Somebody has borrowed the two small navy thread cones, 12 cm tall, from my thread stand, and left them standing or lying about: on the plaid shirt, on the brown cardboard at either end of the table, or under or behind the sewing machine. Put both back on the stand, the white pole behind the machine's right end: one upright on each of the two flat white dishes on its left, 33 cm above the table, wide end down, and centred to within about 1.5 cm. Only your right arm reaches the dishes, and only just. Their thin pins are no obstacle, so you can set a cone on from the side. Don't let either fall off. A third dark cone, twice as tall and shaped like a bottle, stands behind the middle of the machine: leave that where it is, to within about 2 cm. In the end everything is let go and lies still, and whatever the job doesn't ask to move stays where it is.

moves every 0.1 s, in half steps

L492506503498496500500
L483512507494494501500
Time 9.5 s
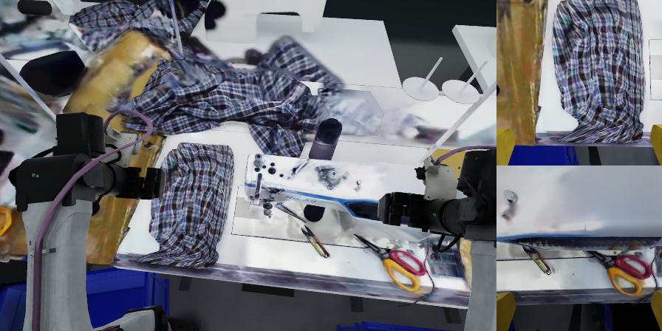C557 R584635310503590544599503488094 L436633325502588548600501493094

L458528516486484502500
L433544524478474501500
L401560530472464502500
L384566533470456500500
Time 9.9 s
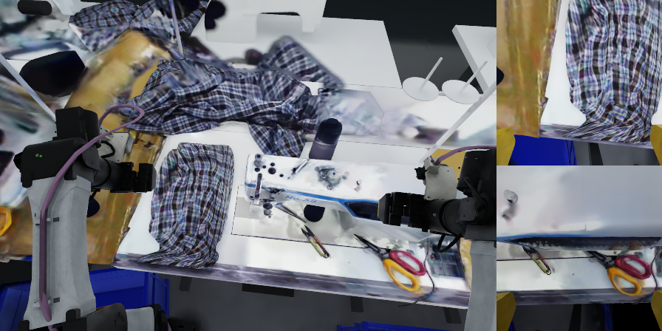C557 R584635310503590544599503488094 L425641329498593536600500506094

L374572535472452500500
L372576537474452500500
L372578535480452499500
L368576539486452500500
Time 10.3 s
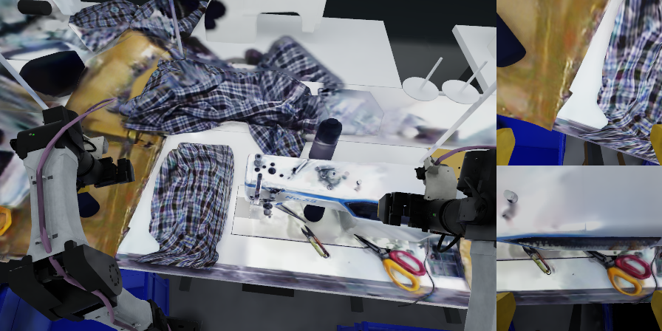C557 R584635310503590544599503488094 L405656335493598518595501530094

L364570540492452501500
L359566543498450500500
L358560541502450502500
L360556539507450503500
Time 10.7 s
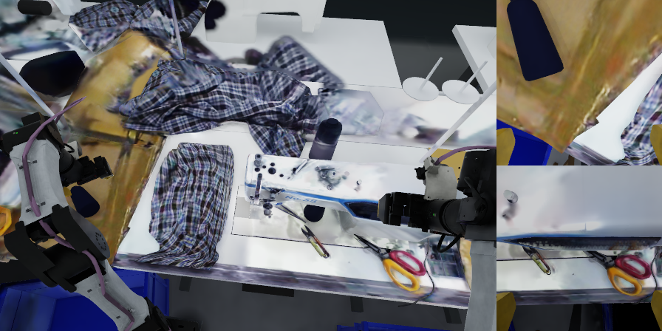C557 R584635310503590544599503488094 L384668341491599513585501553094

L376556534509456505500
L387556531509462505500
L411558527509470505500
L425558525509476505500
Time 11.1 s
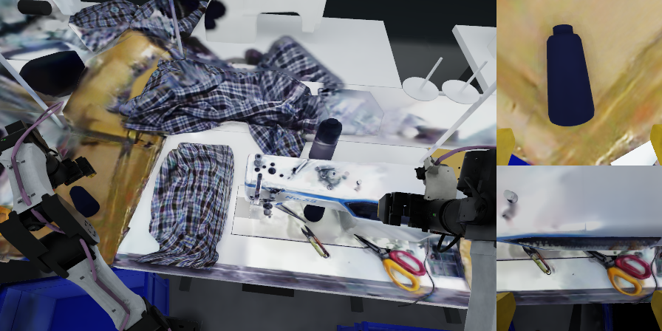C557 R584635310503590544599503488094 L368678345488598514573500568094

L446554520507484503500
L460550516505488503500
L473542512502492502500
L483536507502494502500
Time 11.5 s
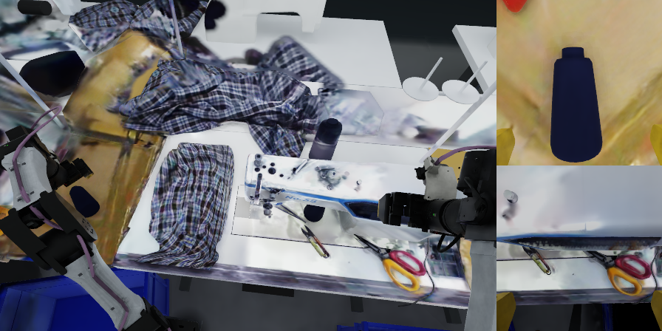C557 R584635310503590544599503488094 L363684348486598516570499571094

L488528502
L490522497
L490514497
L492514497
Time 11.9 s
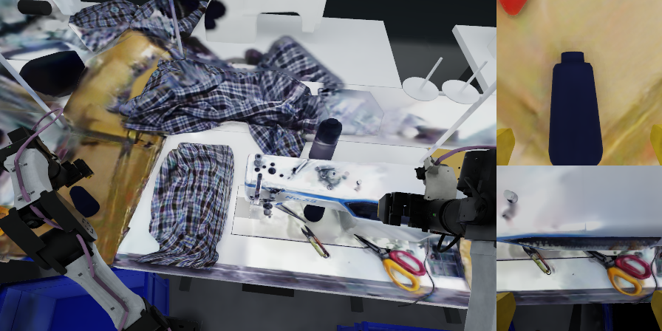C557 R584635310503590544599503488094 L363686348485597517570498571094

L493514495
L493514495
L495514493
L497514494
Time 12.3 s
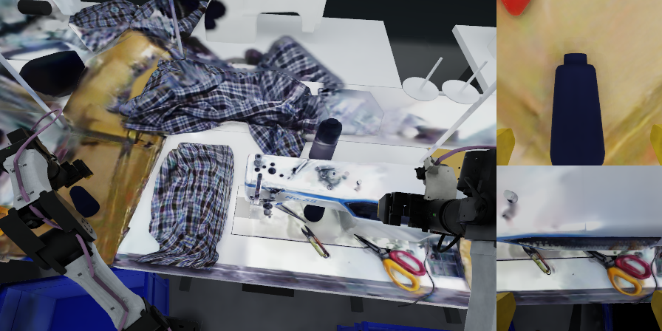C557 R584635310503590544599503488094 L362686348485597517569498572094

L499510496
hold
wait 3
L496506503498500498500
L493514505495500497500
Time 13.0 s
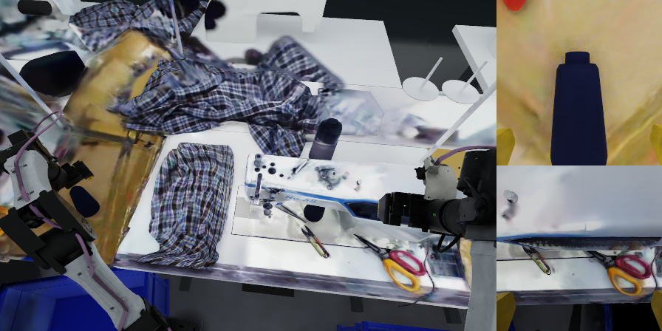C557 R584635310503590544599503488094 L362688348486598515569499573094

L487534508491502491500
L483544511486502488500
L487550506484502488500
L494554499484502488500
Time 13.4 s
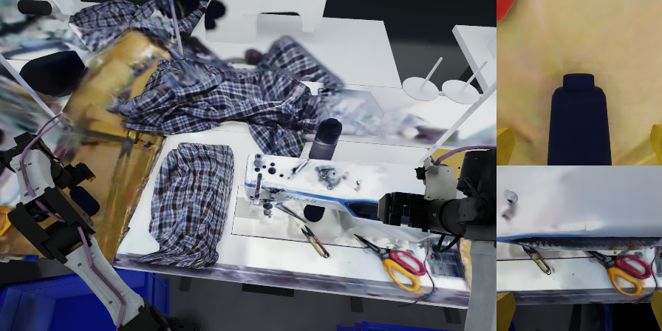C557 R584635310503590544599503488094 L358698351490599510568499573094

L501548492488504490500
L499540494493504495500
L498522498
L496514501
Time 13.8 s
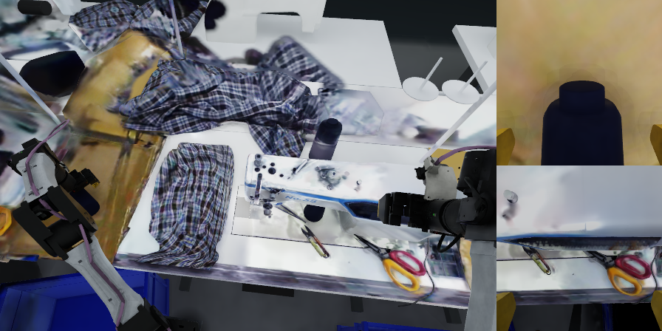C557 R584635310503590544599503488094 L358704350493600506568500573094

L498510500
L500508498
L500504498
hold
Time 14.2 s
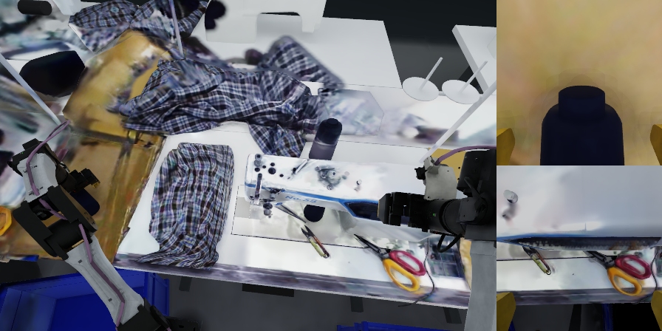C557 R584635310503590544599503488094 L358705350493600506568500573094

L502502498
hold
hold
hold
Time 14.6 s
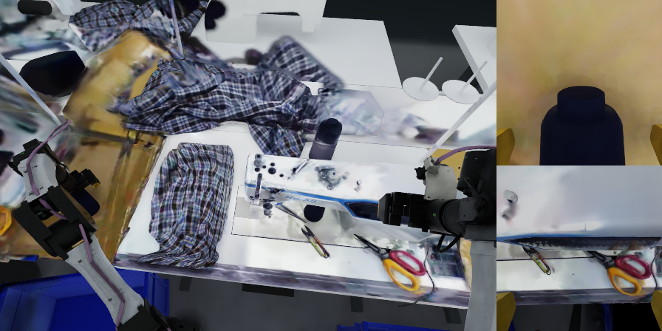C557 R584635310503590544599503488094 L358705350493600506569500572094

L502500498500500498460
L500500498500500500460
L502500498500500500460
L502498498500500500460
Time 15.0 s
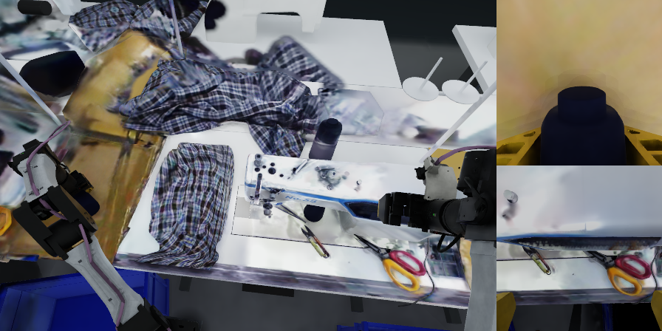C557 R584635310503590544599503488094 L358706350493600506570500572044

L502500498500500500460
L502500500500500500460
L502498500500500500460
L502500500500500500460
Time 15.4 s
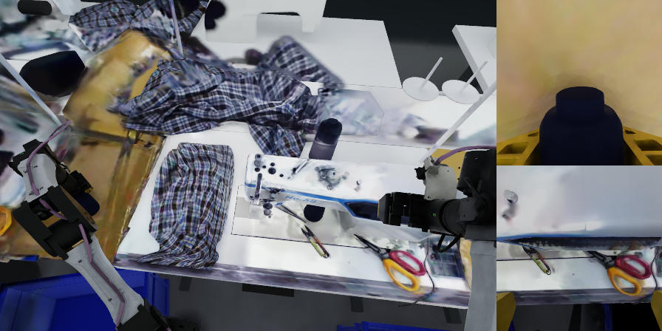C557 R584635310503590544599503488094 L358706350493600506570500572041

L502500500
L502498500
L502500500
hold
R495494507503498504500 L500488500
R488488516505494507500 L498476502
R471470537513484520500 L501448504
R456452557521476533500 L503422508502500500490
R433428579533464548500 L540398525517500489490
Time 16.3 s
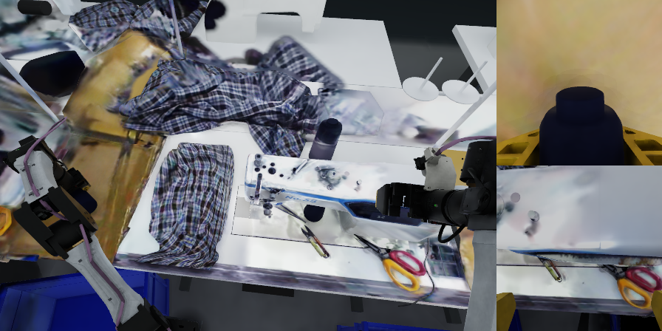C557 R581631316492586550599512495094 L357701351493600506570500572041

R414414587539456561500 L582390539527498478490
R399402596541448571500 L629390552537498464490
R393394598543444577500 L657370568549498459490
R392390592542438581500 L674356582558498455490
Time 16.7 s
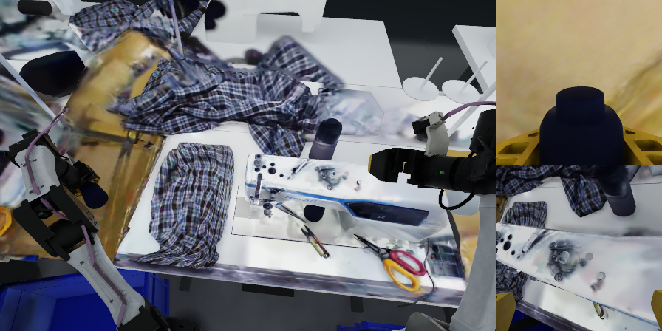C557 R570619332456568559589540520094 L374693354510598516567482572041

R391386583540434583500 L674354588564498454490
R395388568540436579500 L668360587566500452490
R394396552535436576500 L664368585566502450490
R407418528527448561500 L664366583565506448490
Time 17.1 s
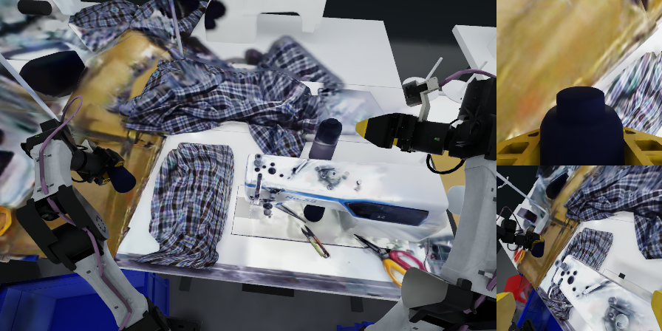C557 R557607346422536551562561550094 L399680363531588537560452564041

R423432515521460547500 L665358581567510446490
R446452504515474532500 L668346575567516446490
R460466500509482523500 L668336569569522446490
R470466490510488513500 L668328558567528448490
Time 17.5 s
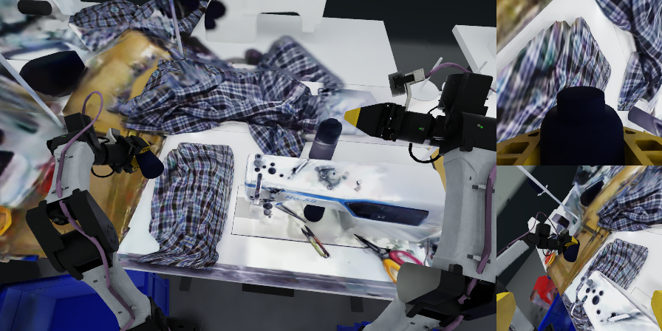C557 R550605351413522543546568558094 L423669371552568551548427548041

R475460483511492508500 L669324550567534448490
R478458477511492506500 L669320538566540450490
R482464476509494505500 L668316528566546452490
R485470480507494505500 L666312516564552456490
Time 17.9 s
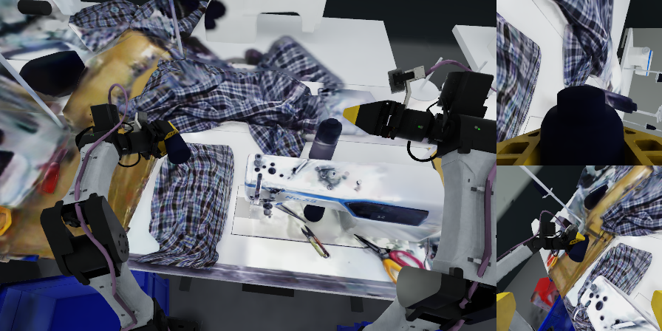C557 R549603351412520544545566560094 L448655377572544553536410525041

R485476480505494503500 L666310504565556460490
R485476480505494503500 L667310492566558464490
R487478482505494503500 L667308482568560468490
R492482485502496502500 L664310474569562472490
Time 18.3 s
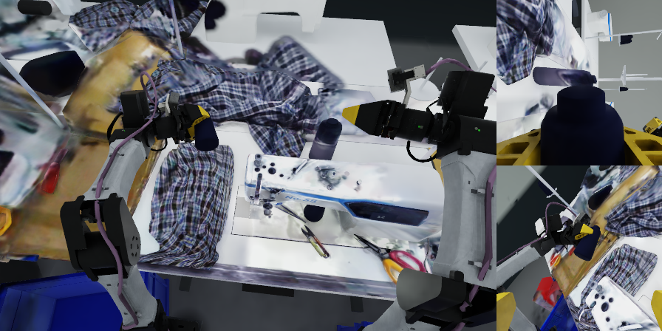C557 R548601349411518542542566562094 L473639379589521541523403498042

R497490490 L661312469571562474490
R500496498 L659320467571558476490
L658342463569554476490
L655358457565548476490
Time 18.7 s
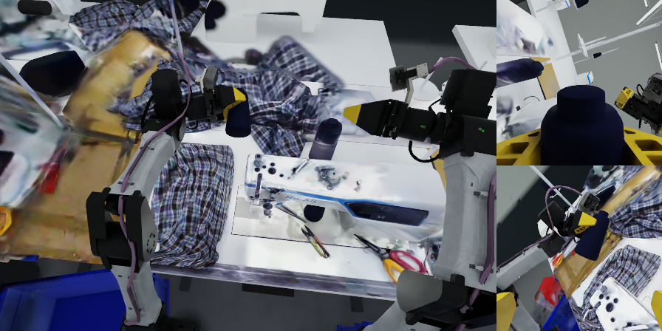C557 R547599348411517541542566563094 L499621377598501518507405469042

R501506504 L653364452565542474490
R501508506 L635366444562532469490
R501508506 L622368438560526465490
R501508506 L600378439551518460490
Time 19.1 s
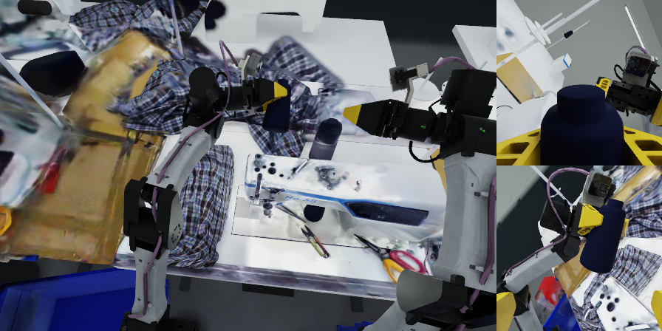C557 R547599347411517541542566563094 L523610371599488497488414450042

R503508506 L583384444544512457490
R503508506 L560398451534506459490
R503506506 L544406455528504459490
R503506506 L527416462523500464490
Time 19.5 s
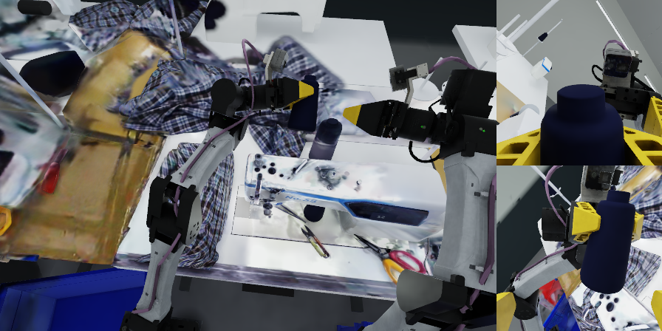C557 R547599347411517541542566563094 L535603366596476489474423442042

R501506506 L514422468520498469490
R503504506 L502432473517498475490
R501502504 L497438478515496480490
L493446483512496482490
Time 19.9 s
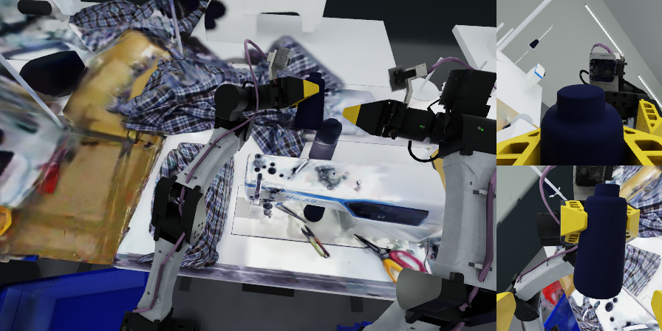C557 R547600348410517541542566563094 L536600364595470488469427439042

L496450484510496484490
L496452484510498486490
L496454484510498486490
L498458484510498488490
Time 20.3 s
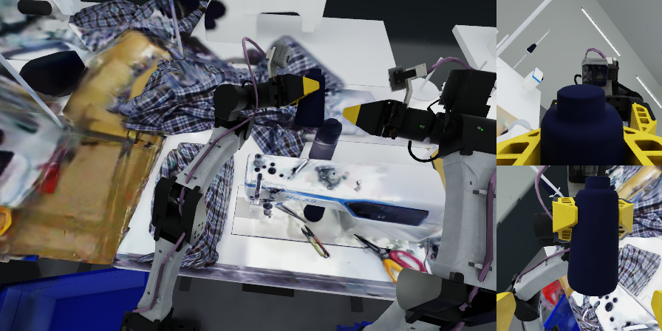C557 R547600348410517541542566563094 L536596363594467488467430437042

L498472488507498491490
L501486494
L500494498
L498496498
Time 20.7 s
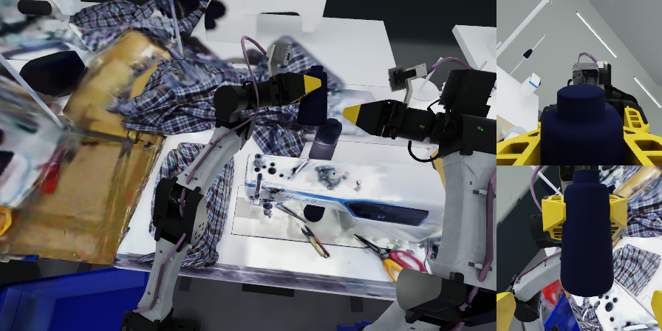C557 R547600348410517541541566562094 L536594362593465488466432435042

hold
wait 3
R494502503
R489502506
R468510517
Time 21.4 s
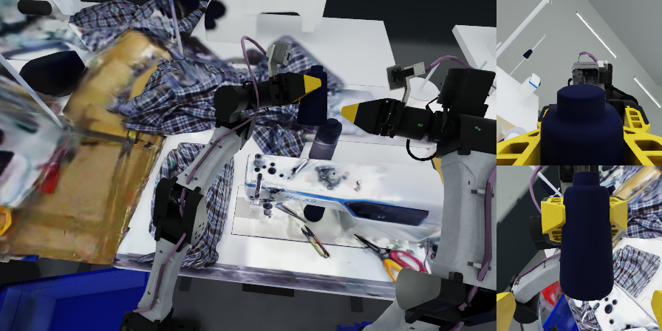C557 R546600349410517541542566563094 L536594363593465488465432435042

R451516523
R437516527500500498500
R435500526
R446486520508504499500
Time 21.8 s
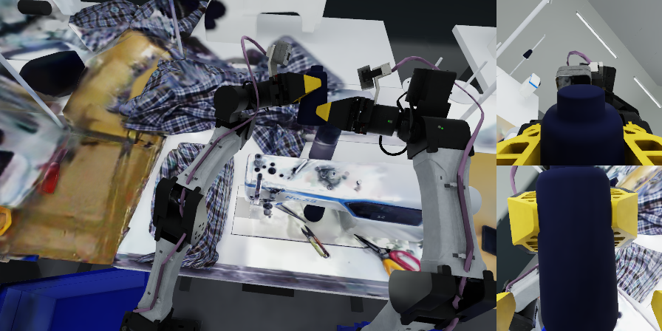C557 R535605354409519538540568562094 L536594363593465488465432435042

R458494520506504499500
R474494514504506499500
R485494510504506499500
R495498507
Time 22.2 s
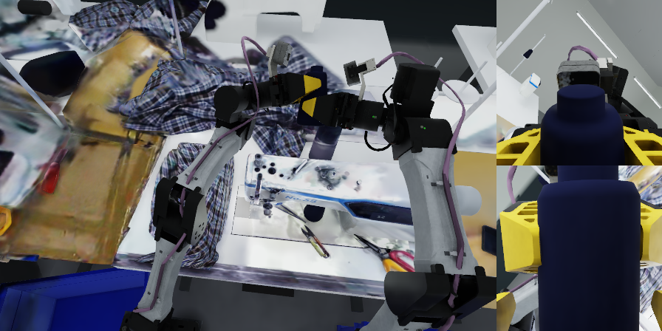C557 R530604357410519539541566563094 L536595363593465488466432436042

L500496498
L500496498
L499496496
R501500496 L500496498
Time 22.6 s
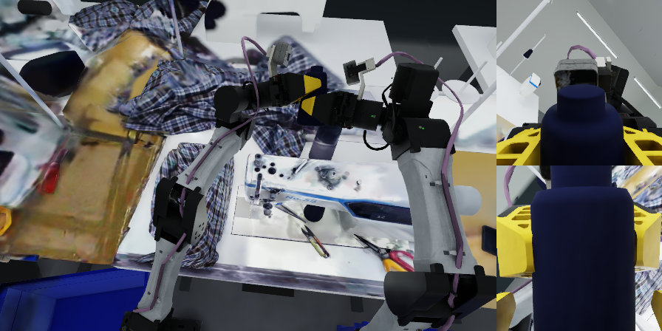C557 R530605358410519540542567562094 L536595363593465488466432436042

R501498494 L500496498
R501494494 L498496498
R501490492 L500496498
R501488492 L500496498
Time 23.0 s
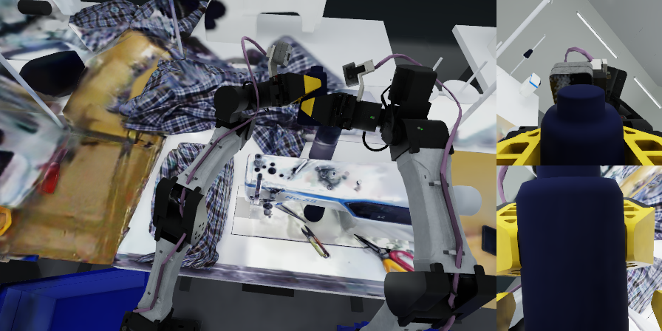C557 R530605357411519540542567561094 L536595363593465488466431436042

R501490492 L500496498
R499494496 L500496498
L500496498
R500504502 L500496498
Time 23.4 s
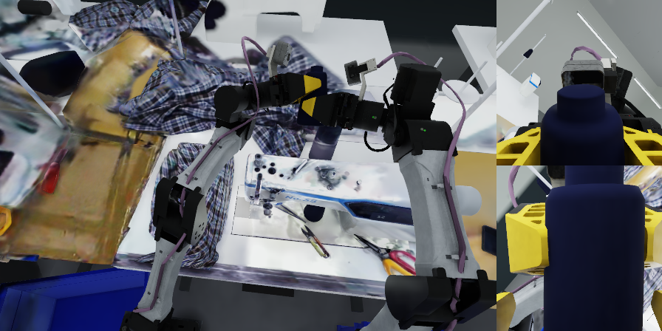C557 R530603356411518541542566562094 L536595363593465488466431436042

R500504502 L499496496
R500504502 L499496496
R500504502 L497496496
R500504502 L498496498
R500504502
R500504502
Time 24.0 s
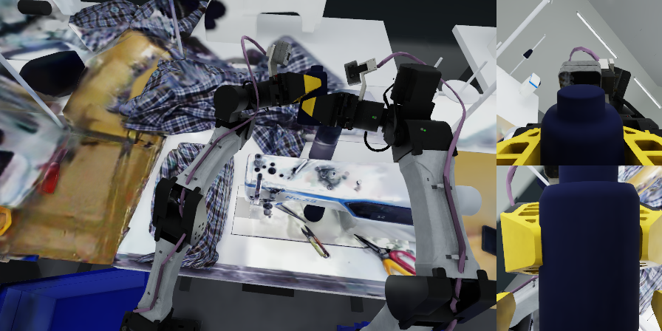C557 R530603356411518541542566562094 L536594362593465488466432436042

R500504502
R500504502
R500504502
R500504502
R500504502
R500504502
R500504502
R500504502500500500460
R500504502500500500460
R500504502500500500460
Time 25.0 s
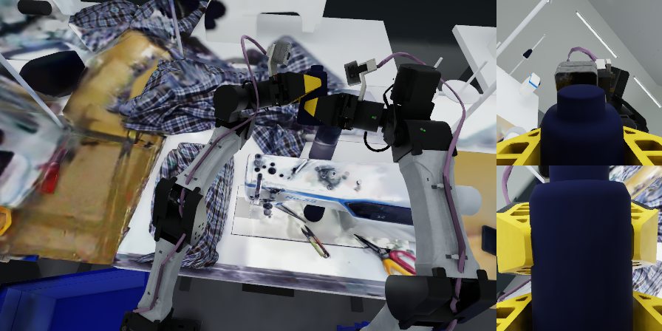C557 R530604357411519541543566562057 L536594362593465488466432435042

R500500500500498500460
R498500500500498500460
R500500500500498500460
hold
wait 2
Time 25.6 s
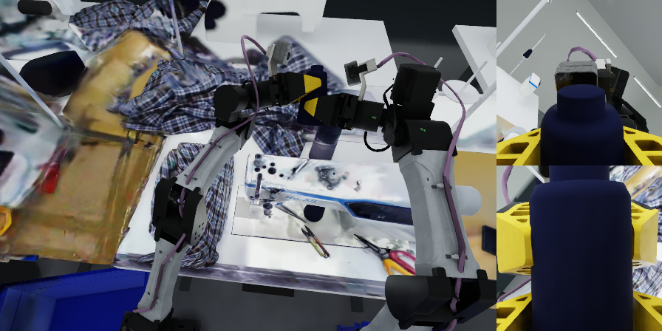C557 R530604357411519541543566562057 L536594362593465488466432435042

hold
hold
hold
hold
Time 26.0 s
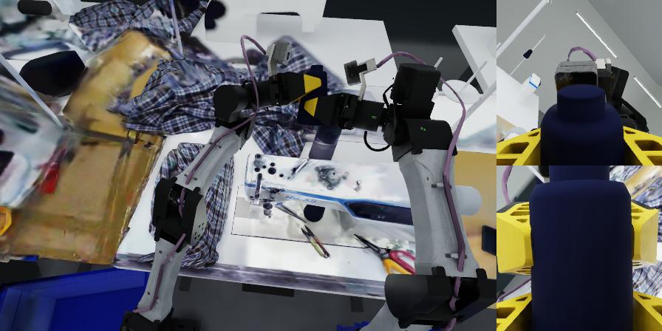C557 R530604357411519541542566562057 L536594362593465488466432435042

hold
L500502500500500500540
L500500500500500500540
L500500500500500500540
R500490500 L500502500500500500516
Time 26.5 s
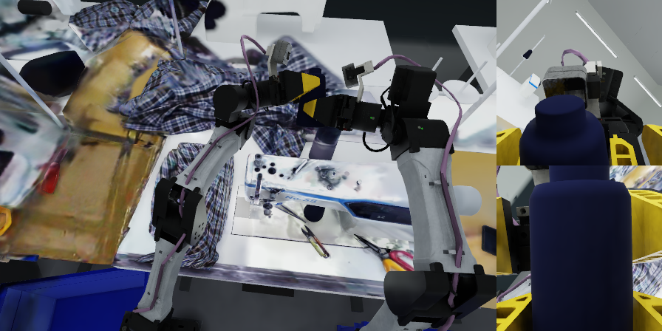C557 R530606357410520540542568560057 L536594362593465488466432435086

R499482496508502499490 L490506503500500500511
R499482496508502499490 L479508507498500500505
R512480502512506496490 L458514514
R523480509515512494490 L437522523494496501500
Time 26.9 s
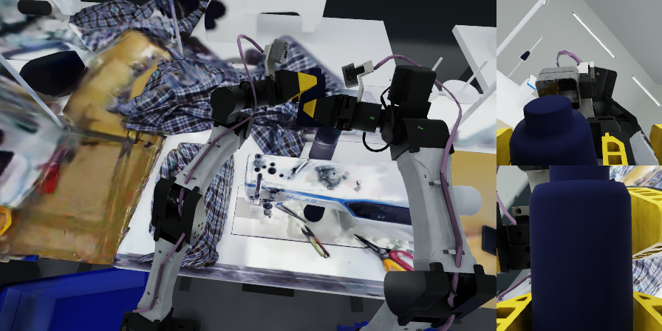C557 R530606357410520540542568561057 L533593362592463487464434434094

R555478528524526486490 L407522544490486501500
R588476546532538481490 L391516554488478502500
R629472566538556472490 L391492568484462502500
R655468577543566465490 L398472579482450501500
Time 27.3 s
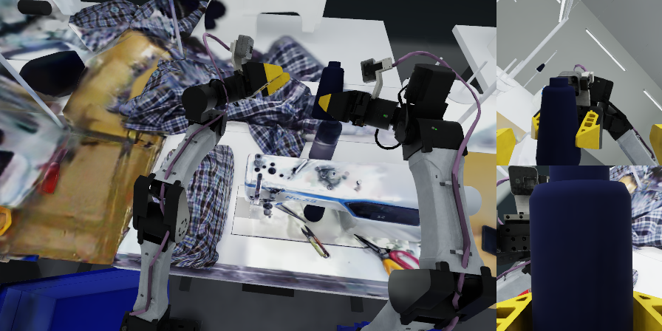C557 R543606364420522556557558559057 L516592371593463502474431433094

R667464579548570457490 L416474579480442505500
R671458580553572450490 L431488581479440509500
R674456586555572448490 L435514584478440513500
R675462594551574448490 L434534588476442514500
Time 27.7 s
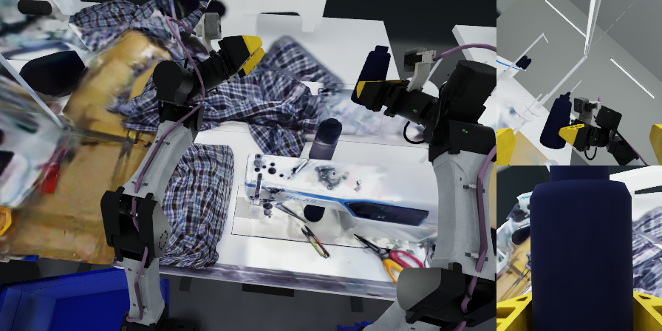C557 R567602374447521582583531546057 L504581377589464528494429429094

R682468597544576453490 L440550586476448516500
R690474598539578460490 L446556576478456515500
R696476585534580469490 L460554560482466513500
R702470572534582473490 L470546545485476510500
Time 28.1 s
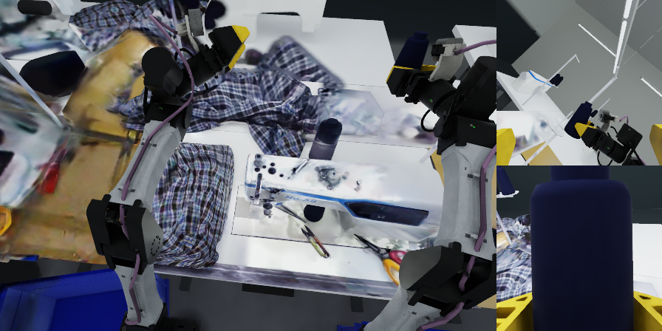C557 R592603388480515597598510519057 L496583385582470548511425435094

R704470555535582477490 L482540531489484508500
R704466541536582481490 L489536522491492507500
R694476526534578485490 L492532517493496505500
R682484514534574487490 L494530515493498505500
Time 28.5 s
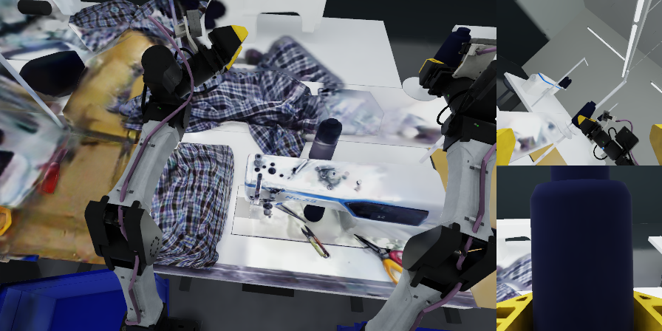C557 R620605396514506599599501486057 L495584386581473552515424437094

R654496504531564489490 L494528513494498503500
R631502499529556490490 L494526513494498503500
R596508496527542492490 L495524511
R572516496523534493490 L497518508
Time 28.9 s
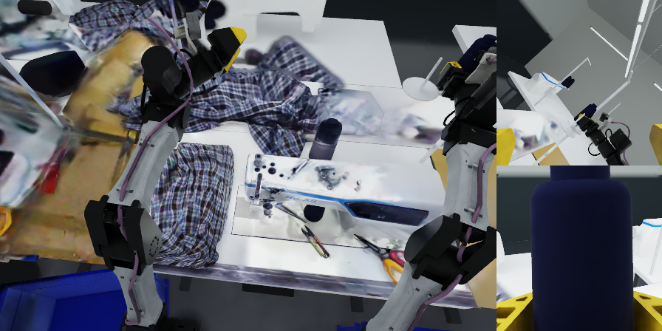C557 R636610397535498594594499465057 L494586387580474554517423438094

R550518495518524495490 L501512504
R538514497516518496490 L501508504
R531502493514516496490 L502506502
R527494492512514498490 L502504502
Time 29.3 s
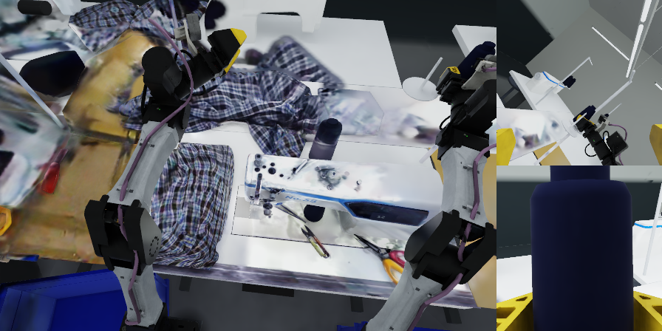C557 R638613398538495592592499462057 L494587388580475554517423439094

R527492492510514499490 L502504502
R525494492510514499490
R525496492508512499490
R525496492508512499490
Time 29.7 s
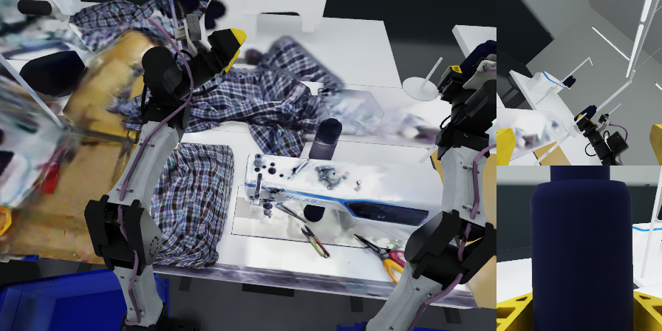C557 R639612398540492591592499460057 L494587388580475554517423439094

R521500495506510499490
R518504497504508501490
R510508499
R504506499
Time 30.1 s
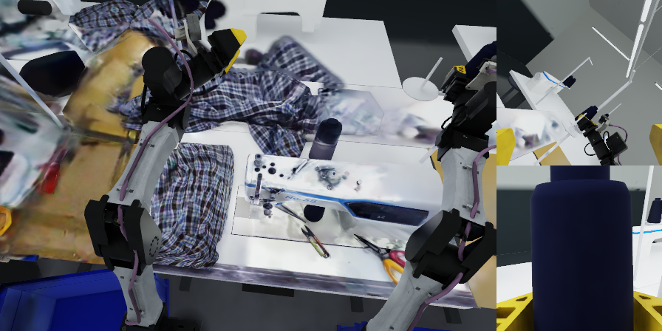C557 R642613397544490589590499456057 L494587388580475554517423439094

R498502500
R498496500
R496496501
R496496501
R498496500
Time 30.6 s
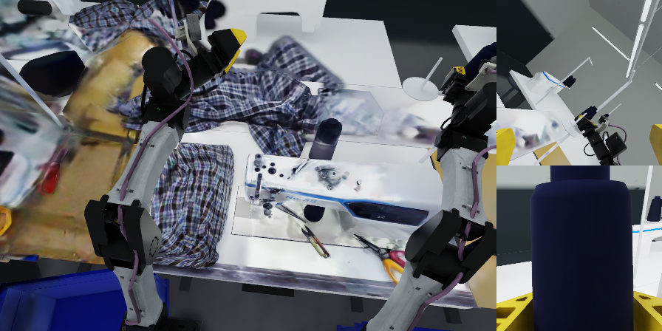C557 R642613397544491589590500456057 L494587388580475554517423439094

R498496500
R498496500
R498496500
R496496501
R498496500
R498496500
R498496500
R498496500
R498496500
R498496500
R499502496
R501506494
R501506494
R501510494
R501510492498502500490
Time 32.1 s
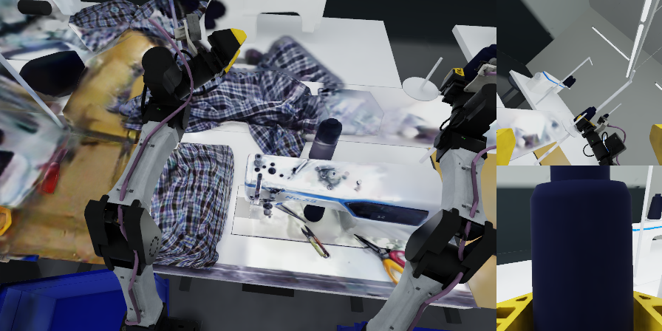C557 R642615397544492589590500456057 L494587388580475554517423439094

R501510492
R501508490
R499504490
R499502490
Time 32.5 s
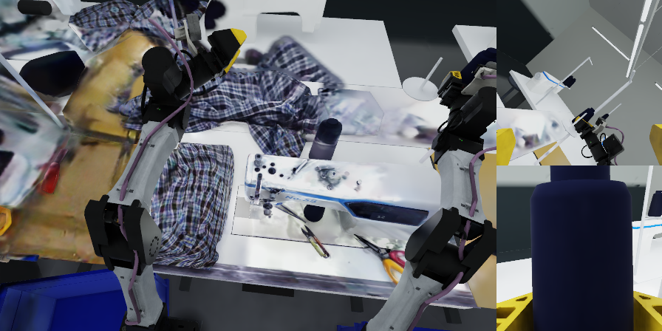C557 R642617397544492589590500456057 L494587388580475554517423439094

R499506490
R499510490
R499512490
R499516490
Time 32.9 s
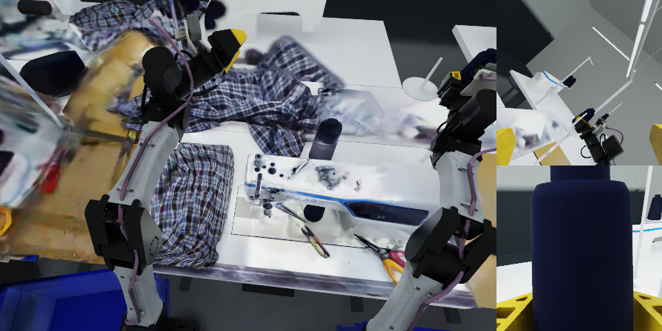C557 R642617397544489589590500456057 L494588388580475554517423439094

R499520490
R499524490494500501490
R499524490492500503490
R499524490490500503490
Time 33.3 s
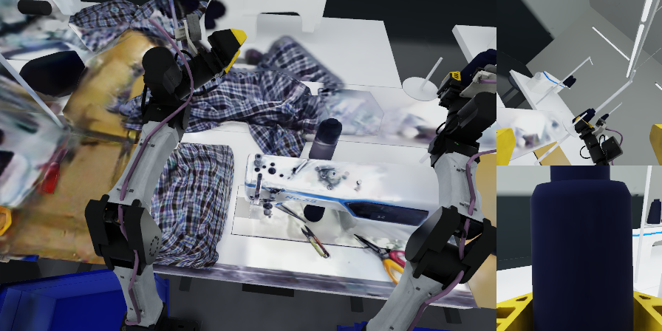C557 R642617397544486589590500456057 L494588388580475554517423439094

R501524492488500504490
R501524492488500504490
R501524492488500504490
R501524492488502504490
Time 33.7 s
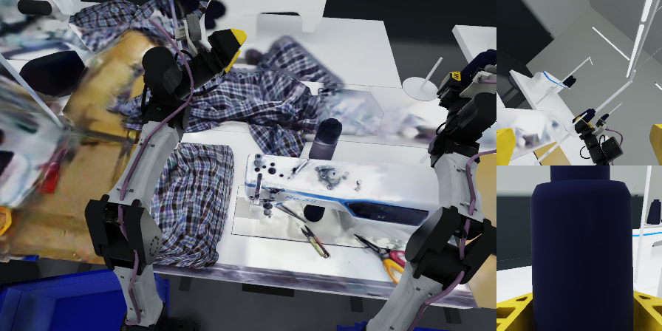C557 R642617397544486589590500456057 L494588388580475554517423439094

R501524492488502504490
R501524496488500504490
R500500500500500500490
R500500500
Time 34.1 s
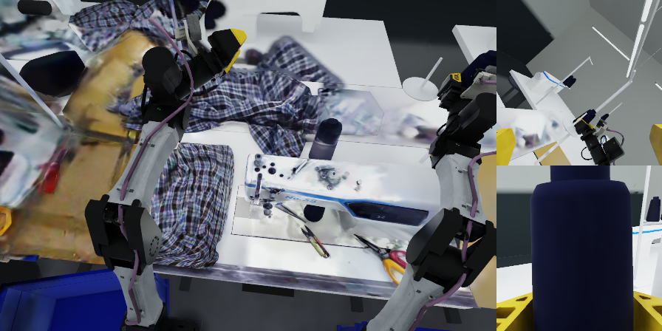C557 R642617396544488589590500456057 L494588388580475554517423439094

hold
hold
R500500500500500500526
R500500500500500500526
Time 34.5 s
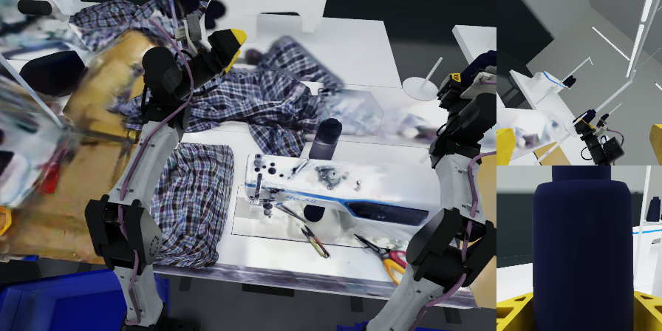C557 R642617396544488589590500456070 L494588388580475554517423439094

R500500500500500500523
R500494500
R498494500
R498494500
R498494500
R498494500
R495490493
R490488485
R478482471
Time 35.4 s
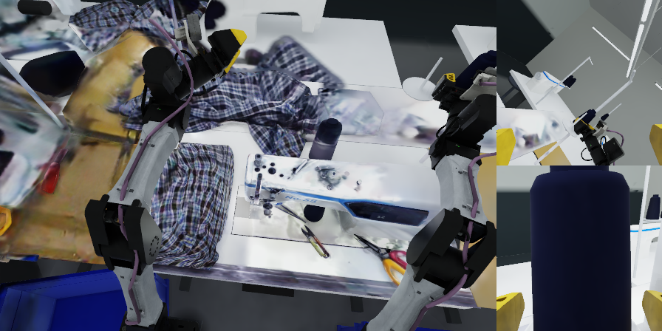C557 R642618394544489589590500455082 L494588388580475554517423439094

R466474460502502498500
R453464456503502495500
R445454455505504493500
R426438448509506491500
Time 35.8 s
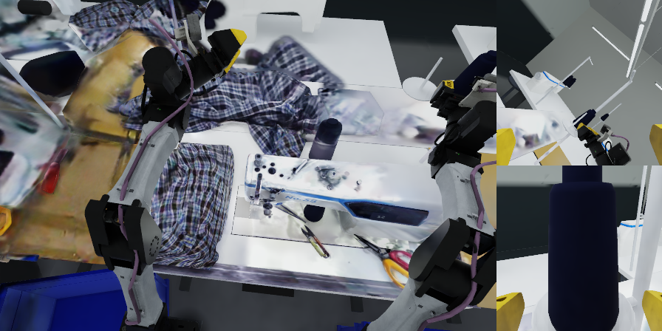C557 R637617387545492589589499455082 L494588388580475554517423439094

R407430443510508488500
R384424428510510486500
R373420417510514486500
R371426406508516487500
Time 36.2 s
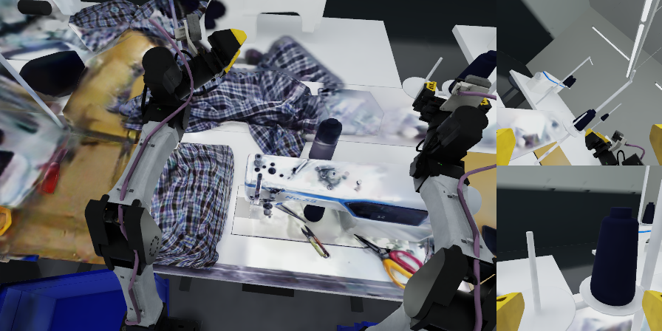C557 R617609377546489588588496453082 L494588388580475554517423439094

R374432399506520489500
R383454392503522492500
R391472387497524494500
R400498381491522495500
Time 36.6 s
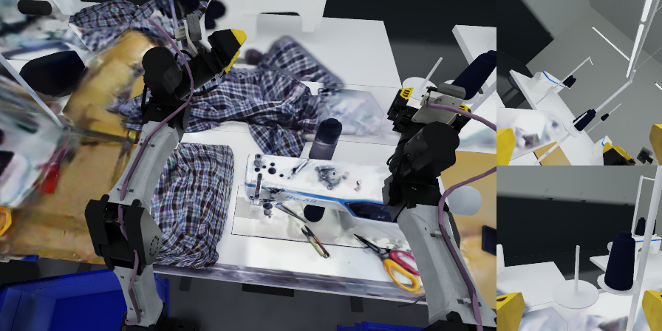C557 R594600359549484586586493450082 L494588388580475554517423439094

R407516376485522496500
R419542372479520497500
R425558371475518498500
R437584376471514498500
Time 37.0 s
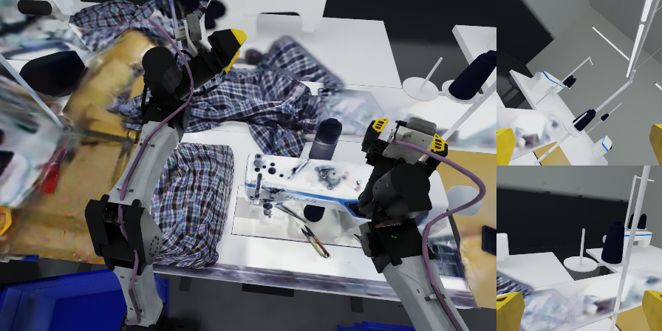C557 R577604338551488585585489448082 L494588388580475554517423439094

R444602381469510496500
R456624391467506495500
R461636401465504493500
R465644414467500493500
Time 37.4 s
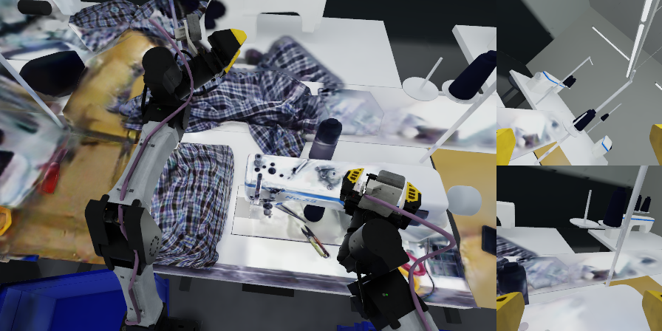C557 R567621320548499588586480453082 L494588388580475554517423439094

R469648424469498492500
R473650437473496494500
R474646445475494496500
R469650456478494499500
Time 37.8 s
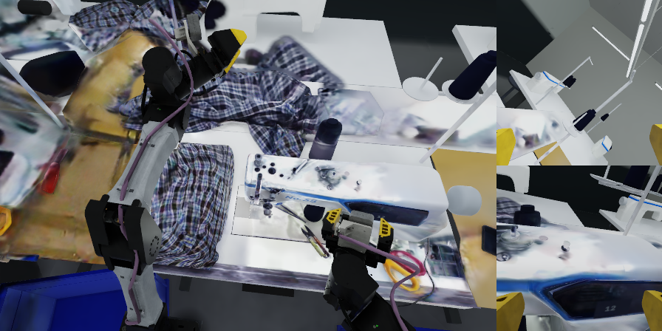C557 R562642311542509590588471462082 L494588388580475554517423439094

R464654463482494503500
R457646482488498514500
R449636499493504521500
R449606522503510532500
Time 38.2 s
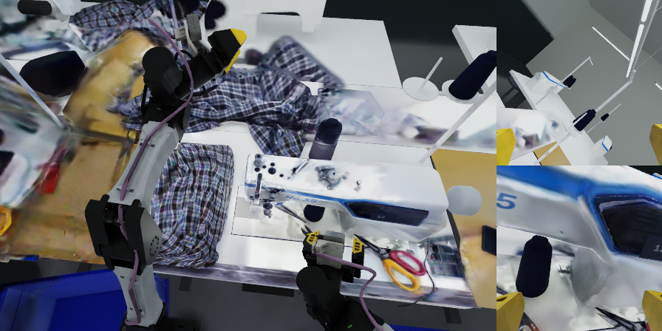C557 R553669307537522590590467472082 L494588388580475554517423439094

R449584536512514539500
R456566545518516544500
R457556553523518547500
R462550558525516545500
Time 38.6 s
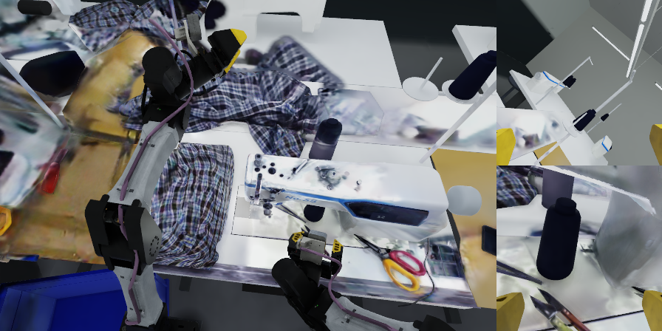C557 R547685313540527588591476466082 L494588388580475554517423439094

R466544561524514541500
R476536556521510535500
R481532551520508529500
R488522542518504524500
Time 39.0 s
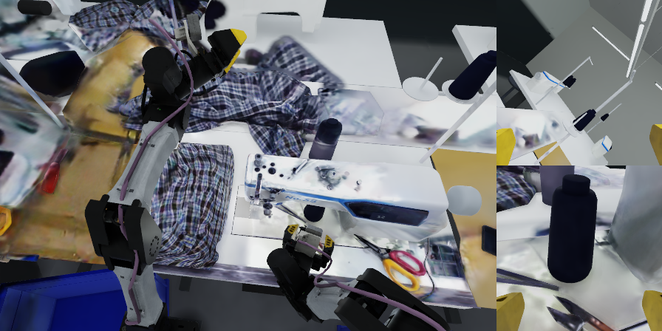C557 R546694320542527587591489460082 L494588388580475554517423439094

R491518536515502518500
R494508527510500513500
R495504519507500509500
R494504513505500503500
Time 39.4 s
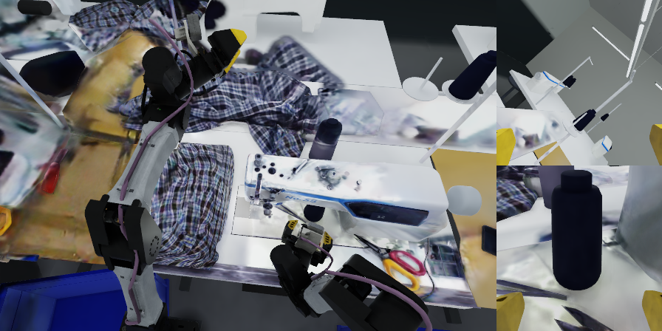C557 R546695323541525588591498458082 L494588388580475554517423439094

R495506509
R495508507
R497506507
R497506505
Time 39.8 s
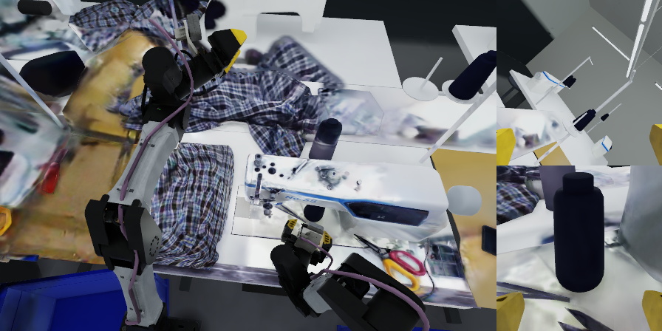C557 R545695323540525588591499459082 L494588388580475554517423439094

R497508505
R499506504
R500504502
hold
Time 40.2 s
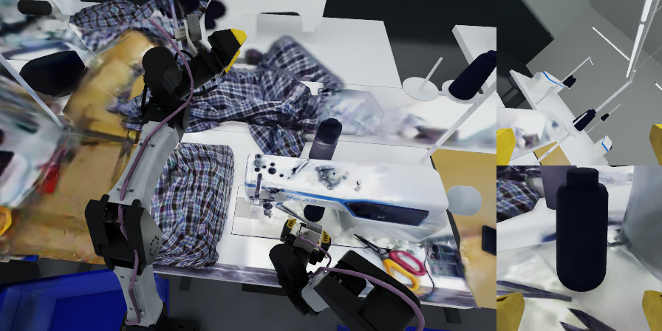C557 R545696324541525588591498459082 L494588388580475554517423439094

hold
hold
R503502508
R506504515502502500500
R513508532506502499500
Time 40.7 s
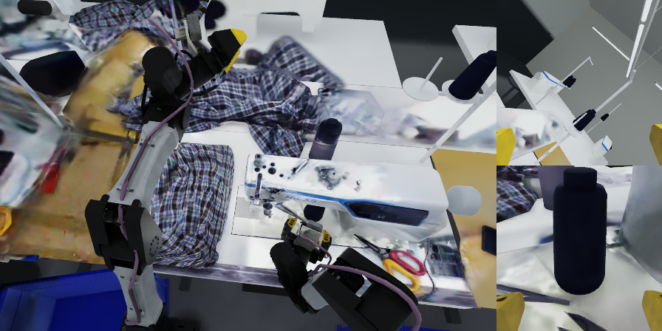C557 R546697325542524587590497457082 L494588388580475554517423439094

R517510546508502501500
R521508564510502501500
R521502574514500502500
R516496570513496504500
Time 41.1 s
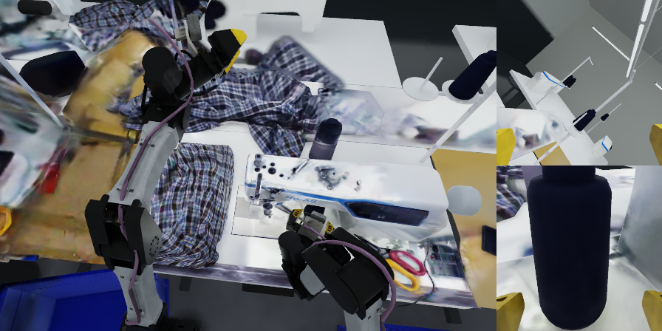C557 R552700335547521586588497453082 L494588388580475554517423439094

R513496561508494503500
R504492544507492503500
R498496531504492501500
R494502515502492502500
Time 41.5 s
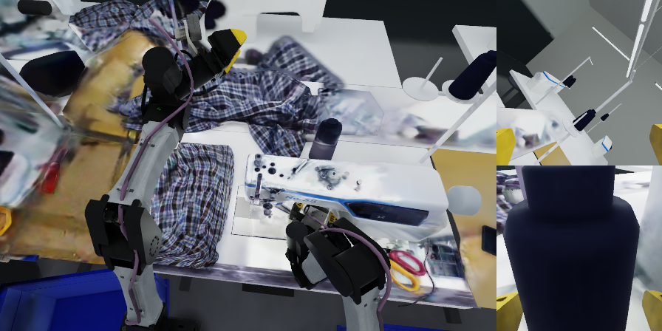C557 R554700341546519587588500453082 L494588388580475554517423439094

R493502507500494500500
R492500503
R494498503
R494500501
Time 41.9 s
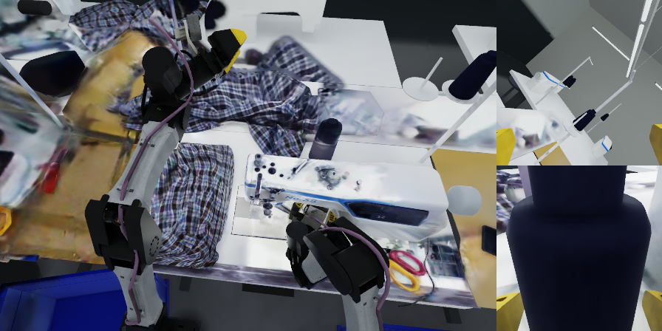C557 R554700342545519587589499454082 L494588388580475554517423439094

R496500501
R496500501
hold
hold
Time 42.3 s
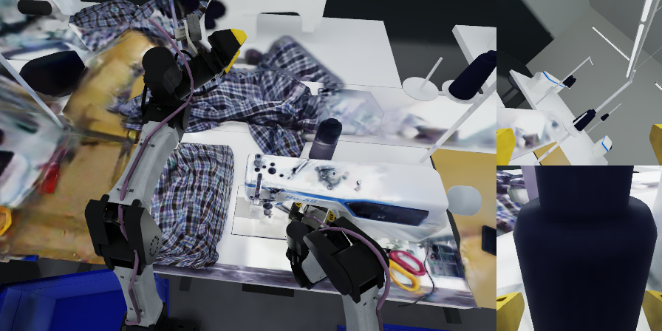C557 R553700342544519588589500455082 L494588388580475554517423439094

hold
R500502498500498500460
R500502498500500500460
R500502498498500500460
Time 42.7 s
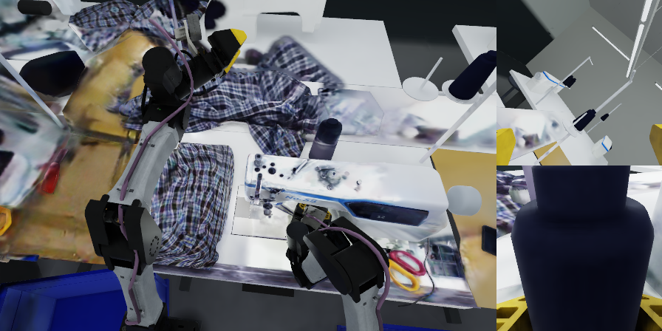C557 R553700342544519588590500455054 L494588388580475554517423439094

R502502498498500500460
R502502498498500500460
R502502498498500500460
hold
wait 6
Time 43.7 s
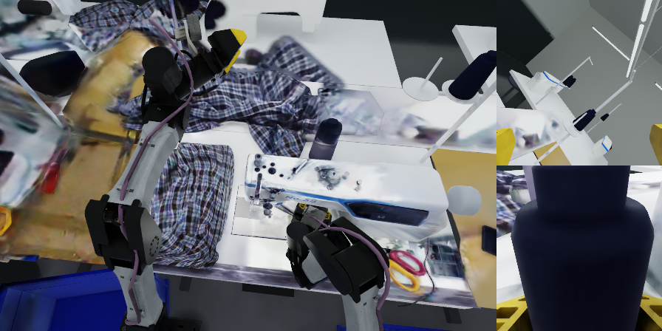C557 R553700342544519588590500456054 L494588388580475554517423439094

hold
hold
hold
hold
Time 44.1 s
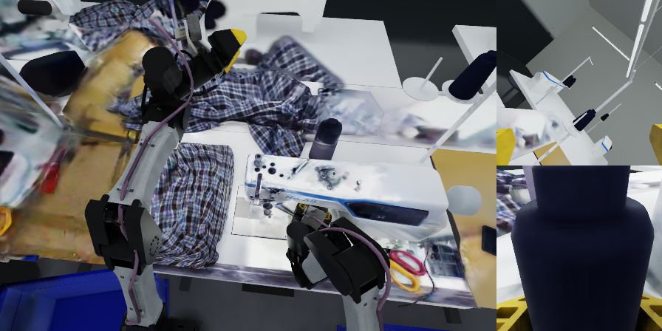C557 R553700342543519588590500456054 L494588388580475554517423439094

R504498497
R507494495
R510492488
R514490484
R515488480
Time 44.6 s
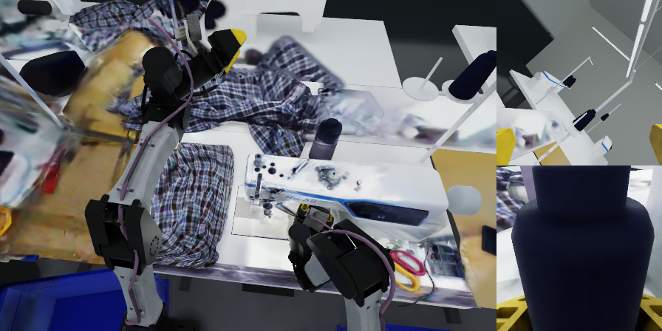C557 R554700340543521588590499456054 L494588388580475554517423439094

R515486480
R515482480
R515476480506502499490
R511470480506502501490
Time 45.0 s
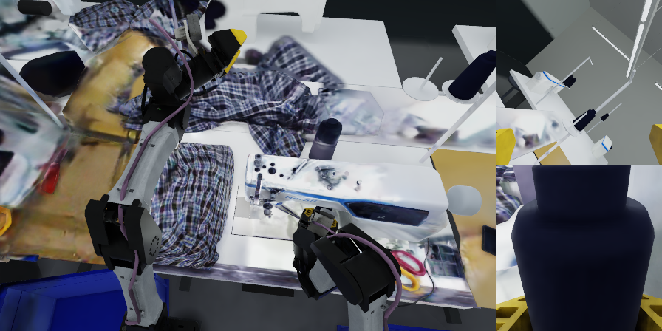C557 R557700335543523587590498456054 L494588388580475554517423439094

R510464482508502501490
R506458483510502503490
R500452486513502504490
R494446485513502506490
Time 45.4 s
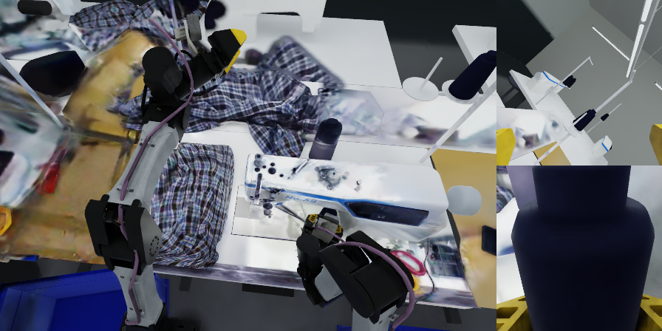C557 R559698330544525586590494456054 L494588388580475554517423439094

R491444483513502508490
R486448476513504508490
R487456468511504508490
R488460459509506507490
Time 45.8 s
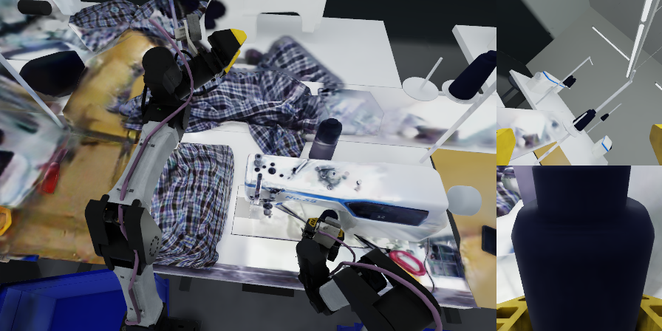C557 R557695325541527587591495459054 L494588388580475554517423439094

R491460453509508507490
R481454454507502509490
R473452455503494510490
R459450457498482512490
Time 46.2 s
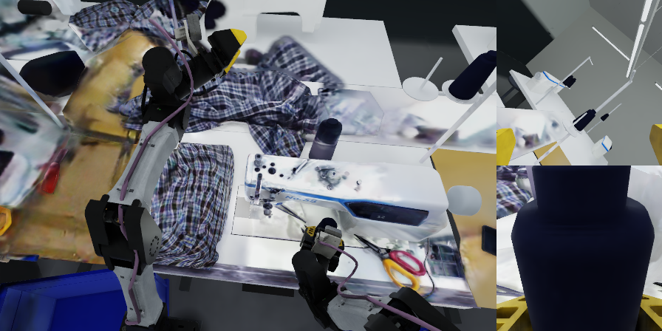C557 R553689317535530589593499463054 L494588388580475554517423439094

R448450459492472513490
R439452458486462514490
R433454457480454513490
R435434459480452515490
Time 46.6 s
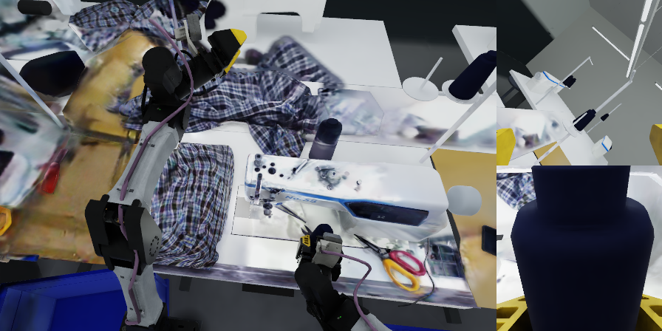C557 R546683309515538591598504482054 L494588388580475554517423439094

R437414459481452519490
R459378466485460520490
R479354469487468522490
R504336487493486519490
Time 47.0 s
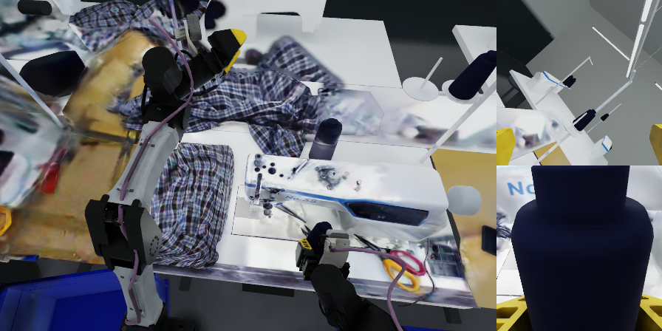C557 R542665304494546589599515499054 L494588388580475554517423439094

R525330504499500518490
R536330523506510515490
R542332538510516513490
R544328554516520510490
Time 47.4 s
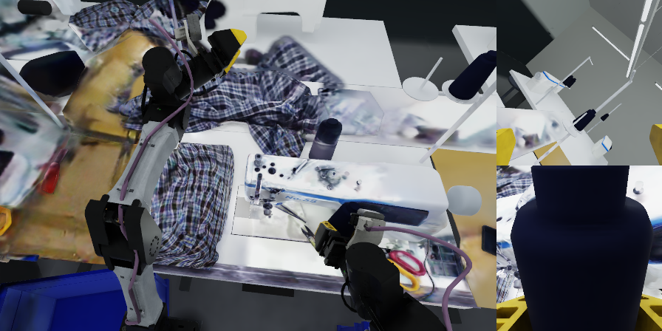C557 R550642307499548588597522490054 L494588388580475554517423439094

R546322566521522507490
R548322580525522504490
R551322590529522502490
R559330601530522500490
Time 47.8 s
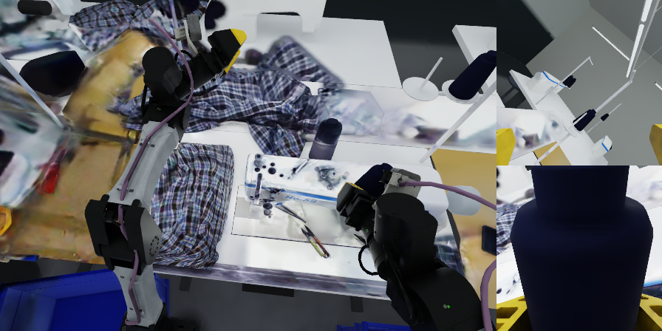C557 R559622319513546588594523474054 L494588388580475554517423439094

R562338610532520495490
R568346618531516493490
R571352625533514489490
R574366633532508485490
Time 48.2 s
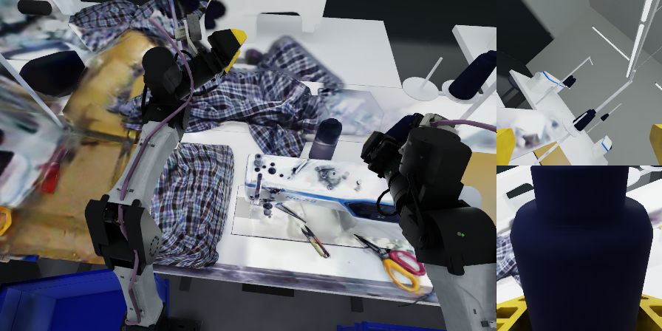C557 R572607337525542587590522463054 L494588388580475554517423439094

R577378638530504482490
R582394644531500479490
R584402645533496475490
R585420643532492473490
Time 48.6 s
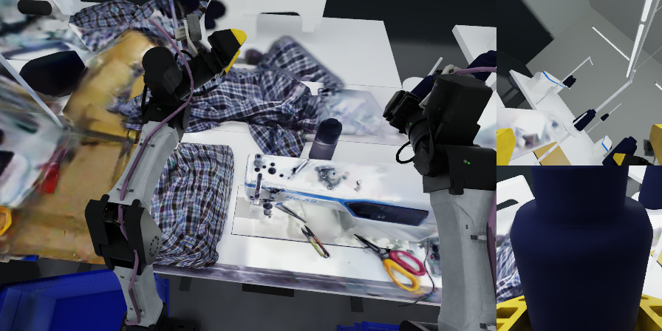C557 R587603359531541586590517459054 L494588388580475554517423439094

R588428645532488471490
R587442643534486469490
R585452639534484467490
R575466625534484467490
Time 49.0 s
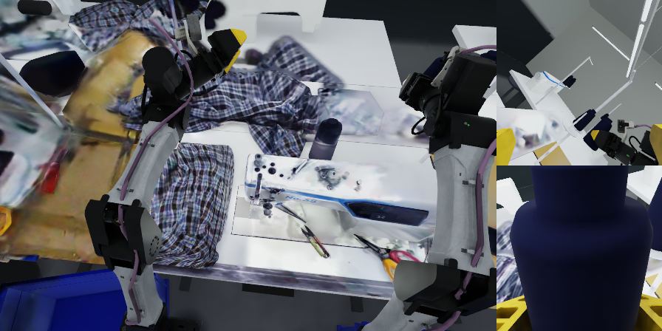C557 R604609379532538587592509462054 L494588388580475554517423439094

R565470614534484469490
R548468594534486471490
R538460583536488472490
R526460567533490477490
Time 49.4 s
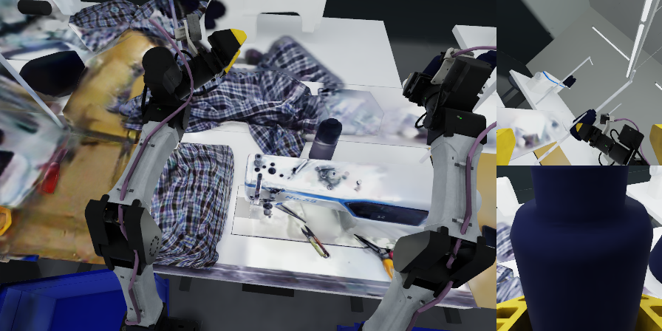C557 R613616392530533589594504467054 L494588388580475554517423439094

R519472560529492480490
R513478549524494484490
R510482539520496487490
R509482531517496489490
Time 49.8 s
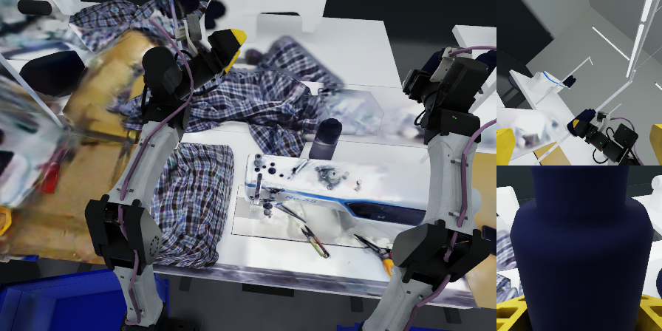C557 R614617396529528592595502469054 L494588388580475554517423439094

R508482527515498490490
R507482523515498490490
R505482523515498490490
R505482521513498490490
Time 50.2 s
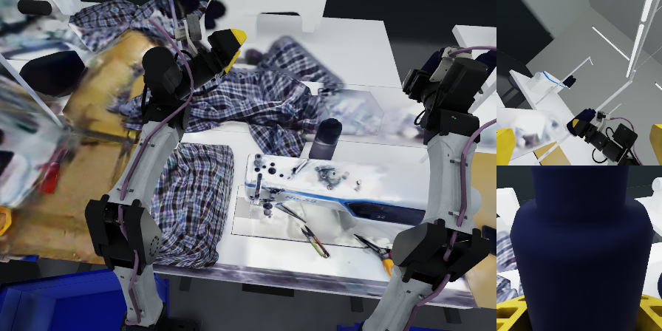C557 R614617397529527592595502469054 L494588388580475554517423439094

R505482521513498492490
R505482520513498492490
R504482514511500494490
R503482506508500497490
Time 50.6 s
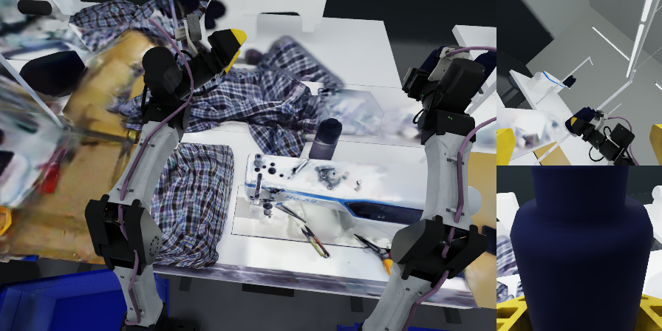C557 R615617399529523593595500470054 L494588388580475554517423439094

R500482502506500497490
R500482498
R499482496
R499482496
R499482496
R499484496
R499484496
R499484496
R499486496
R500486498
R500486498
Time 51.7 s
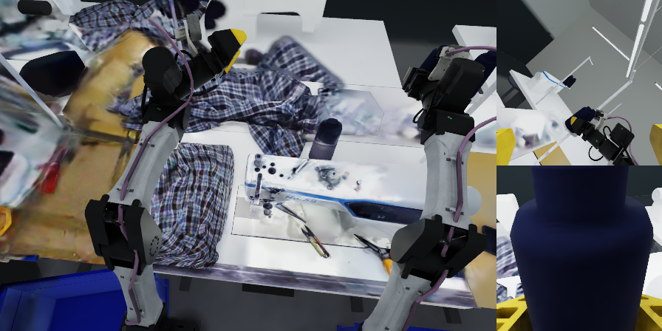C557 R615616400529522593595500470054 L494588388580475554517423439094

R500488498
R500492498
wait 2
R500506500
R500512502
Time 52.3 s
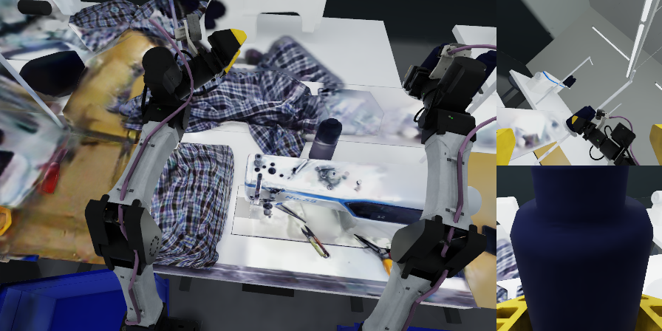C557 R615615400529521593595500470054 L494588388580475554517423439094

R500512502500500500529
R500512500500500500529
R500506498500500500525
R499516496
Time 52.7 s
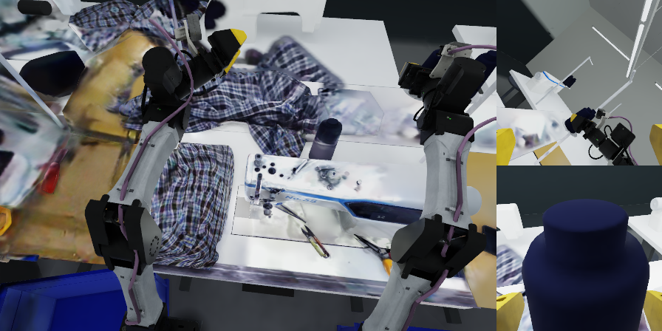C557 R615613401530517594595500470082 L494588388580475554517423439094

R499522494492500501500
R499524494490500503500
R497522494490500503500
R497512494492500501500
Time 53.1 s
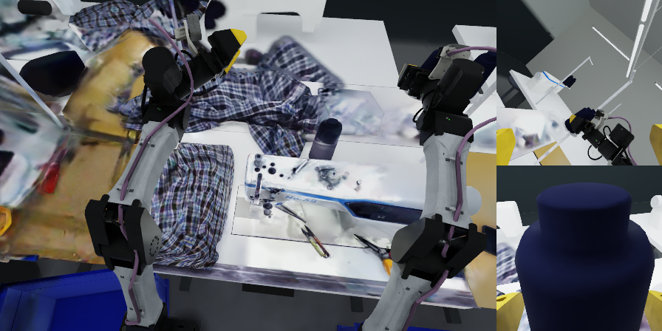C557 R615615401530518594595500470082 L494588388580475554517423439094

R496508486494500501500
R493502481
R489492465
R485480456
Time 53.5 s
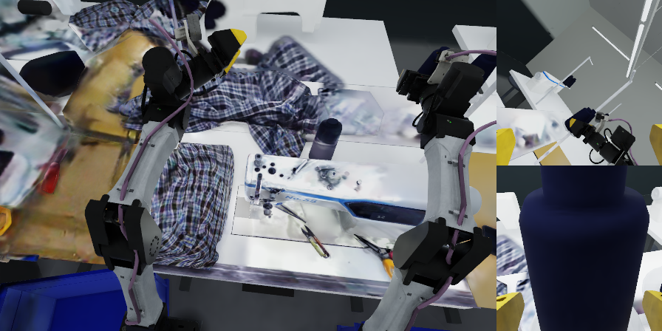C557 R614618397529523593595500470082 L494588388580475554517423439094

R481474438
R477466428508500499500
R474466415508500497512
R470466407510500497512
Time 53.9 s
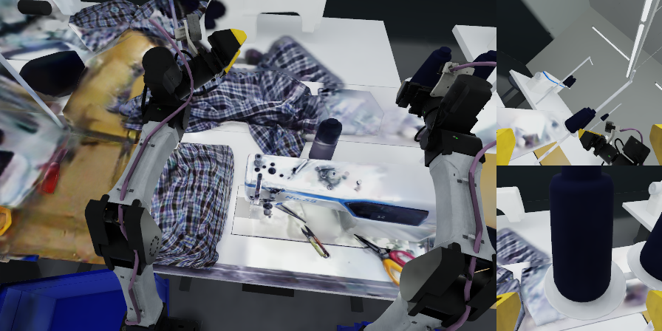C557 R610615383529525592595499470090 L494588388580475554517423439094

R473470413510500497507
R475474423508500499500
R481480442508500499500
R485490456
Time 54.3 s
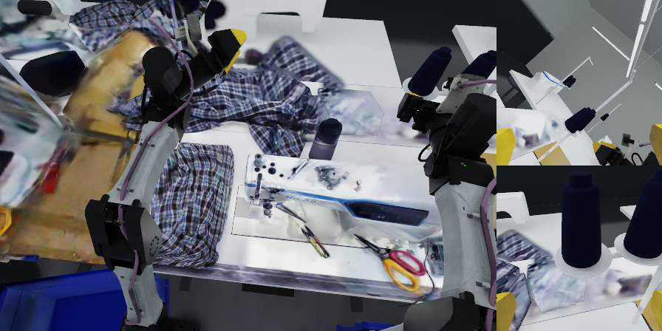C557 R605611368529521593595499470093 L494588388580475554517423439094

R492500475
R496504486
R500504498
R501506506
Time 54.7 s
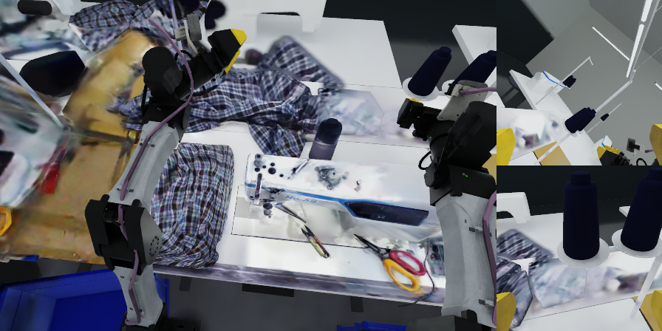C557 R604610364529521593595499470093 L494588388580475554517423439094

R501504508
R501502508
R501504508
R501502508
R501502508
R501504508
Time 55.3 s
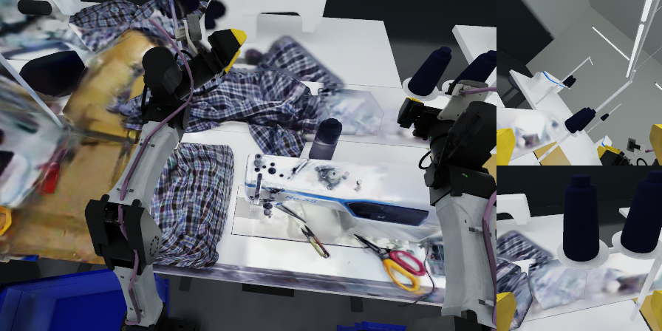C557 R604610364529520593595499470093 L494588388580475554517423439094

R501506508
R501508506
R501510506
R501510506
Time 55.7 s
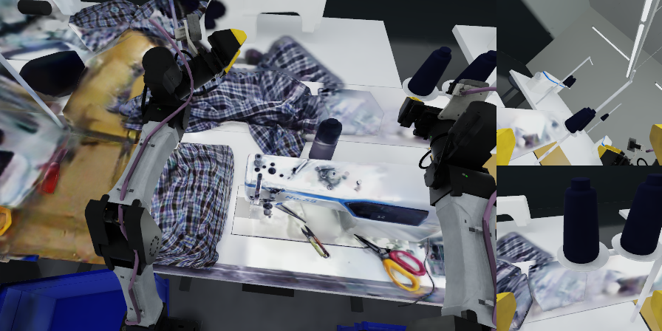C557 R604609364530519594595499470093 L494588388580475554517423439094

R501510506
R501510506
R501508504
R500504502
hold
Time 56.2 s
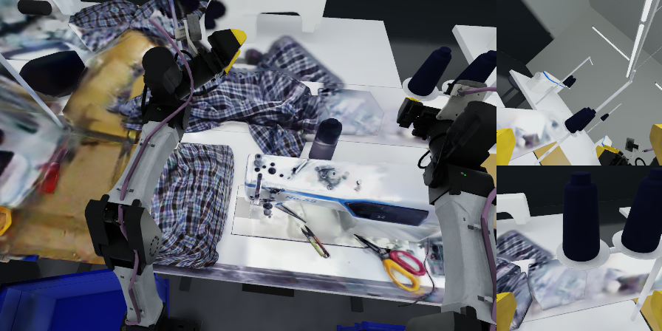C557 R604611365529520593595499470093 L494588388580475554517423439094

hold
hold
hold
hold
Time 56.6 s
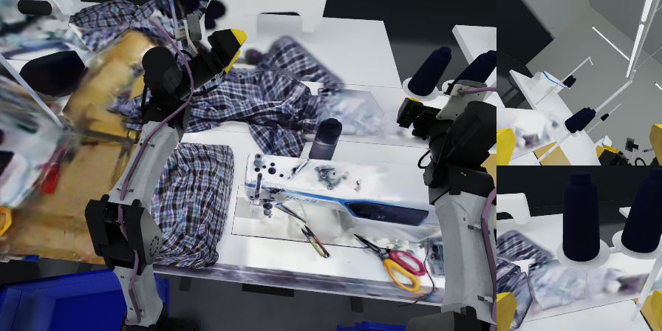C557 R604611365529520593595500470093 L494588388580475554517423439094

hold
hold
hold
hold
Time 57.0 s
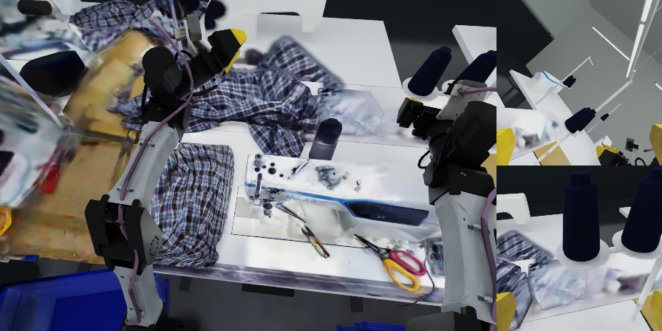C557 R604611365529520593595500470093 L494588388580475554517423439094

hold
hold
hold
hold
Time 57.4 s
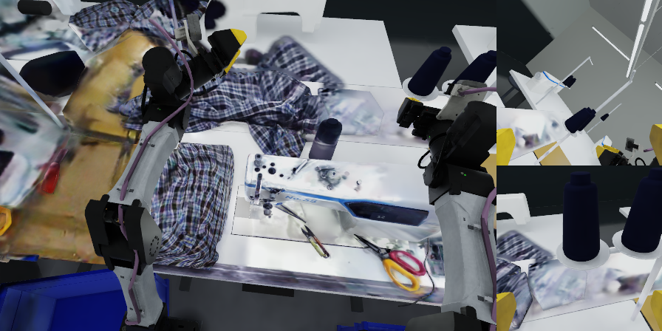C557 R604611365529520593595500470093 L494588388580475554517423439094

done
